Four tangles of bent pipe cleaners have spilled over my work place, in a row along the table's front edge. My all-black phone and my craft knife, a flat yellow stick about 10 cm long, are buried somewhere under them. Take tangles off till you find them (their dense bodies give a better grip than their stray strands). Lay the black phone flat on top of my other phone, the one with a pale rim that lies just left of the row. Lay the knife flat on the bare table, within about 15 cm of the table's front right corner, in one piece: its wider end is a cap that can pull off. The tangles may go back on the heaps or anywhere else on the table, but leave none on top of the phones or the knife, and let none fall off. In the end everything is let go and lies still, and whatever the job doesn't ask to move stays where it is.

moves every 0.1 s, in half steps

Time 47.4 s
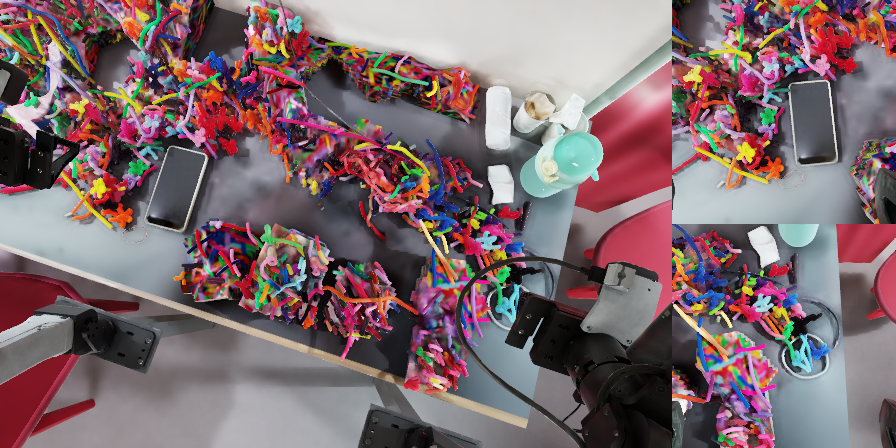C580 R571645251515587546595500468098 L404643306517587547594500467098

R487524493492498503500
R474548484484498503500
R453586472472494507500
R440604461467494507500
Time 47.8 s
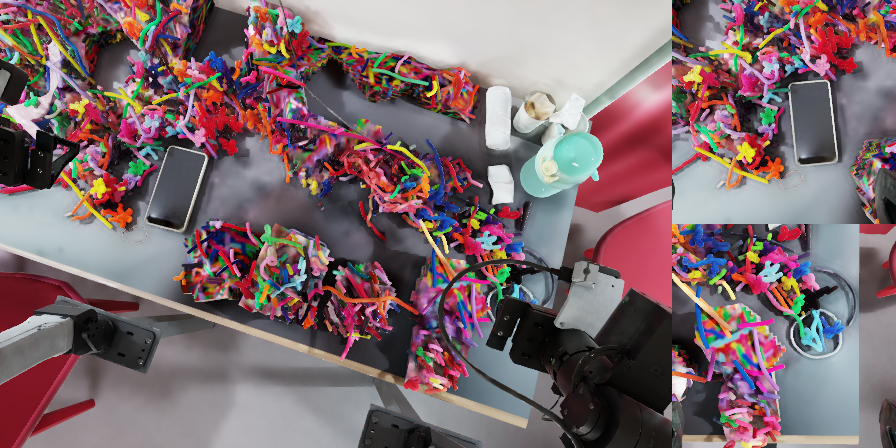C580 R565656247509593535596501472098 L404643306517587547594500467098

R436616456463494507500
R436622456463496507500
R438620457465496507500
R440616459465498507500
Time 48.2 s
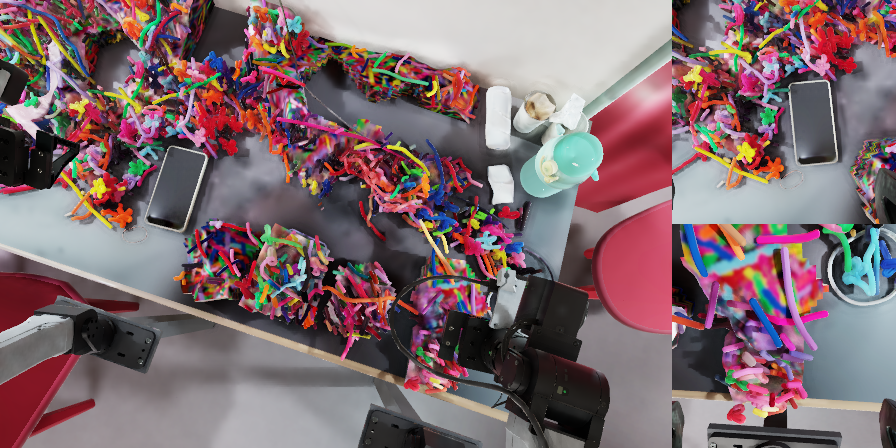C580 R553679239501599510597501478098 L404643306517587547594500467098

R453586470474500504500
R466564479480502502500
R483532491490502501500
R492516499
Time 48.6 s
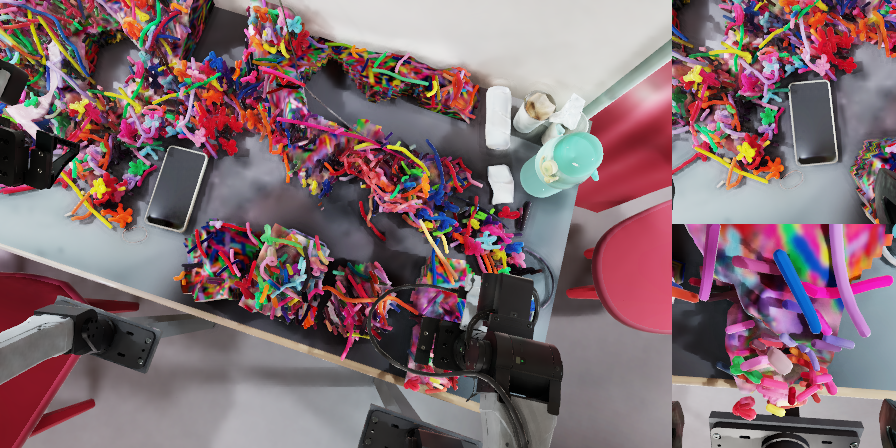C580 R548689235498600499598501478098 L404643306517587547594500467098

R498504504
R498502504
R498502502
R498502502
hold
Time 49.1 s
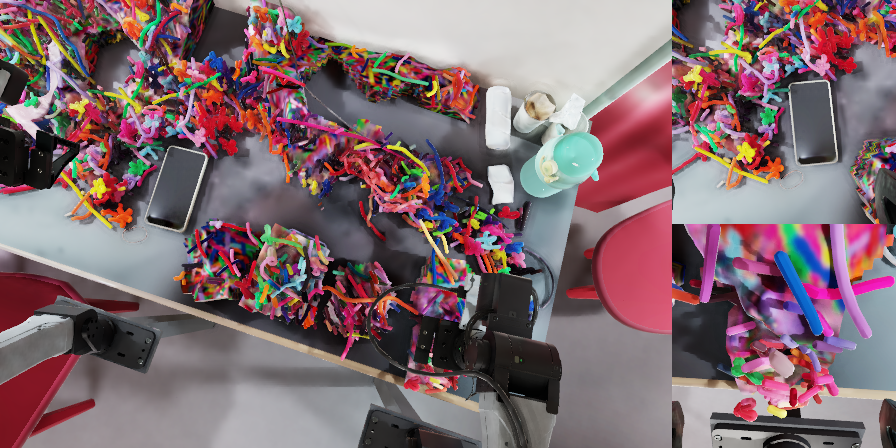C580 R548689236499600499597501478098 L404643306517587547594500467098

hold
hold
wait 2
R497518494500498498500
R493534487500496498500
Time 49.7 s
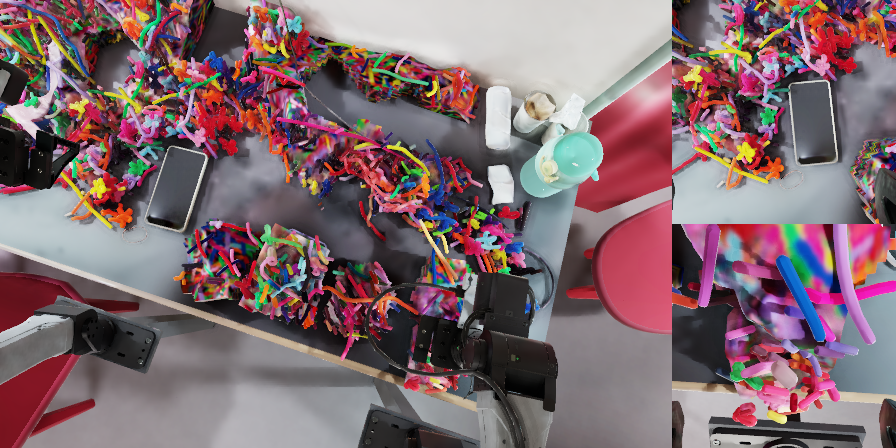C580 R548692236499600499598500479098 L404643306517587547594500467098

R493550485
R497554488502496500500
R499558492
R499558492
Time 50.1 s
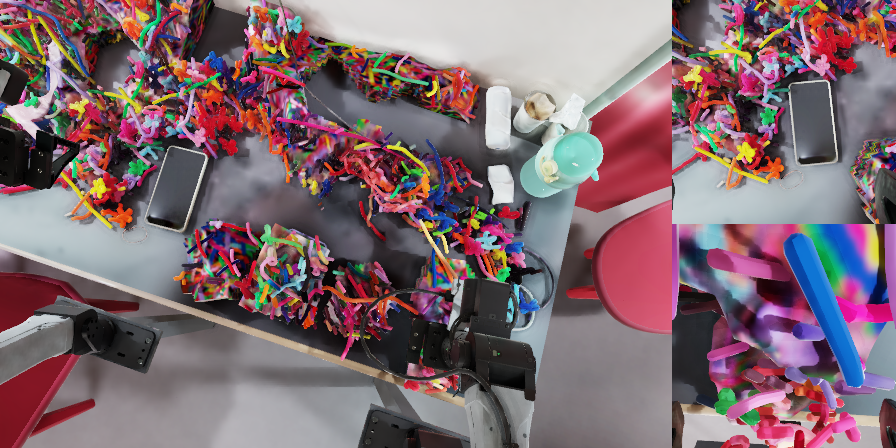C580 R547703234500600499598500480098 L404643306517587547594500467098

R499550494
R500542496
R500524496500498500495
R500510496498498500495
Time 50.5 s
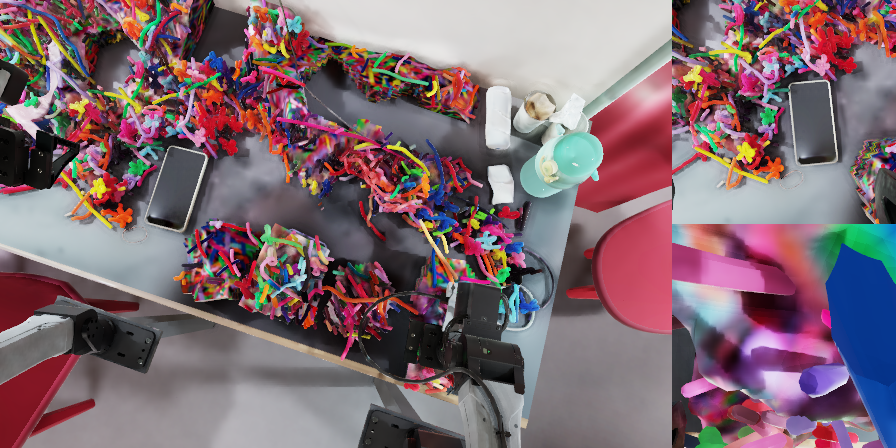C580 R547709233500600499598500480095 L404643306517587547594500467098

R500500500500498500490
R500498502500498500490
R500498502500498500490
R500498502500498500490
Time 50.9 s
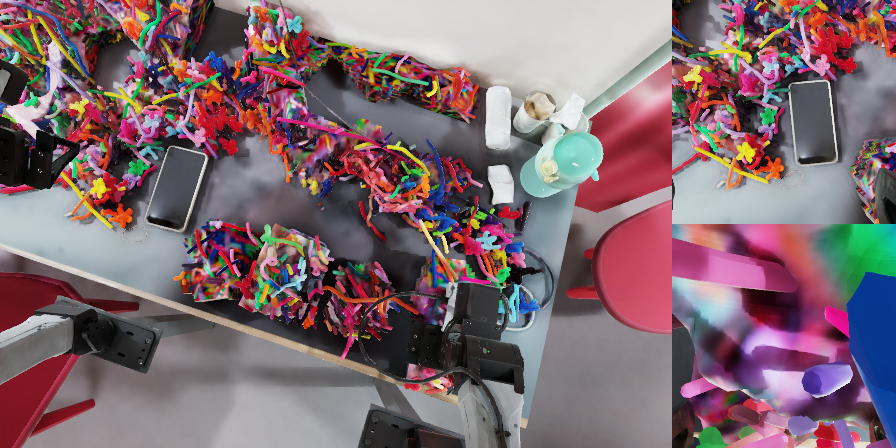C580 R547709233500600499598500480088 L404643306517587547594500467098

R500498502502498500495
R500498502500498500495
R500474502500498500495
R500450502502500500505
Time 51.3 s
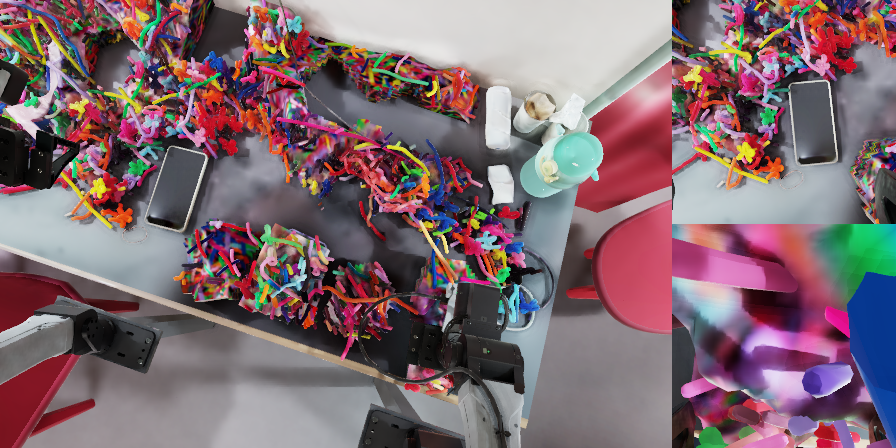C580 R546709232499600497598500480087 L404643306517587547594500467098

R503416508
R504392520510500499500
R504398524514500499500
R504416522514500499500
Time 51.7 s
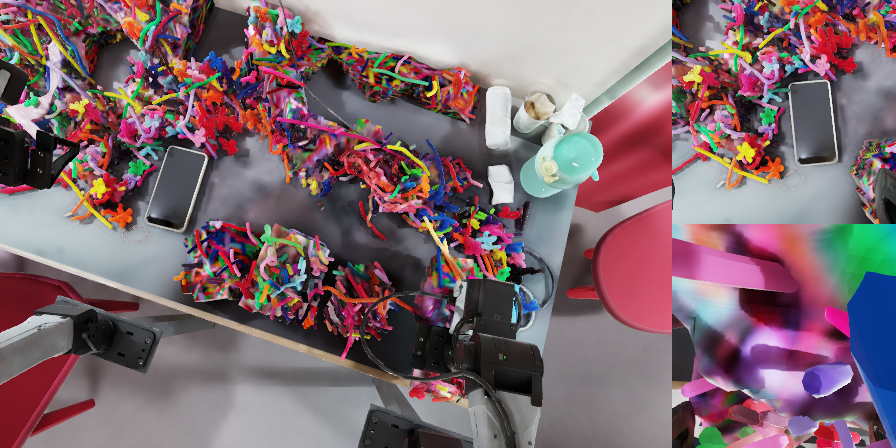C580 R547695233499600496598500480087 L404643306517587547594500467098

R503448514510500499500
R503466512510500499500
R503478508508500499500
R501478508508500499500
R501478508508500499500
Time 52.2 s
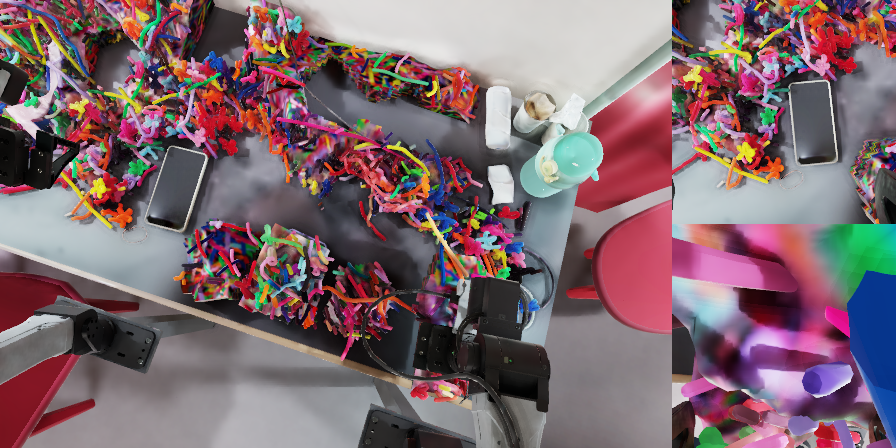C580 R547692233499600497598500480087 L404643306517587547594500467098

R503480508508500499500
R501484506508500499500
R500490502
R500494502
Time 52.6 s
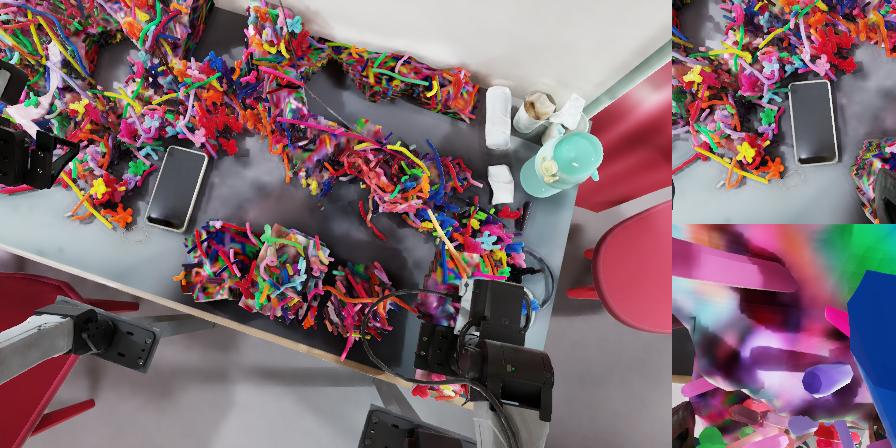C580 R547690234500600500598500480087 L404643306517587547594500467098

hold
hold
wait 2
R504498526500490500500
R509494551502480500500
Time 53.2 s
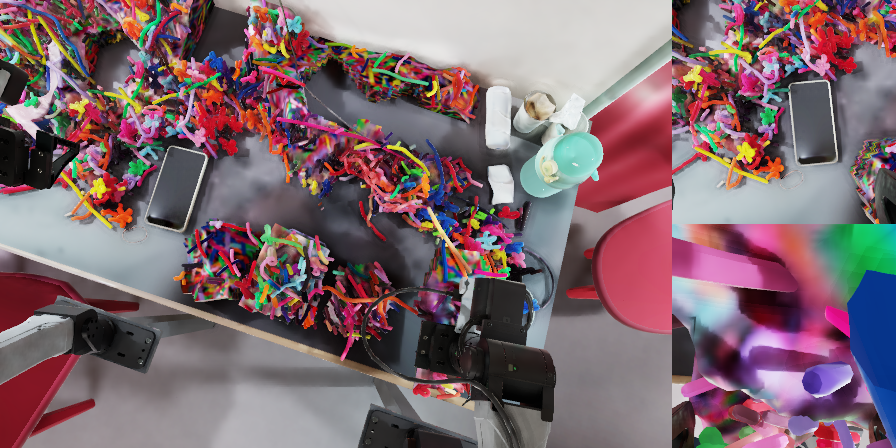C580 R547689236500600501598500482087 L404643306517587547594500467098

R511492593502464500500
R513492623506454501500
R509494640506444501500
R501496641504436502500
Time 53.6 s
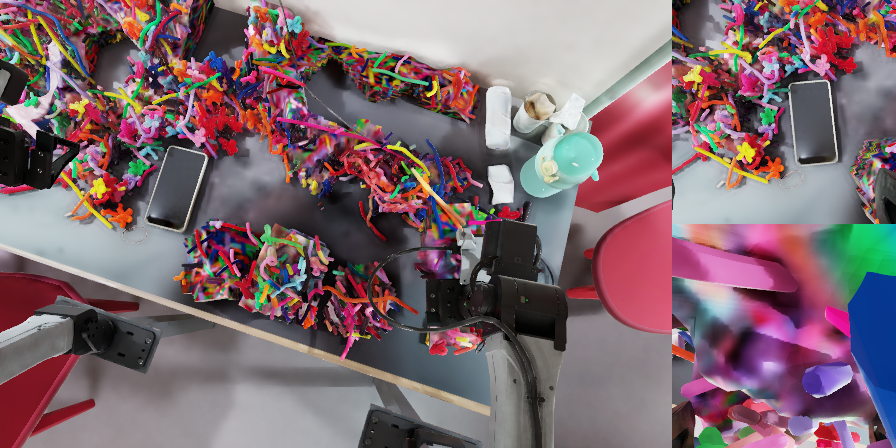C580 R550686256500600503600500503087 L404643306517587547594500467098

R491502639504432502500
R482506638502428502500
R476510635500428502500
R472514633498428504500
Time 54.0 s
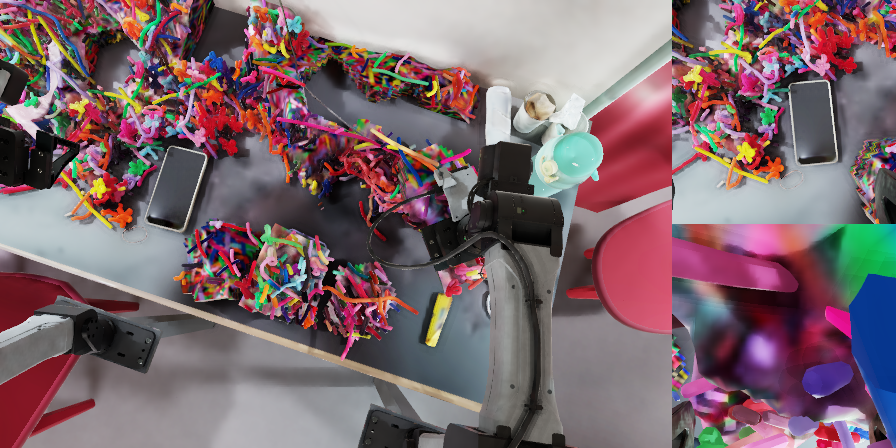C580 R550685281499600506593498537087 L404643306517587547594500467098

R472522617498432504500
R473530603498438504500
R478548562498456504500
R481564534498474504500
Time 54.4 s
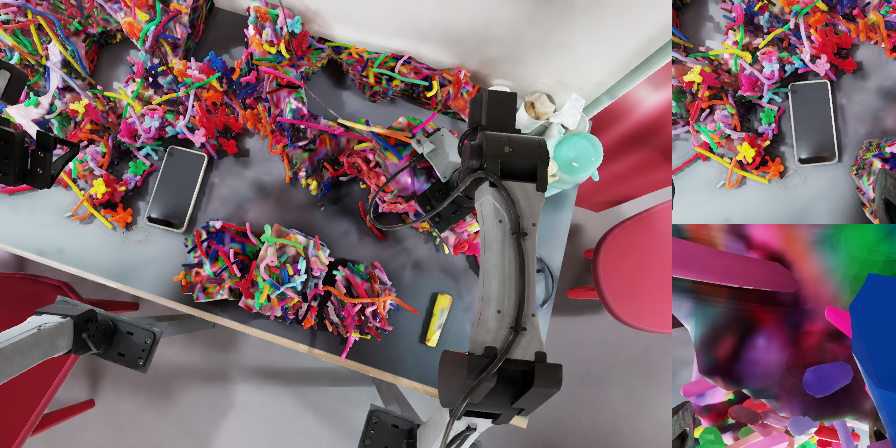C580 R548688296497600507580498560087 L404643306517587547594500467098

R485562511496486504500
R486566495490492503500
R485556489488494503500
R485546489490496505500
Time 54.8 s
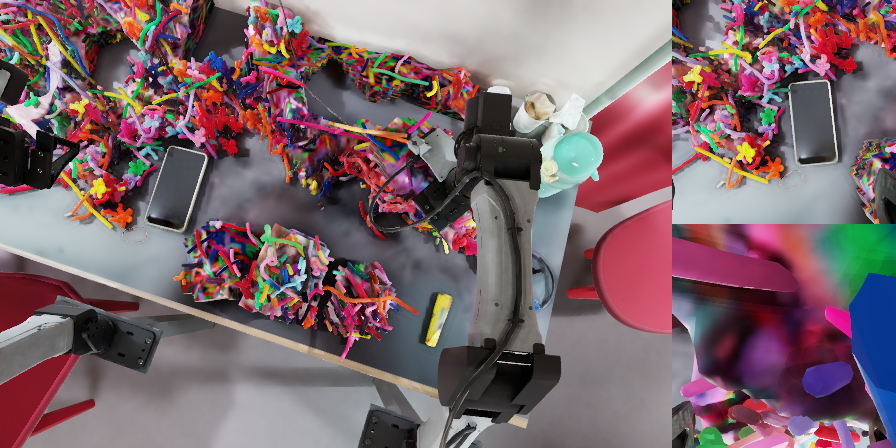C580 R548692298497600507578497563087 L404643306517587547594500467098

R485538491490496505514
R485536491490498505511
R485532491492498503507
R485532491492498503500
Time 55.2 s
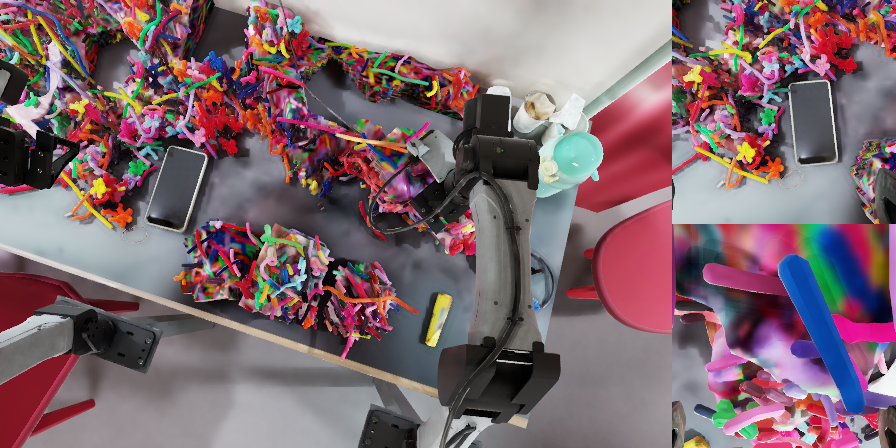C580 R547693297497600506577498563097 L404643306517587547594500467098

R487528493492498503500
R492520497494500503500
R496514498
R498508498
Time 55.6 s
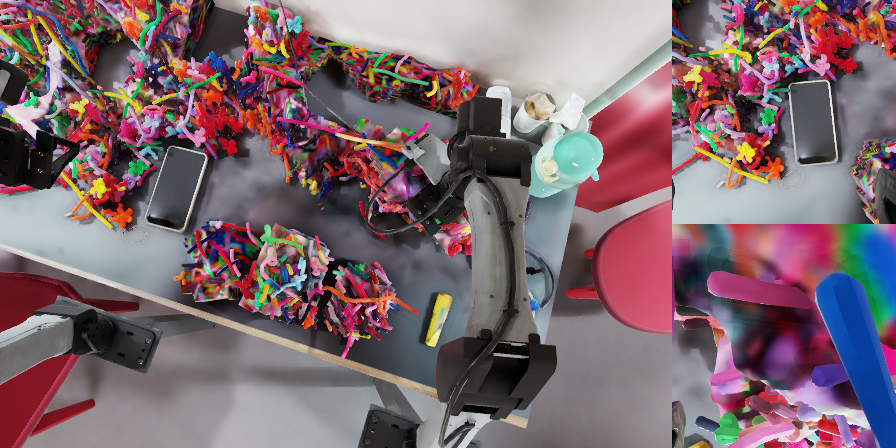C580 R546696297496600504577501564097 L404643306517587547594500467098

hold
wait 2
R502480500 L515510493500512502500
R502460498 L529522487498524502500
R505430491502504500500 L554542475498544504495
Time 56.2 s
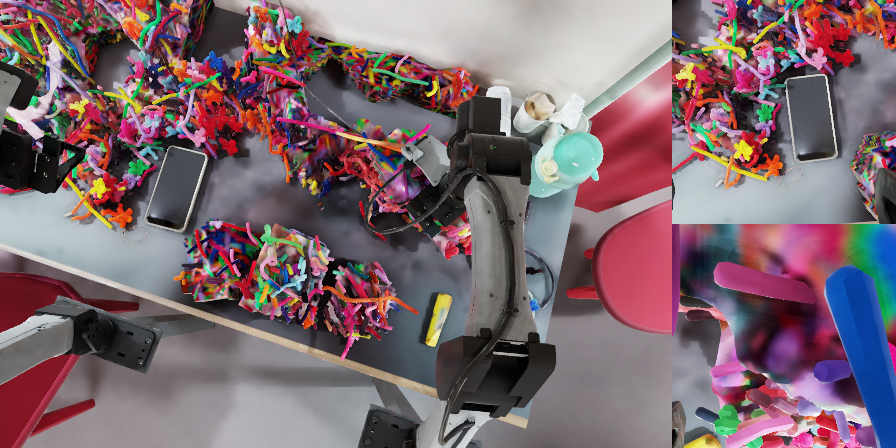C580 R546695295495600501577503564097 L406646305518588544592500461097

R507406489508508499500 L575550465501562506495
R509420463508530497495 L590558456501574506494
R512434437508550497495 L594560453501580506500
R515444402506568495490 L596562453499582506494
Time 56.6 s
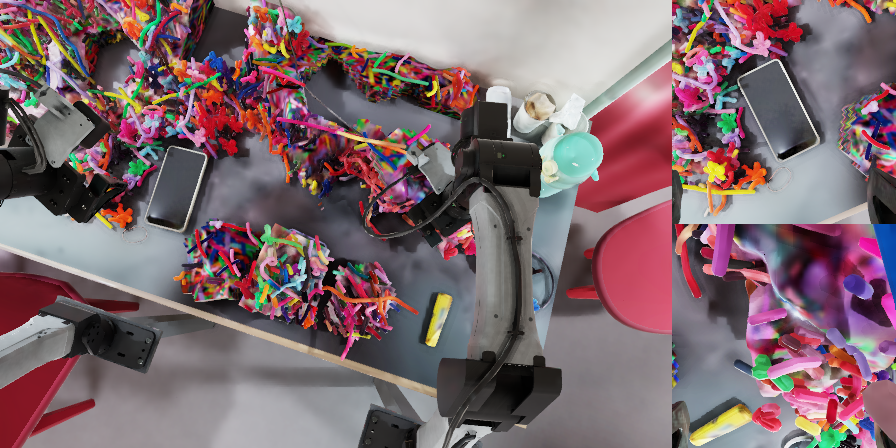C580 R545688287495600498584505554091 L420657299529590533572502431090

R518448394508576495490 L596562451499582506495
R520456392505580493490 L596564451499582506494
R524464391503584494490 L594568451497582506500
R524468391503584492490 L594572453495582507494
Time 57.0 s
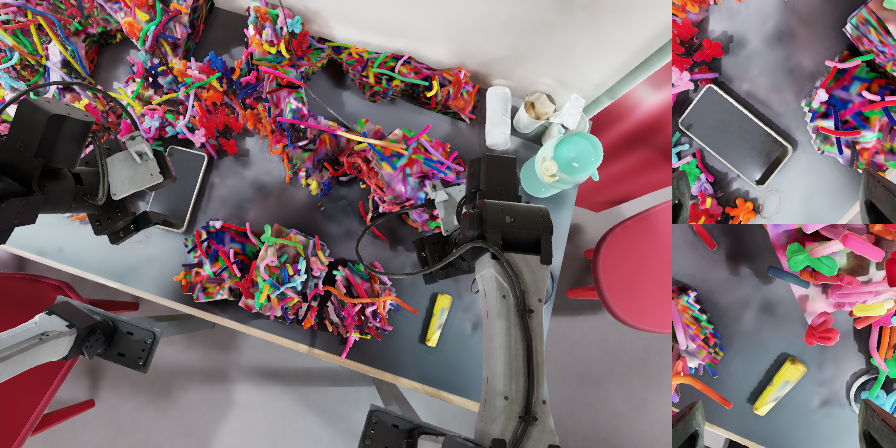C580 R545685268495600498598505520076 L435668291536592518537504407082

R524470391503586492490 L594572453495584507500
R523476400503584492490 L594572451495584507494
R524484405503582490490 L594572449495584507500
R519512422501564492490 L588568450494580505495
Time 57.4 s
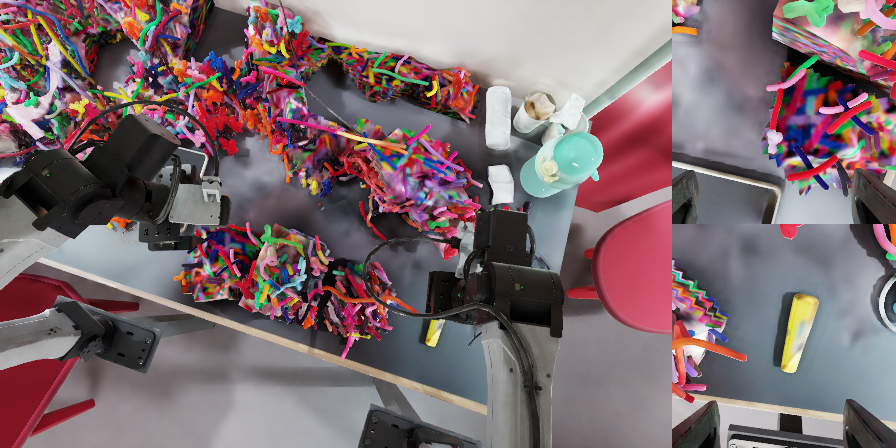C580 R546684251496600498598503482061 L450679284534594499494501400075

R517534440501548492490 L582566452494576505500
R515540465503530492490 L565548462496560502500
R512534479503518494491 L552532471498548498500
R515512491505512493495 L535508487501530494500
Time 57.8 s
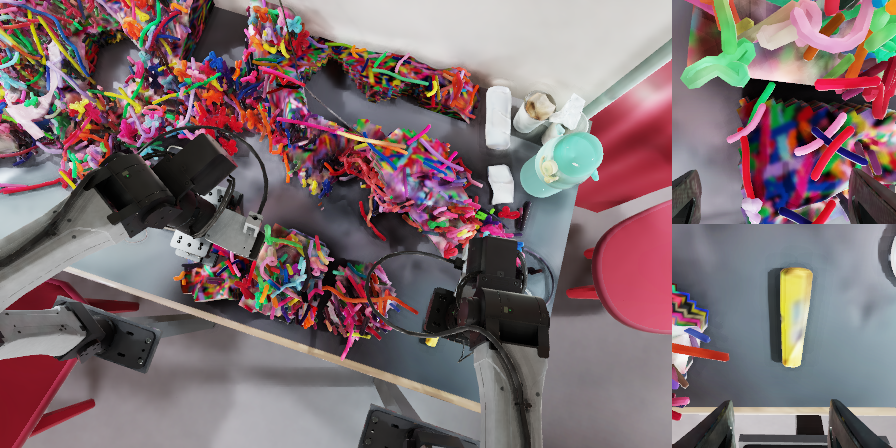C580 R546692245496600496595502469047 L458689278527595487466497406072

R516496495505508493500 L526494496501518492500
R516486499507506493500 L522488500501510492500
R516486499507506493500 L522488500501508492500
R516486499507506493500 L520490498499506492500
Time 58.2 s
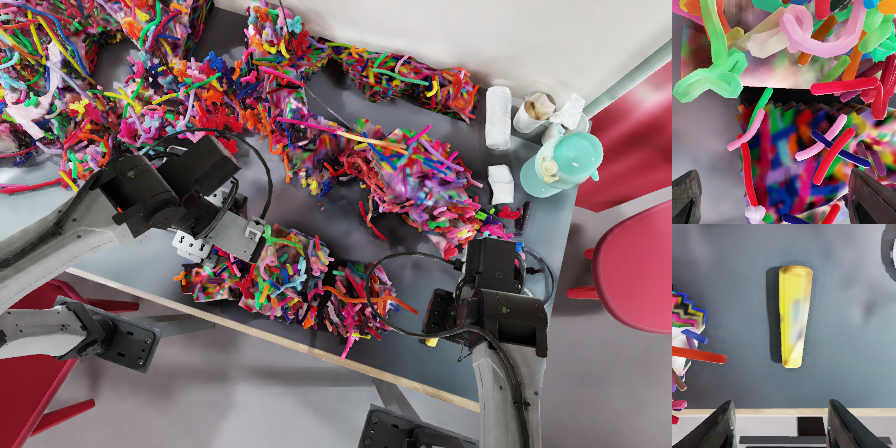C580 R546693245496600497595502468047 L459689278527595486462498408072

R516486499507506493500 L520490498499506492500
R512488499505504493500 L516492499499504494500
R508494499 L510494499
R506498499 L506498499
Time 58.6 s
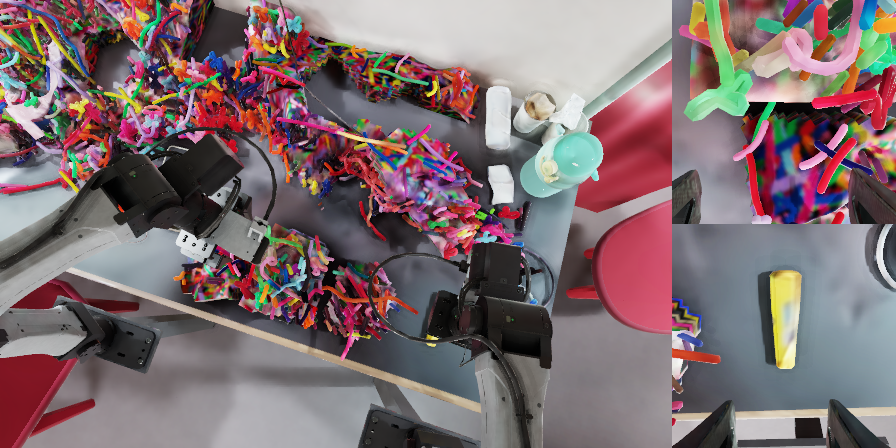C580 R547691245499600499594501466047 L461688278530594486460499408072

hold
hold
hold
hold
R497526494
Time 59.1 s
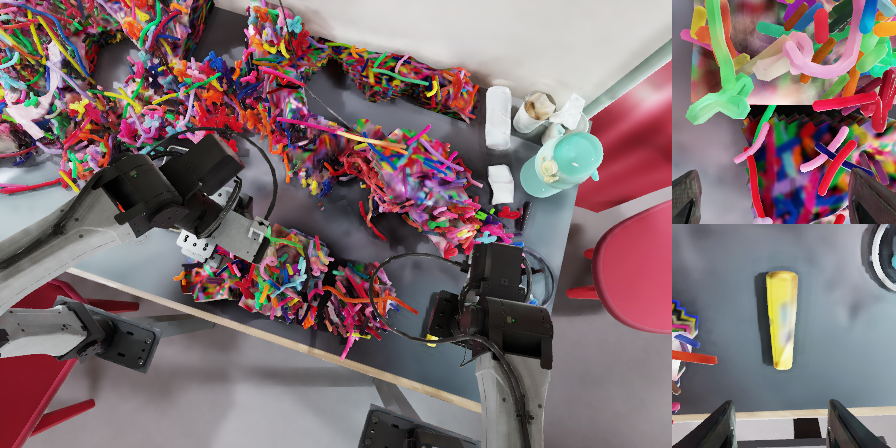C580 R548692245500600500594500466047 L461688278530594485460499408072

R497552490500502500500
R495582484
R495598484
R497600484494502501500
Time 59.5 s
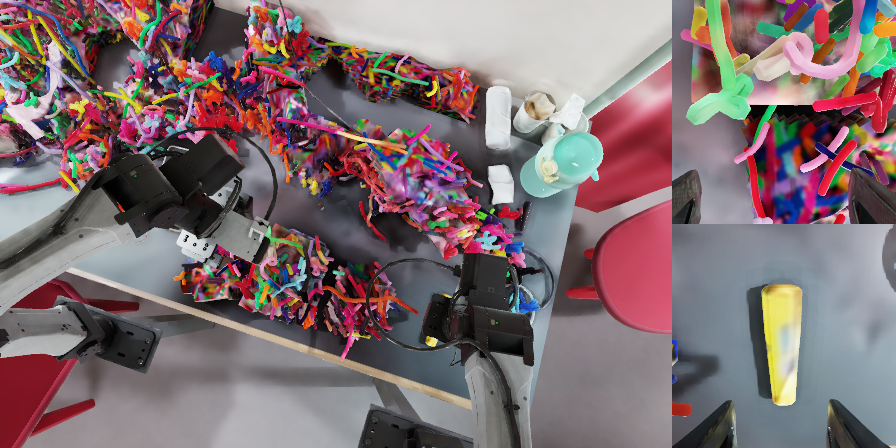C580 R548705245500600503594501465047 L461688278530594485460499409072

R497600486492500501500
R497580486490500503500
R495560484490500503500
R495544490492500503500
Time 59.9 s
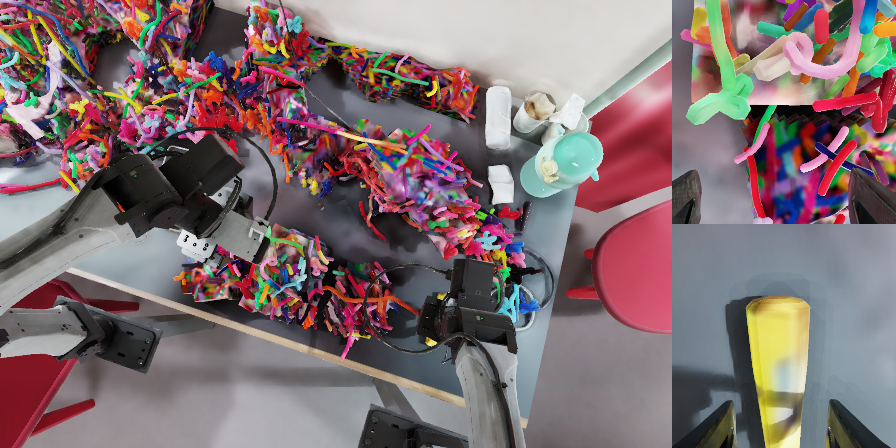C580 R548717244500600503593501464047 L461688278530594485460499409072

R495542492492500503500
R495532490492498503500
R495520488492498503500
R495512492494498503495
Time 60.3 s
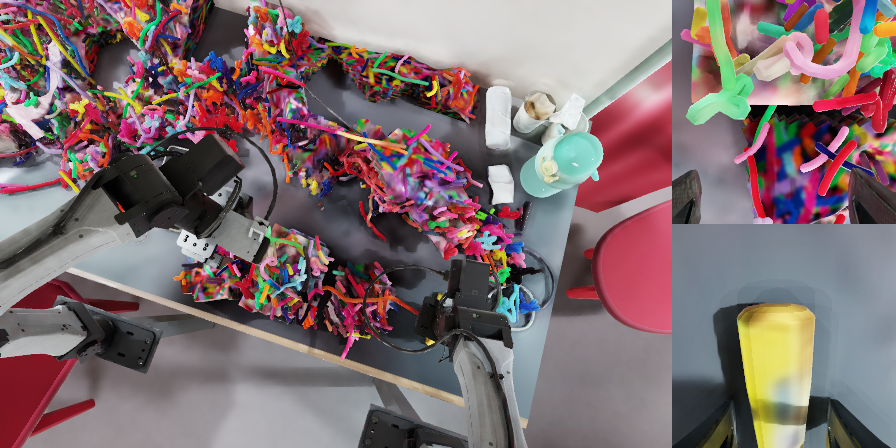C580 R548720244500600502593500464046 L461688278530594485460499409072

R495510494494498503495
R495510494494498503490
R495510494494498503490
R495508494496498502490
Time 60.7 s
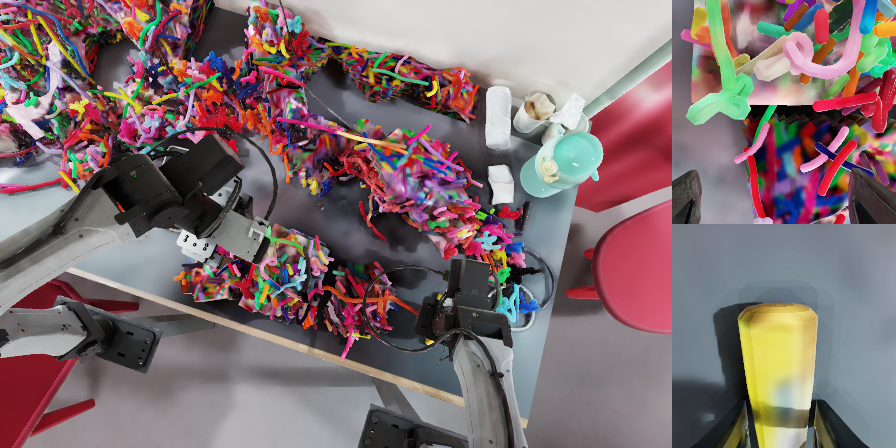C580 R548720244500600501593501464033 L461688278530594485460499409072

R497508494496500500490
R497508494496500500490
R499508494496500500490
R499506494496500500490
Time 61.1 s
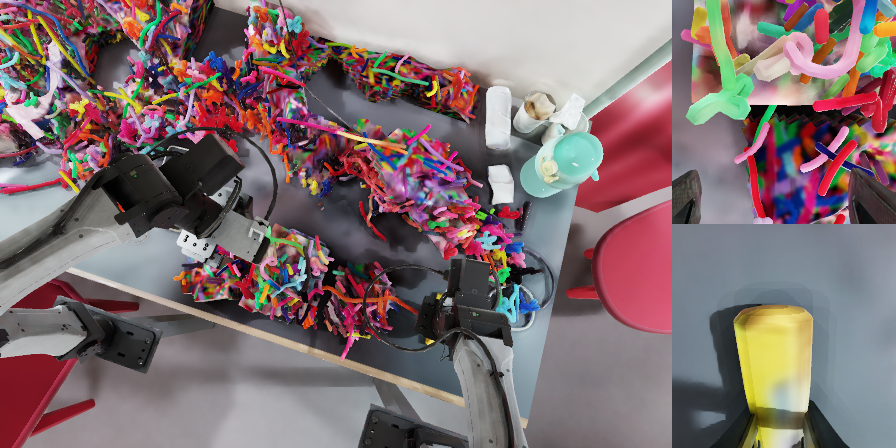C580 R548720244500600501593501464023 L461688278530594485460499409072

R499506494496500500490
R499508494496500500495
R499506494496500500495
R497478494496500500495
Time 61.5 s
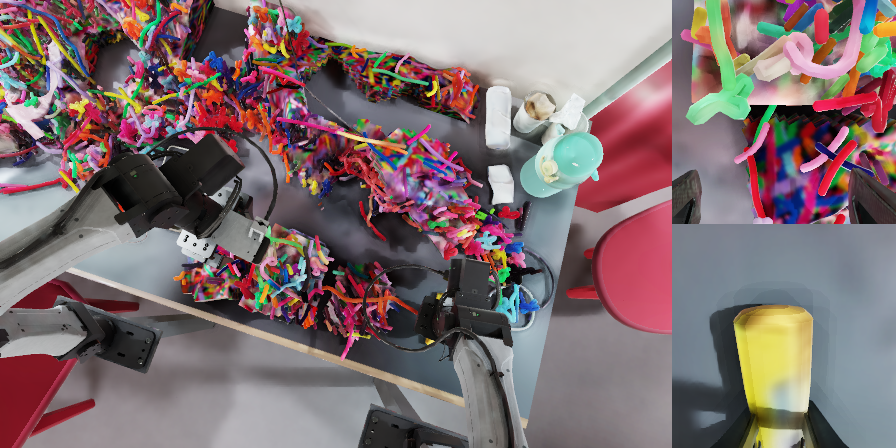C580 R548720243500600501593501464022 L461688278530594485460499409072

R497450494496500500505
R500430502
R504414526512500497500
R507432533516500497500
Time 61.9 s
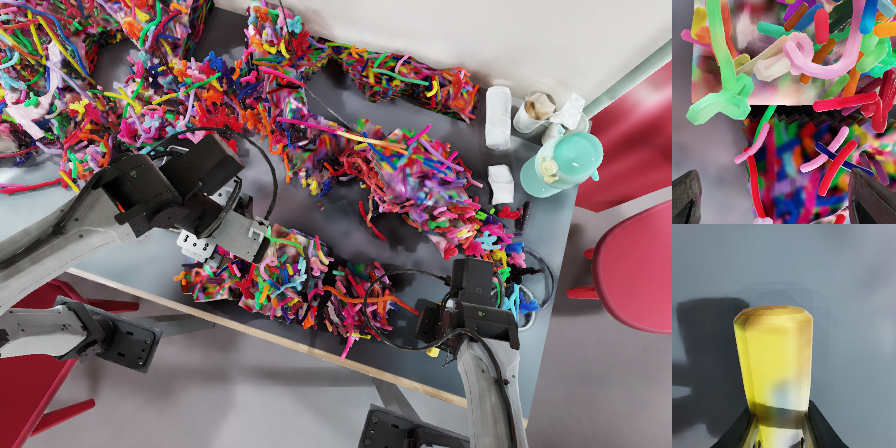C580 R547713240498600494593499464022 L461688278530594485460499409072

R507456530516500497500
R504472522512500497500
R504474520510500497500
R504474520510500497500
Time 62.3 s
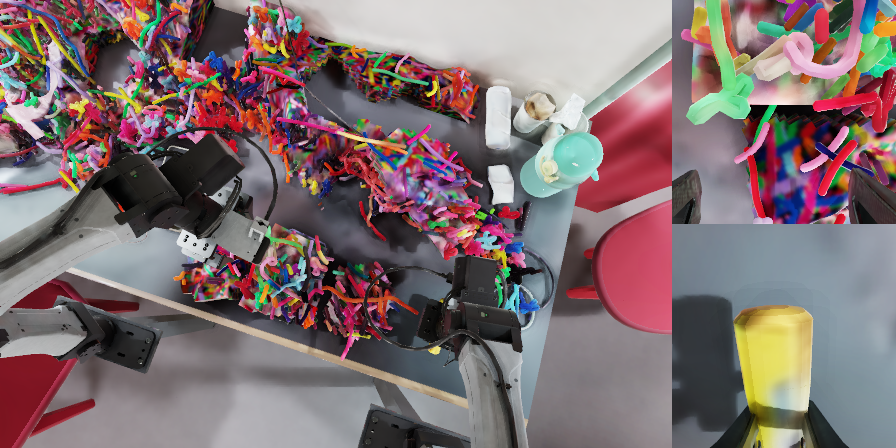C580 R547712241499600496593500464022 L461688278530594485460499408072

R504474520510500497500
R504478518510500499500
R503486510506500499500
R500492504
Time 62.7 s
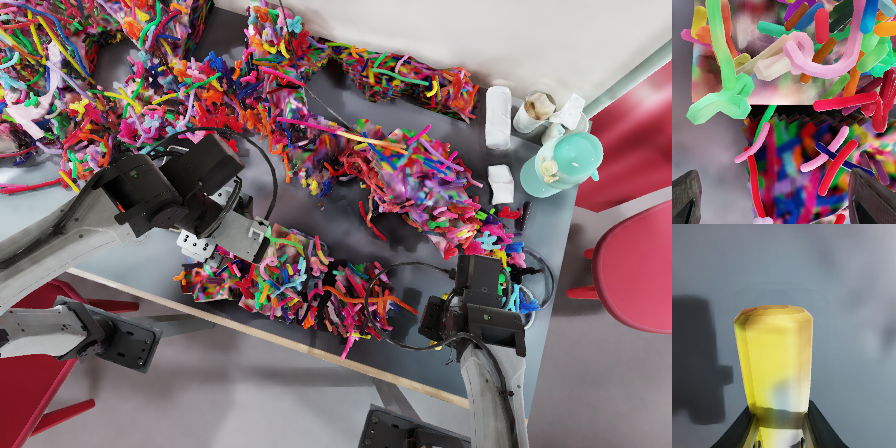C580 R548709243500600500593500464022 L461688278530594485460499408072

hold
hold
hold
hold
R521500484 L500508500
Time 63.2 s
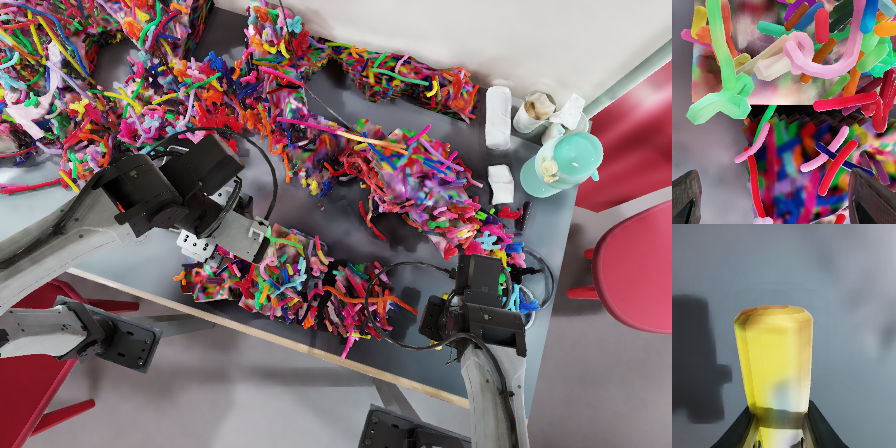C580 R548709243500600500593500464022 L461688278530594486460499408072

R541500468 L502518498
R571502443 L501532494498504500500
R585510420496492500500 L497546486496504504500
R590516403492486503500 L492558481493504507500
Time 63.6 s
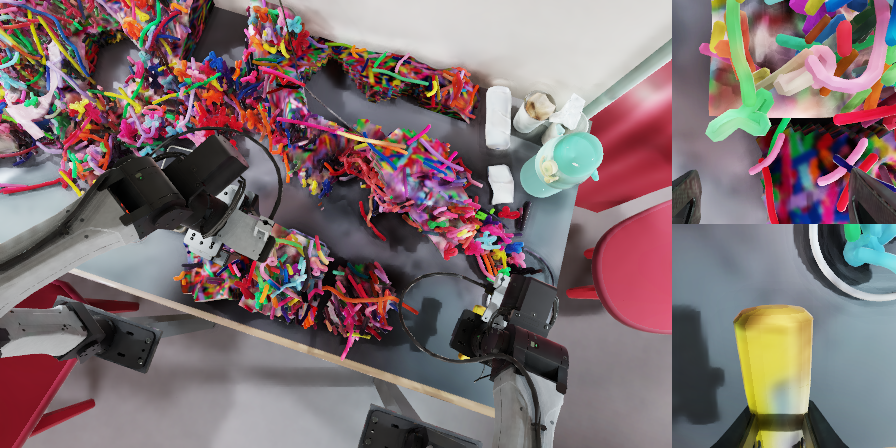C580 R562706237501600504590500457022 L464690279533594488459503409072

R589518401492480503500 L490560479493506509500
R584526406492478505500 L490556481493504507500
R576532411492476505500 L490552481495504507500
R542556436493476507500 L488550481495502507500
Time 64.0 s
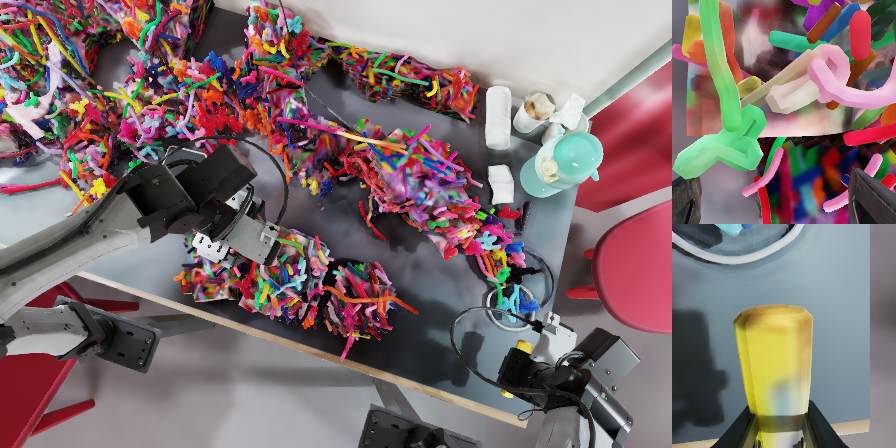C580 R579707223503600503590498457022 L465696278533594487457503410072

R516580460493476509500 L486550481495502507500
R490580475491480511500 L486550483493500509500
R480566480491486513500 L486550483493500509500
R478550484493492511500 L486544483493500507500
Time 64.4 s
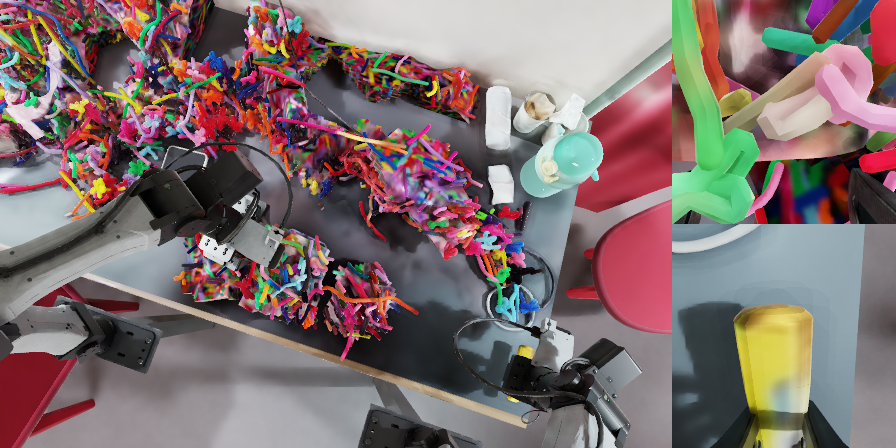C580 R582715220503600502593498464022 L466701278532594487456502410072

R481546486495494509500 L482540482495500507500
R478540484495496509500 L482532484495500507500
R478532484495498511500 L482526484493498507500
R478528484495498511522 L483522486495498507500
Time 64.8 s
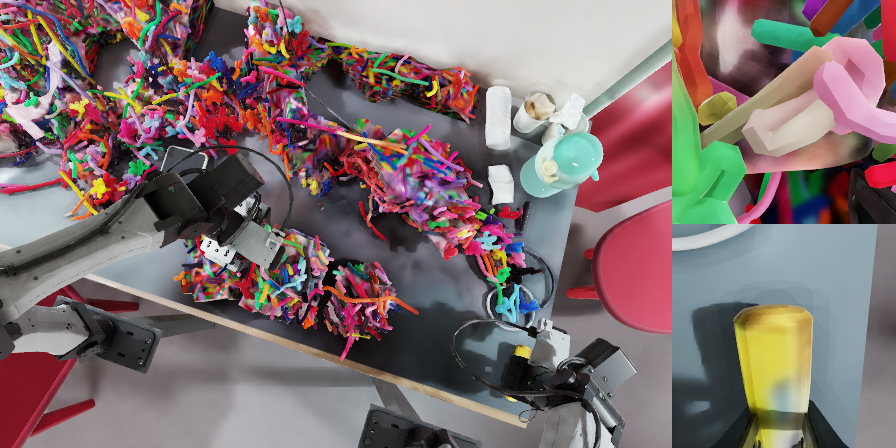C580 R582717220503600502594498465027 L466703277532594487456503410072

R481526486495498511522 L483520486495498507500
R479526486495498509512 L483520486495498507500
R479526488495498509500 L483520486495498507500
R483520489497498508500 L487514489495498507500
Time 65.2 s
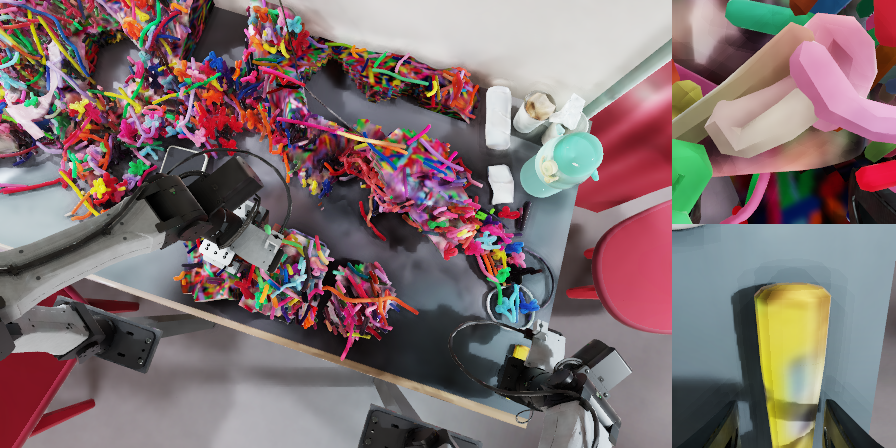C580 R581719219501600500594499465043 L465705276531594485456500410072

R491512495 L493508493
R496506498 L496504496
R496502500 L496504496
L496504496
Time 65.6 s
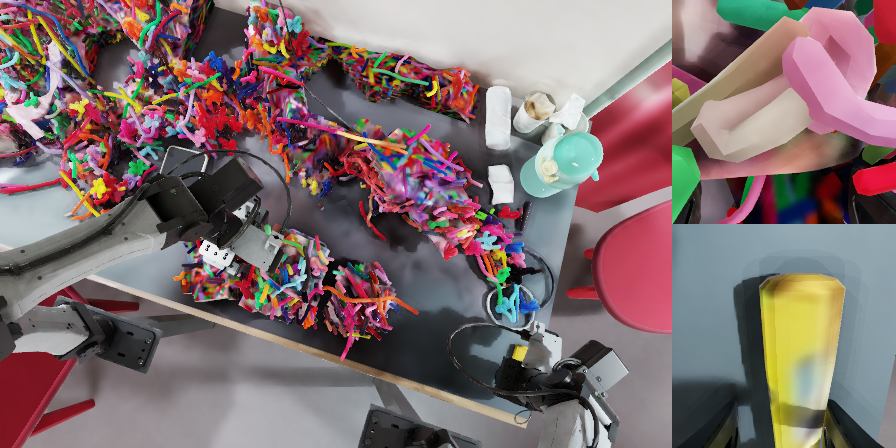C580 R580720218499600499594500466043 L465705276530594485457500410072

L496502498
hold
hold
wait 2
R500492500500500500507 L512502497
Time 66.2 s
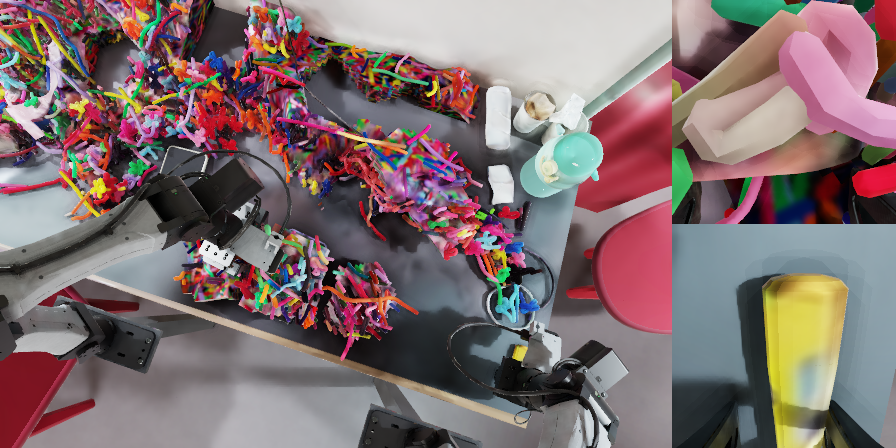C580 R580720218499600499594501466045 L464706276530594485457499410072

R502484500500500500507 L525506492
R504478500500500498510 L541504486
R508470501500500496507 L553500487
R514460505501500494505 L566494492504498496500
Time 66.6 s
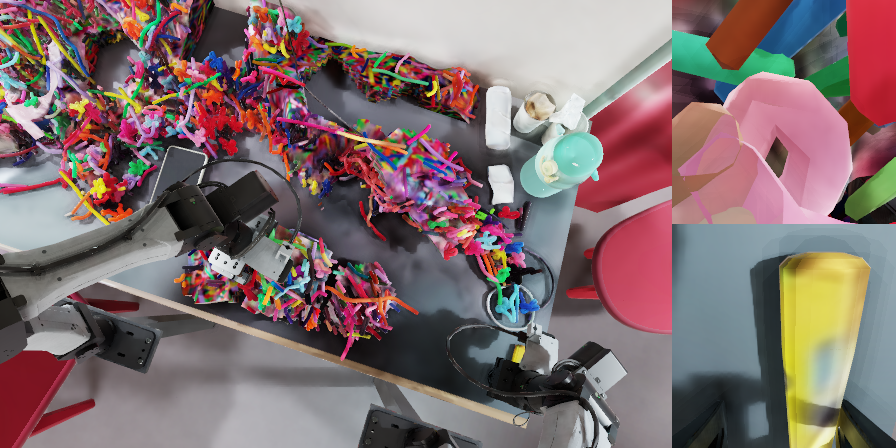C580 R578720217496600498594503466056 L468709271526595482455495411072

R523450510503500492500 L576488493505498493500
R525434514505500489500 L584482494505496491500
R525422514505500489500 L584482494505496491500
R523412514505500488500 L584482492505494491500
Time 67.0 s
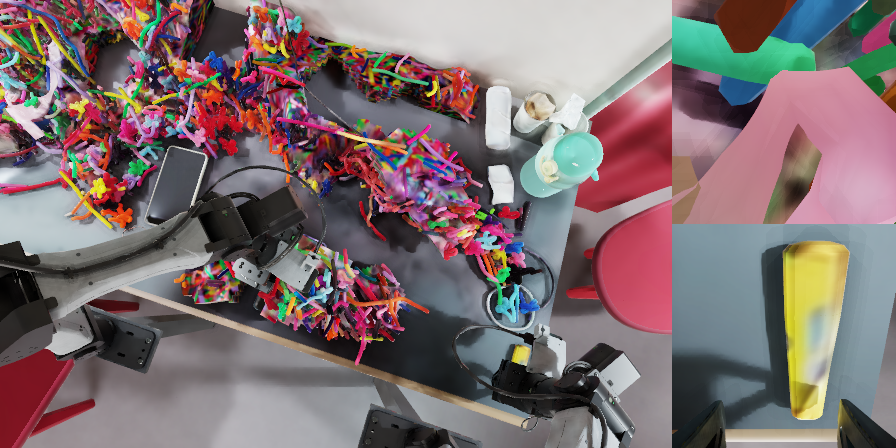C580 R578712217495600497594504466057 L478710268525595482455495411072

R523410514505500488500 L584482492505494491500
R523408512505500489500 L583482490505496489500
R521408512505500489500 L583482490503496490500
R521412510505500488500 L583482490503496492500
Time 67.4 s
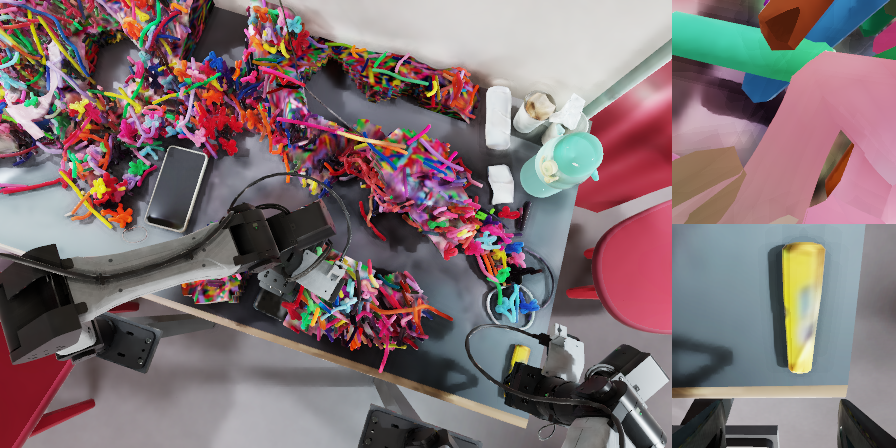C580 R579700218495600497594504466057 L489710265526595483455496411072

R519416510505500488500 L585482490503496492500
R517430509505500489500 L575484489503496494500
R517442509505500489500 L567484490501496494500
R513458507505500489500 L548484496501496494500
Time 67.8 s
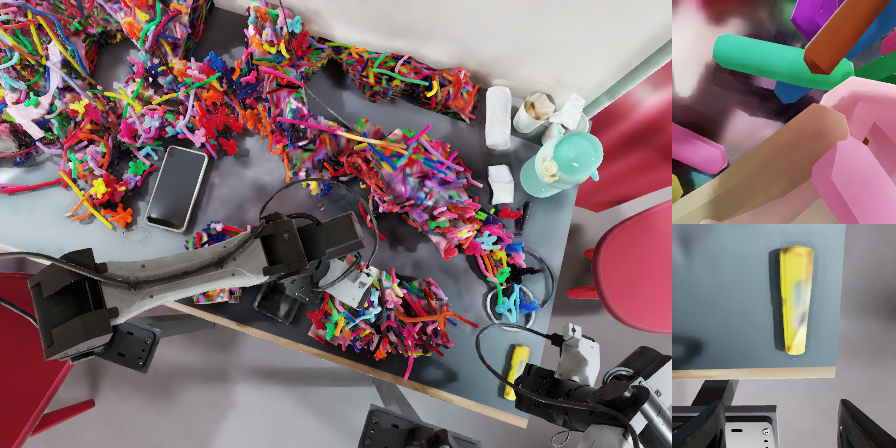C580 R579692218496600498594503466057 L499710262527595483455497411072

R512468505503500490500 L532484501501496494500
R510474503503500492500 L521482506503496494500
R510476503503500492500 L519482506503498494500
R511476505503500492500 L518482504503498494500
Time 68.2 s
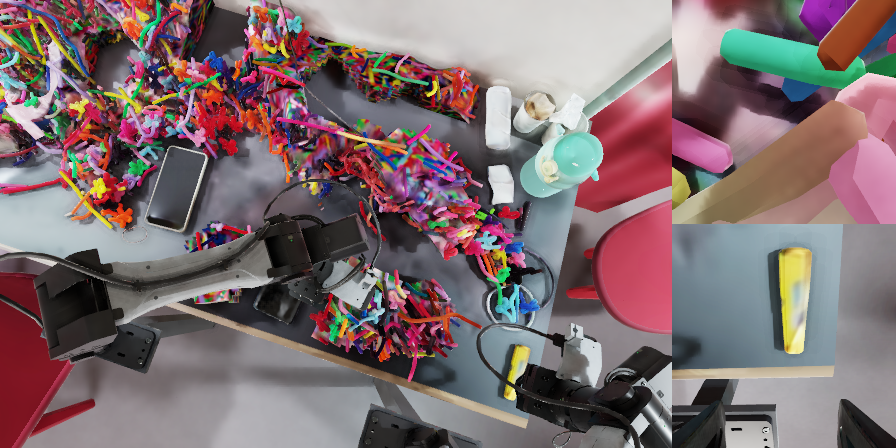C580 R580691218496600498594503466057 L500710262527595484456497410072

R511476505503500492500 L518482504503500494500
R508480503503500492500 L514486505
R506488499 L510492503
R502494498 L504496502
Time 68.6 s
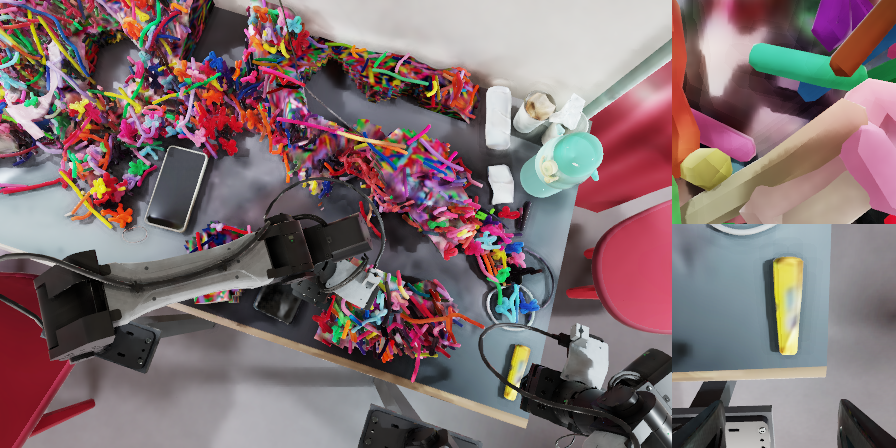C580 R581688219500600501594501466057 L502708262529595485457499410072

R502498498 L504498502
hold
hold
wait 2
L480480504500482504500
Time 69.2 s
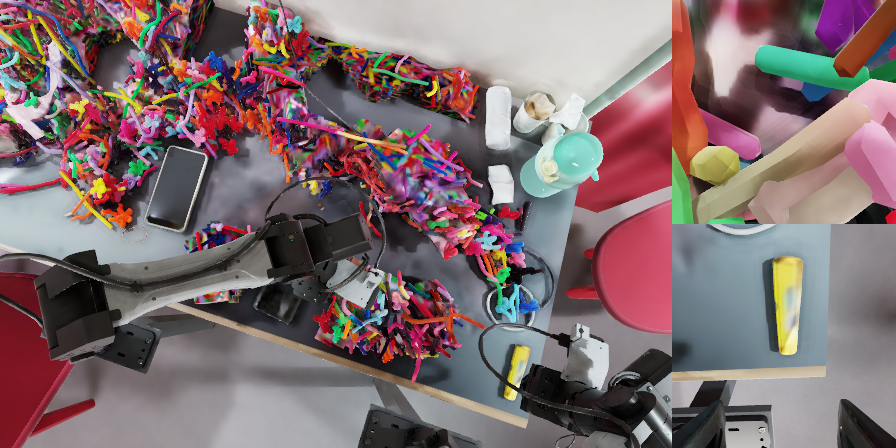C580 R581688219500600501594500466057 L502708262529594485457499410072

L461460510501462506500
L437430516501434512509
L417402518503412514509
L427410519499394516510
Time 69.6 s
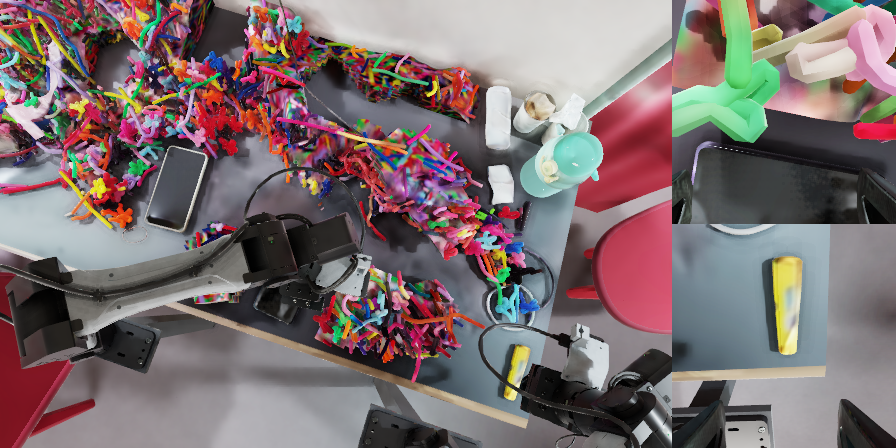C580 R581688219500600500594500466057 L494698264525597494486497401082

L441432515496384518505
L457450514492378521507
L467448513494374521505
L473452514494372519508
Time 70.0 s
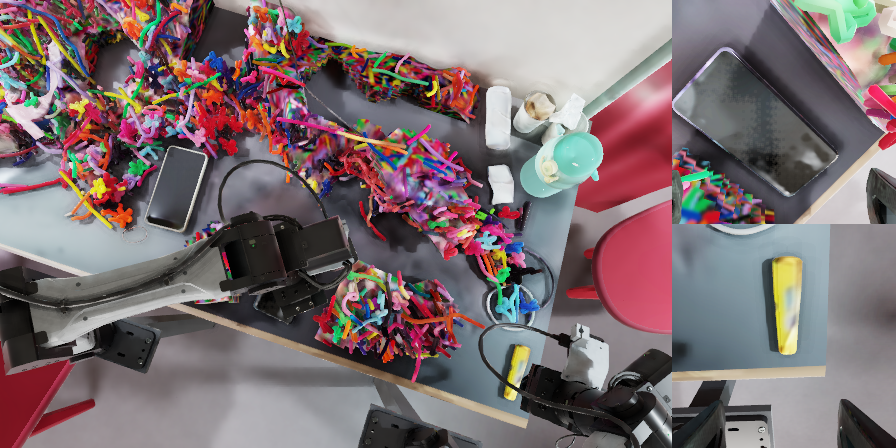C580 R581688219500600500594500466057 L486689265512599500543494410092

L473468512494370521505
L473496511494384521505
L475514510495398516500
L479538510497432512500
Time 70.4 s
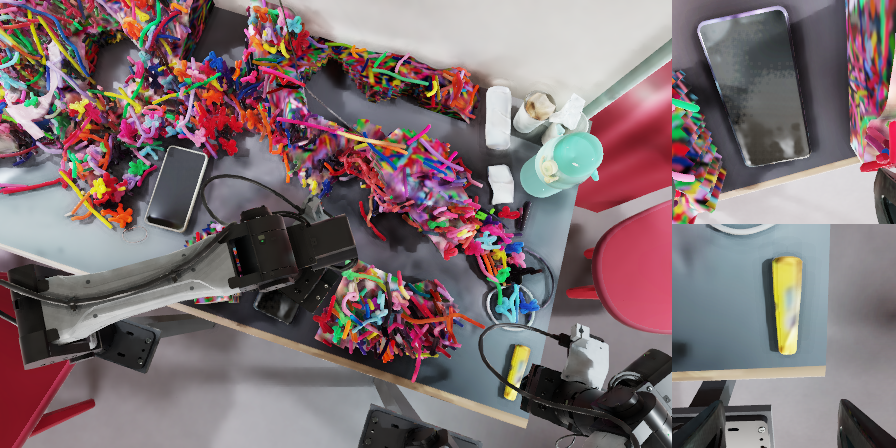C580 R581688219500600500594500466057 L483687265503600499584497445098

L481552508501460508500
L478548506501478508500
L476530506501488508500
L483514508501492506500
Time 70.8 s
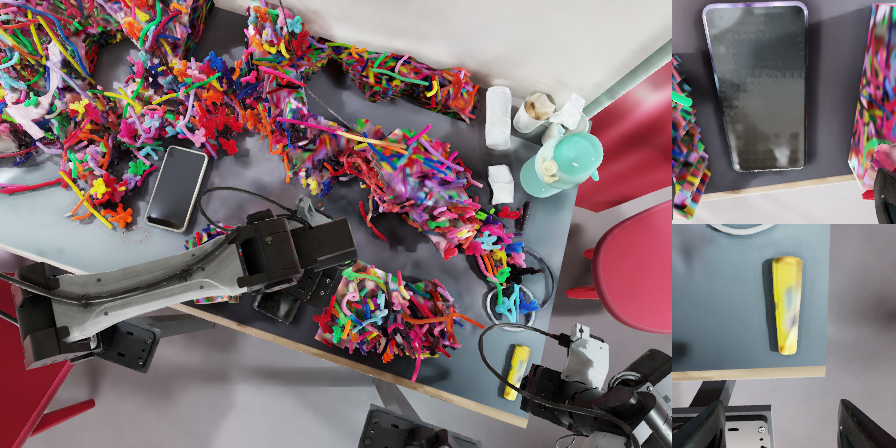C580 R581688219500600500594500466057 L482692265501600499589499455098

L483510508500494504500
L483510508500496504500
L483510508501496506500
L487506507
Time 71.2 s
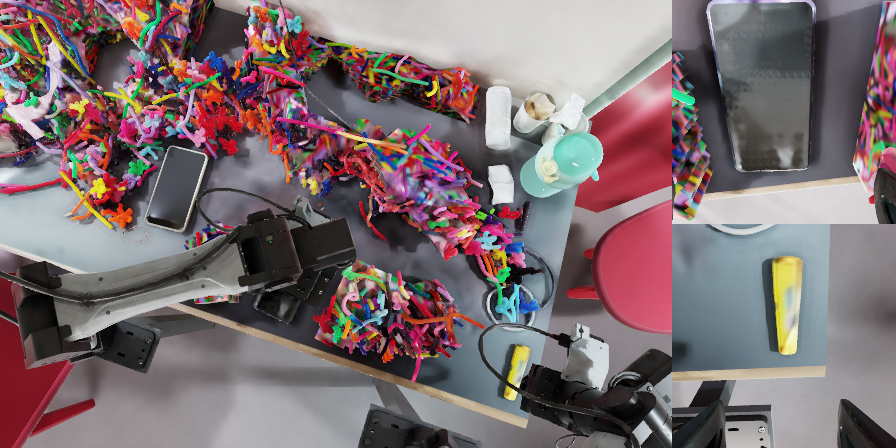C580 R581688219500600500594500466057 L481693266499600498590500456098

L491502507
L492502505
L496498502
L498498500
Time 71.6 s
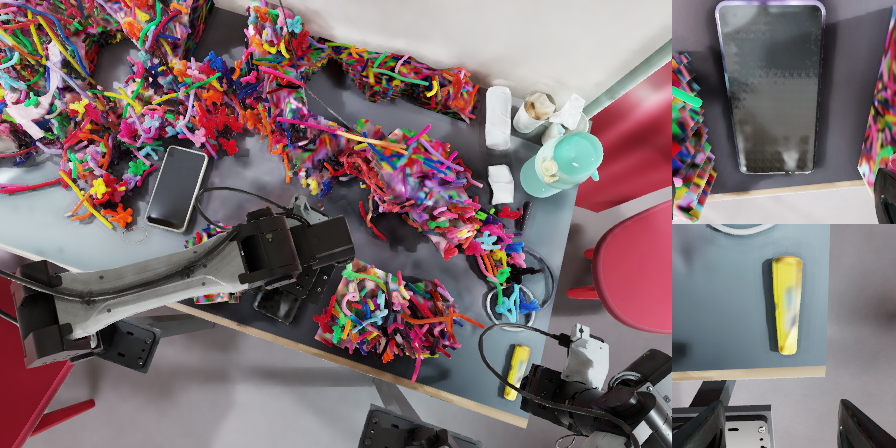C580 R581688219500600500594500466057 L480694266498600499590501457098

hold
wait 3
L496522496
L491548493
L491572493
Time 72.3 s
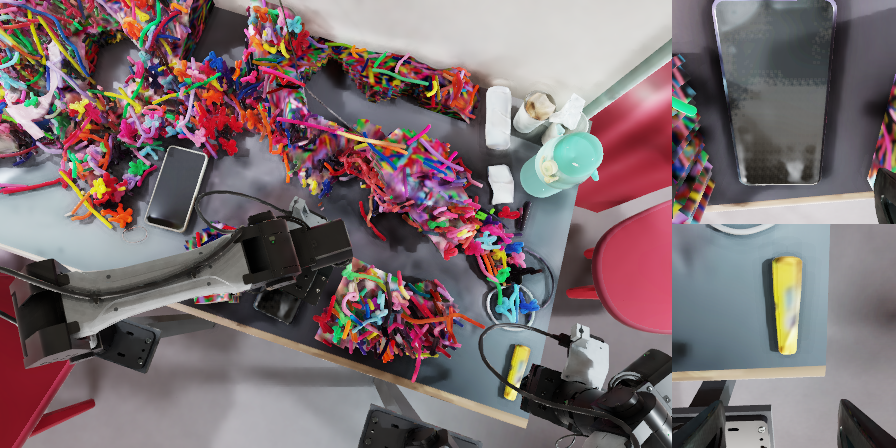C580 R581688219500600500594500466057 L479701266497600499590502457098

L493578493
L497578494
L497578494
L499564494
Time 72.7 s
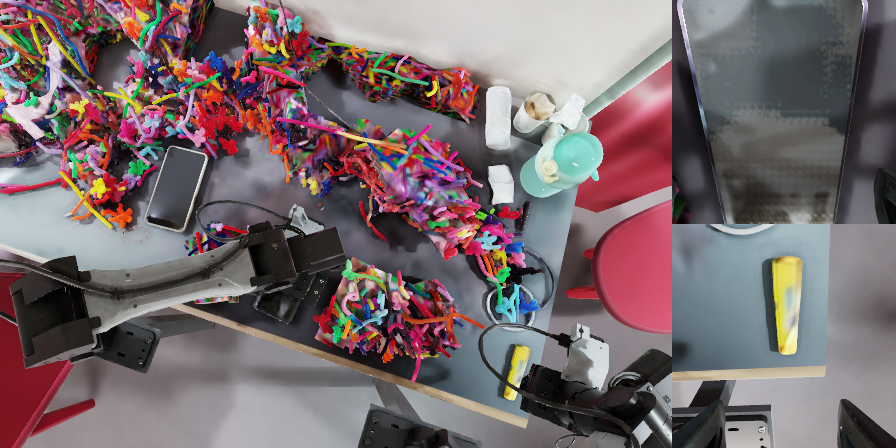C580 R581688219500600500594500466057 L479713266500600500591500458098

L497556494
L497550494
L499548494
L500538496
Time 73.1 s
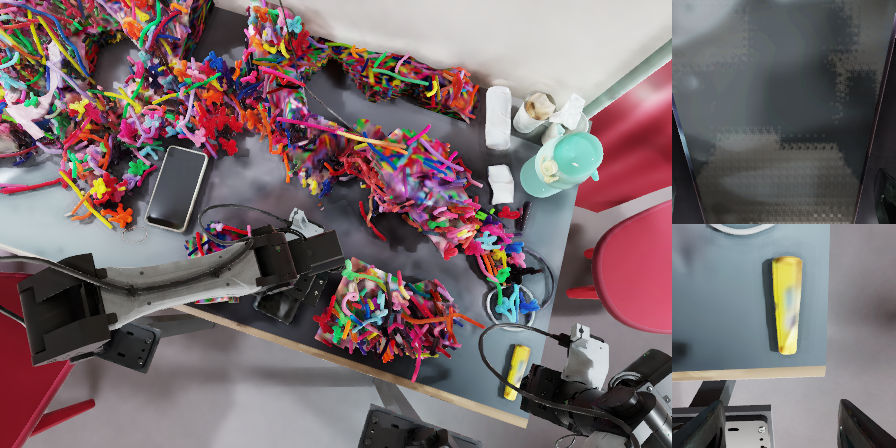C580 R581688219500600500594500466057 L479718266500600500591500458098

L499526494
L500518496500502502495
L502516496500502502495
L500514496498502502490
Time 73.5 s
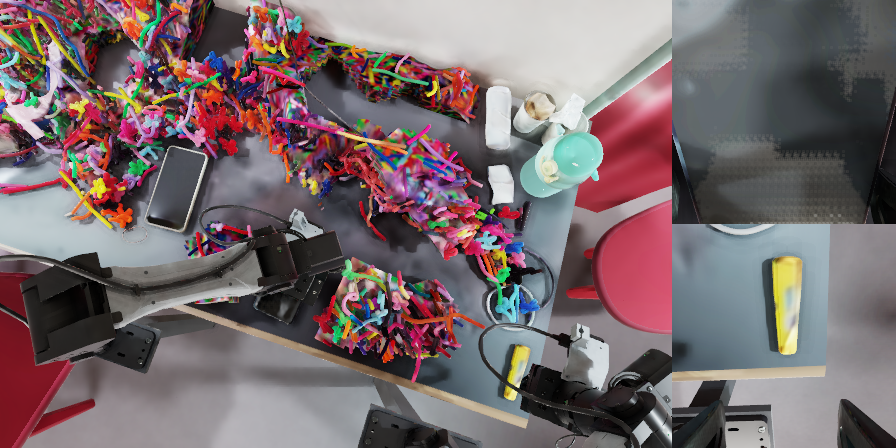C580 R581688219500600500594500466057 L478720266500600500591500458091

L502512496498502502490
L502512496498502502490
L500512496500502502490
L498510498500502504490
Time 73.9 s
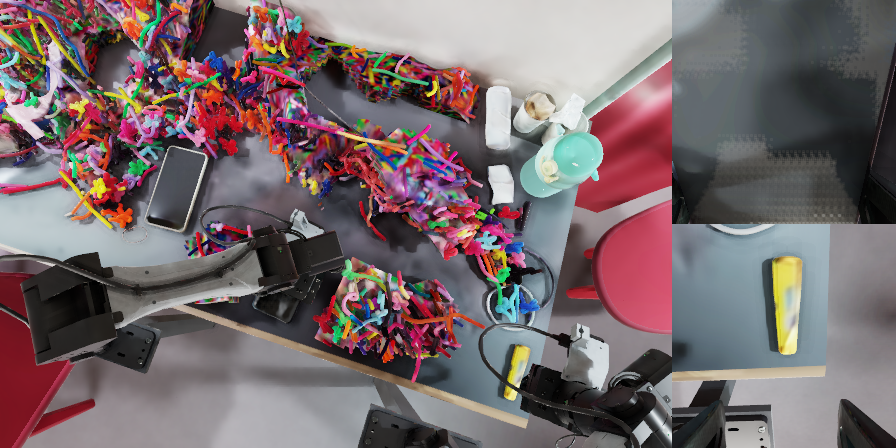C580 R581688219500600500594500466057 L479720266500600499591500458082

L498510498500502504495
L498510500500502502495
L498486500500502502495
L498464498500502504505
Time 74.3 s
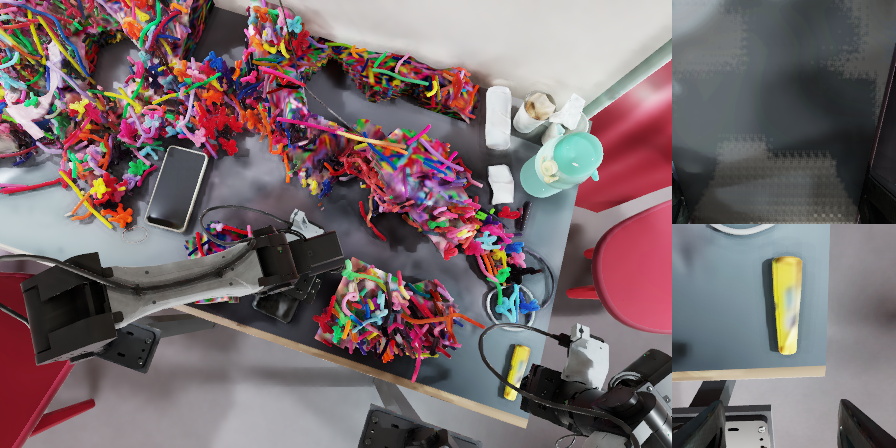C580 R581688219500600500594500466057 L478720265499600499591501458082

L502426500
L512392503
L531388507505500486500
L533394509504502482500
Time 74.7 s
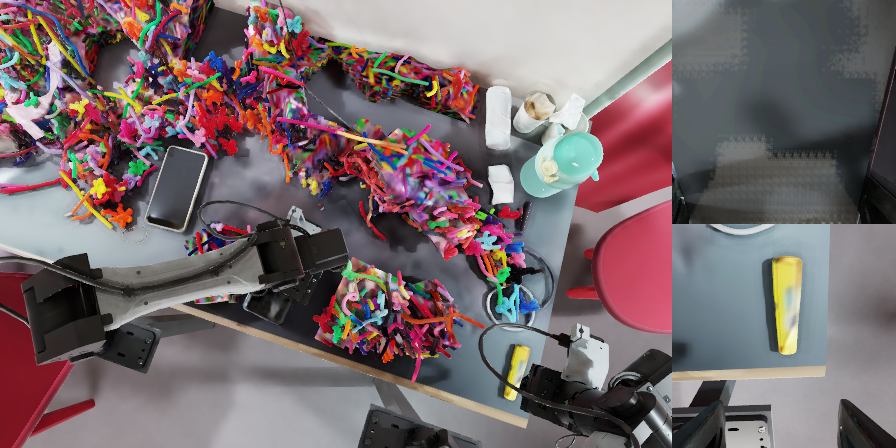C580 R581688219500600500594500466057 L476712265492600497590507458082

L525416506504502482500
L522432504504502482500
L520442504505500484500
L518446504505500484500
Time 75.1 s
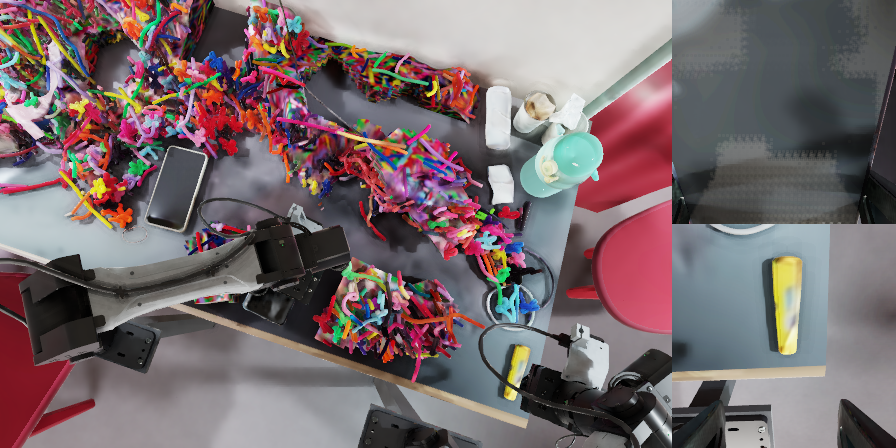C580 R581688219500600500594500466057 L477709265492600497590506458082

L520446504505500484500
L518448504505502484500
L516452503505502486500
L510468501503500490500
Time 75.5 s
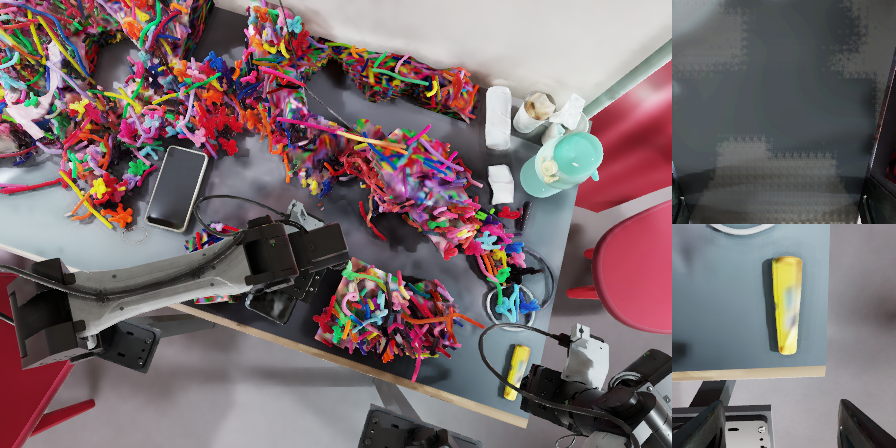C580 R581688219500600500594500466057 L479703266499600500591501458082

L504488500
hold
L500504498
L500504498
hold
L500504498
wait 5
L481490512
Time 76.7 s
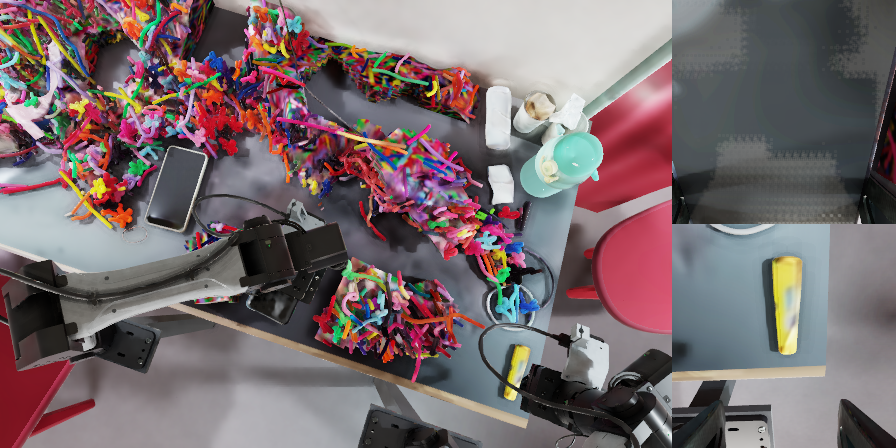C580 R581688219500600500594500466057 L479702266500600500591500458082

L462478524
L428464547
L400454569500498498500
L377468585500494500500
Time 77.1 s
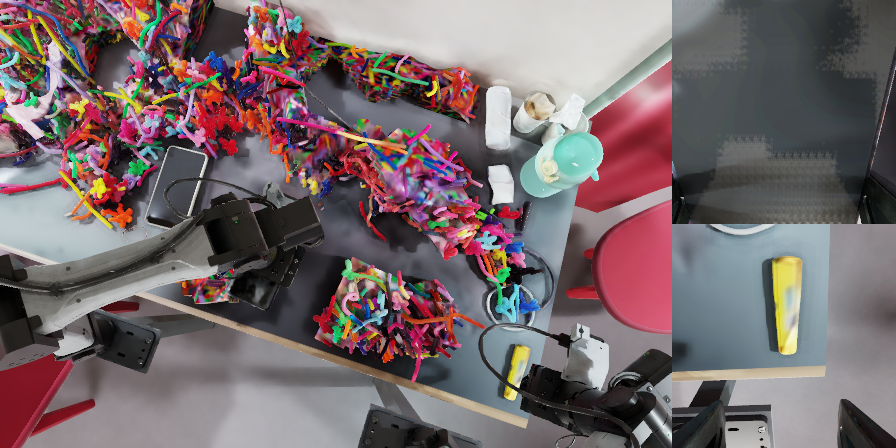C580 R581688219500600500594500466057 L469696274500600500592500461082

L369488588500492500500
L365504587498492504500
L365510587496492504500
L367510586498494502500
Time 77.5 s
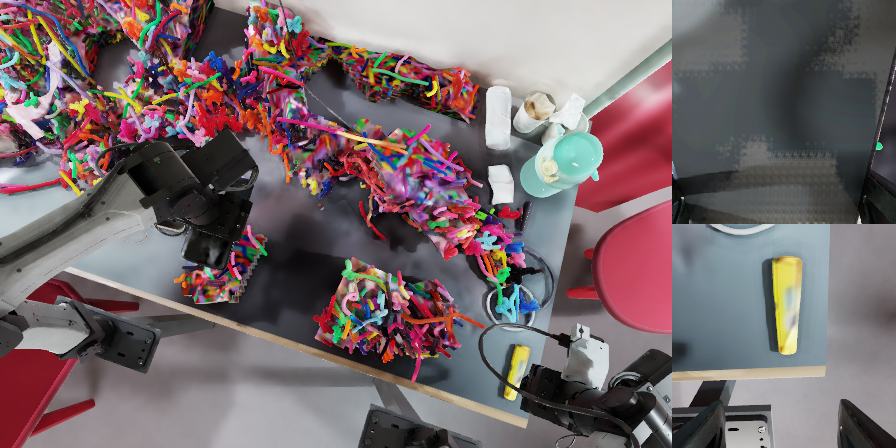C580 R581688219500600500594500466057 L447694290500600500596500472082

L367510584498494500500
L377516577498496500500
L386524573500496500500
L418552550
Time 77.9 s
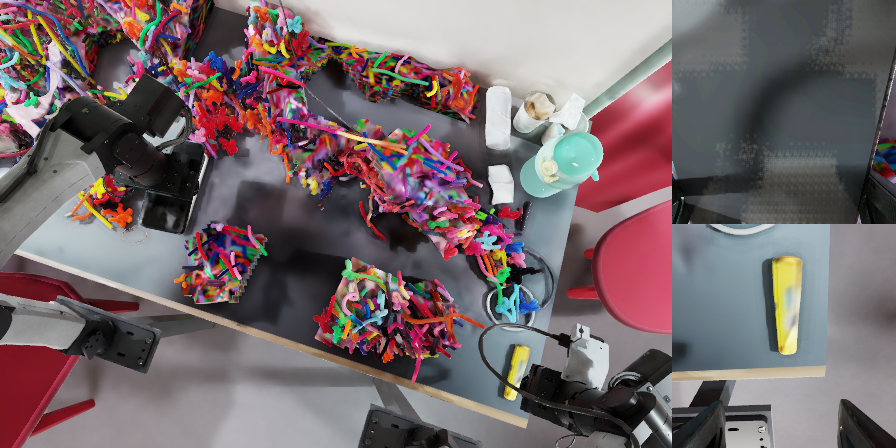C580 R581688219500600500594500466057 L427696305501600501598500481082

L442578529496506502500
L466598505492508503500
L477610494490506503500
L483594486488504505500
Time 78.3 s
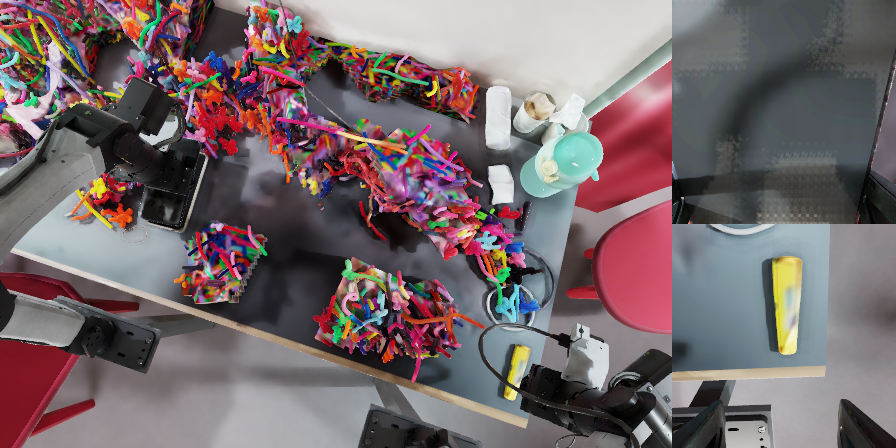C580 R581688219500600500594500466057 L424708309501600503598500479082

L484574483488502503500
L487556487492500503500
L487548489494500503500
L487540487492500503500
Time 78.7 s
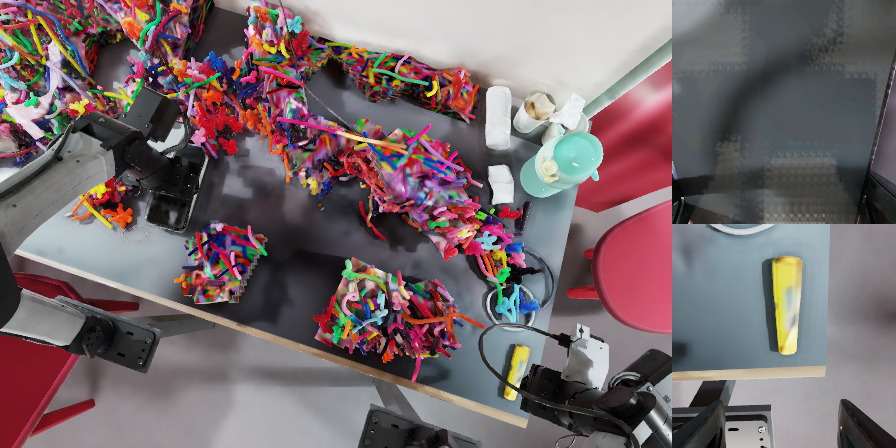C580 R581688219500600500594500466057 L423714308501600502598500478082

L487532485492500503500
L487526487492500503514
L487524489492500503512
L487524489494500503506
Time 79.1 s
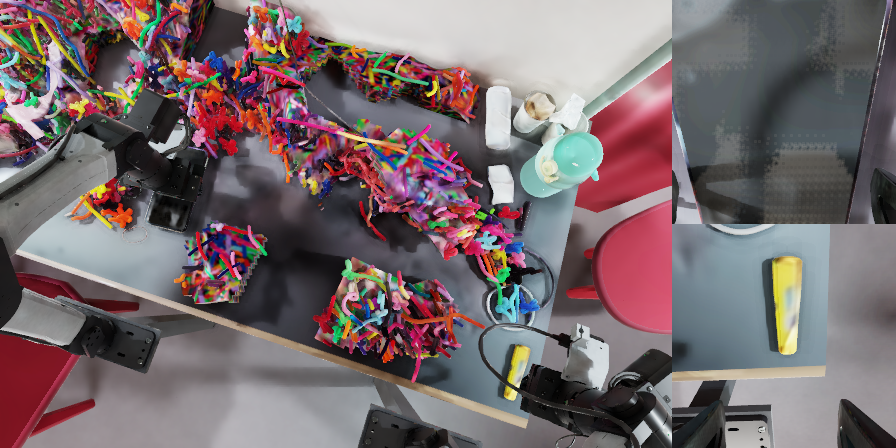C580 R581688219500600500594500466057 L423715308501600502598500478094

L489524489494500503500
L489522489492500503500
L491516491494500503500
L495484494
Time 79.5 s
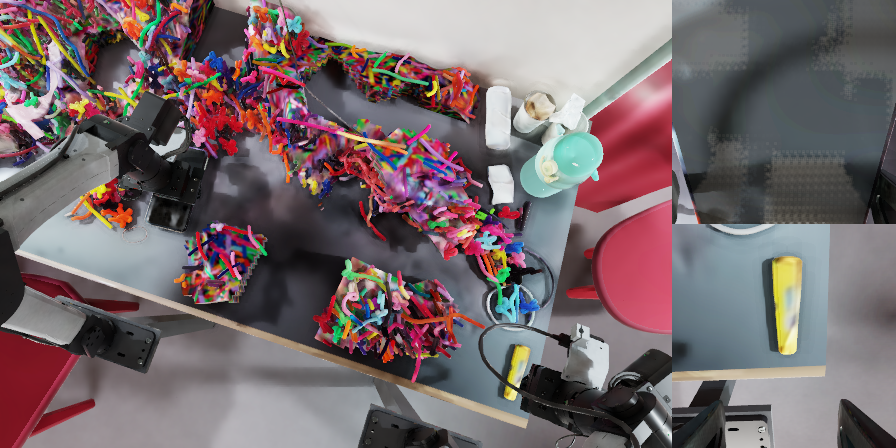C580 R581688219500600500594500466057 L422717307499600499598500478094

L498456496
L500416504
L508378519510500495500
L513358531515500493500
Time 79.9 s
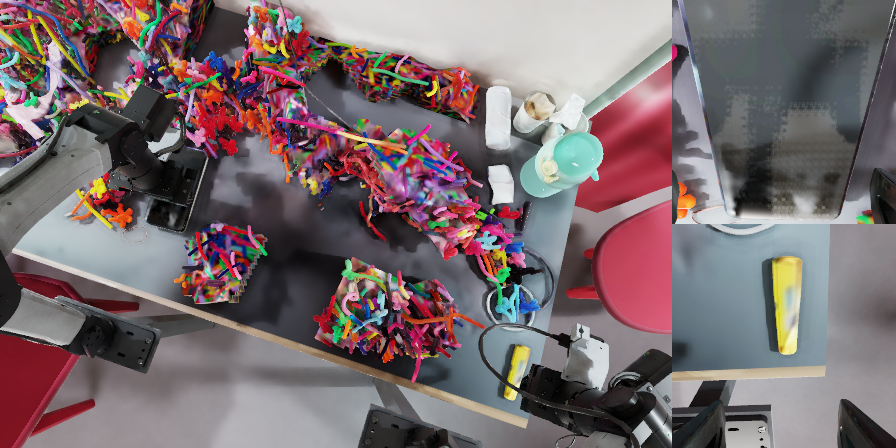C580 R581688219500600500594500466057 L420708304496600492597502478094

L513356529517500492500
L512384523515500493500
L510408519513500493500
L507438513512500495500
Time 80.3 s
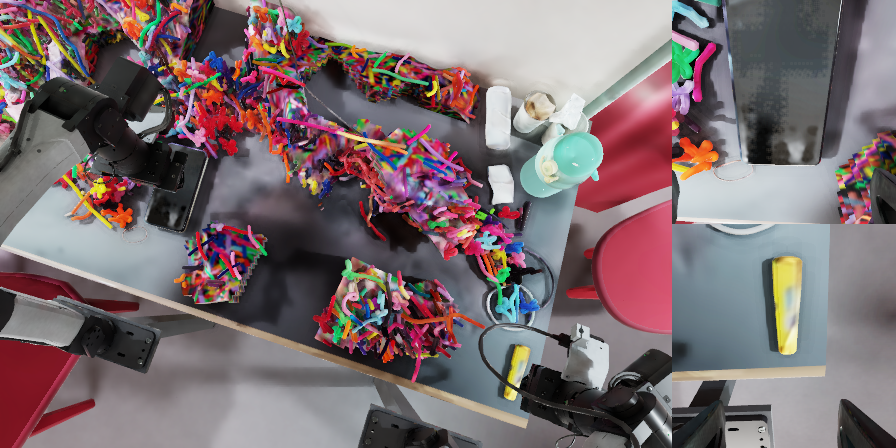C580 R581688219500600500594500466057 L421693306498600495597501478094

L505456512510500495500
L505466508510500495500
L505468508510498495500
L505468508510498495500
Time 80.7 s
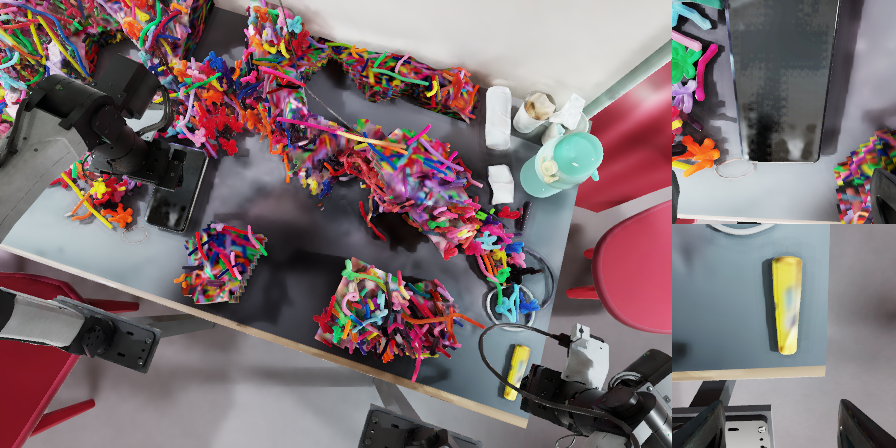C580 R581688219500600500594500466057 L422692307498600496597501477094

L505468508510498495500
L505474506508498495500
L502484504
L502494500
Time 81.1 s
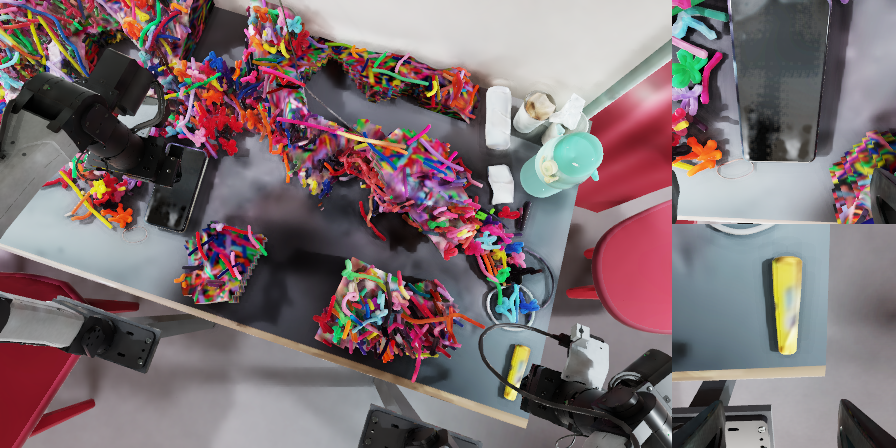C580 R581688219500600500594500466057 L422689308500600500597500477094

hold
hold
hold
hold
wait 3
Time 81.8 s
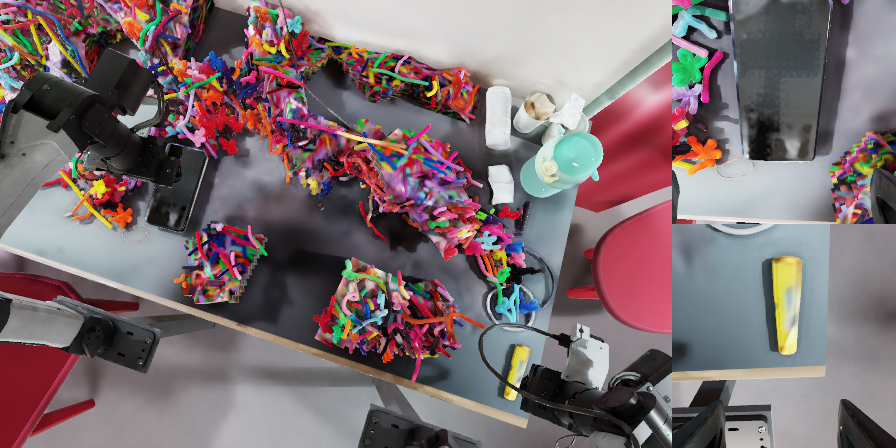C580 R581688219500600500594500466057 L422688308500600499598500478094

hold
hold
hold
hold
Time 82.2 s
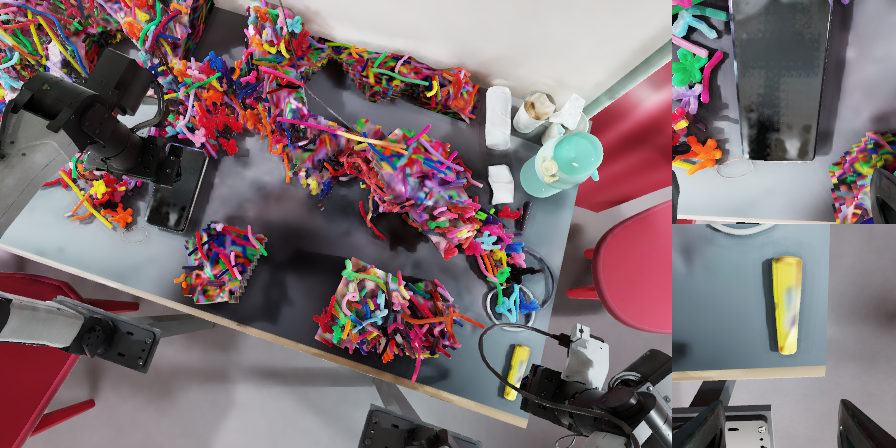C580 R581688219500600500594500466057 L422688308500600499598500478094

hold
hold
hold
hold
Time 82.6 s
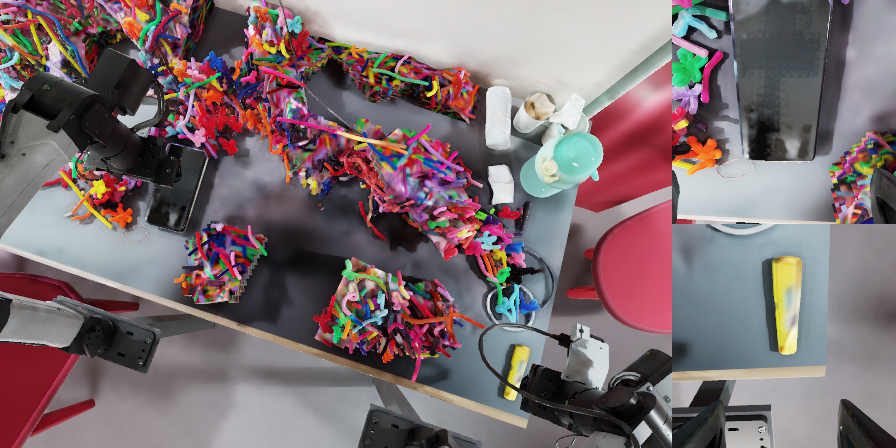C580 R581688219500600500594500466057 L422688308500600499598500478094

done
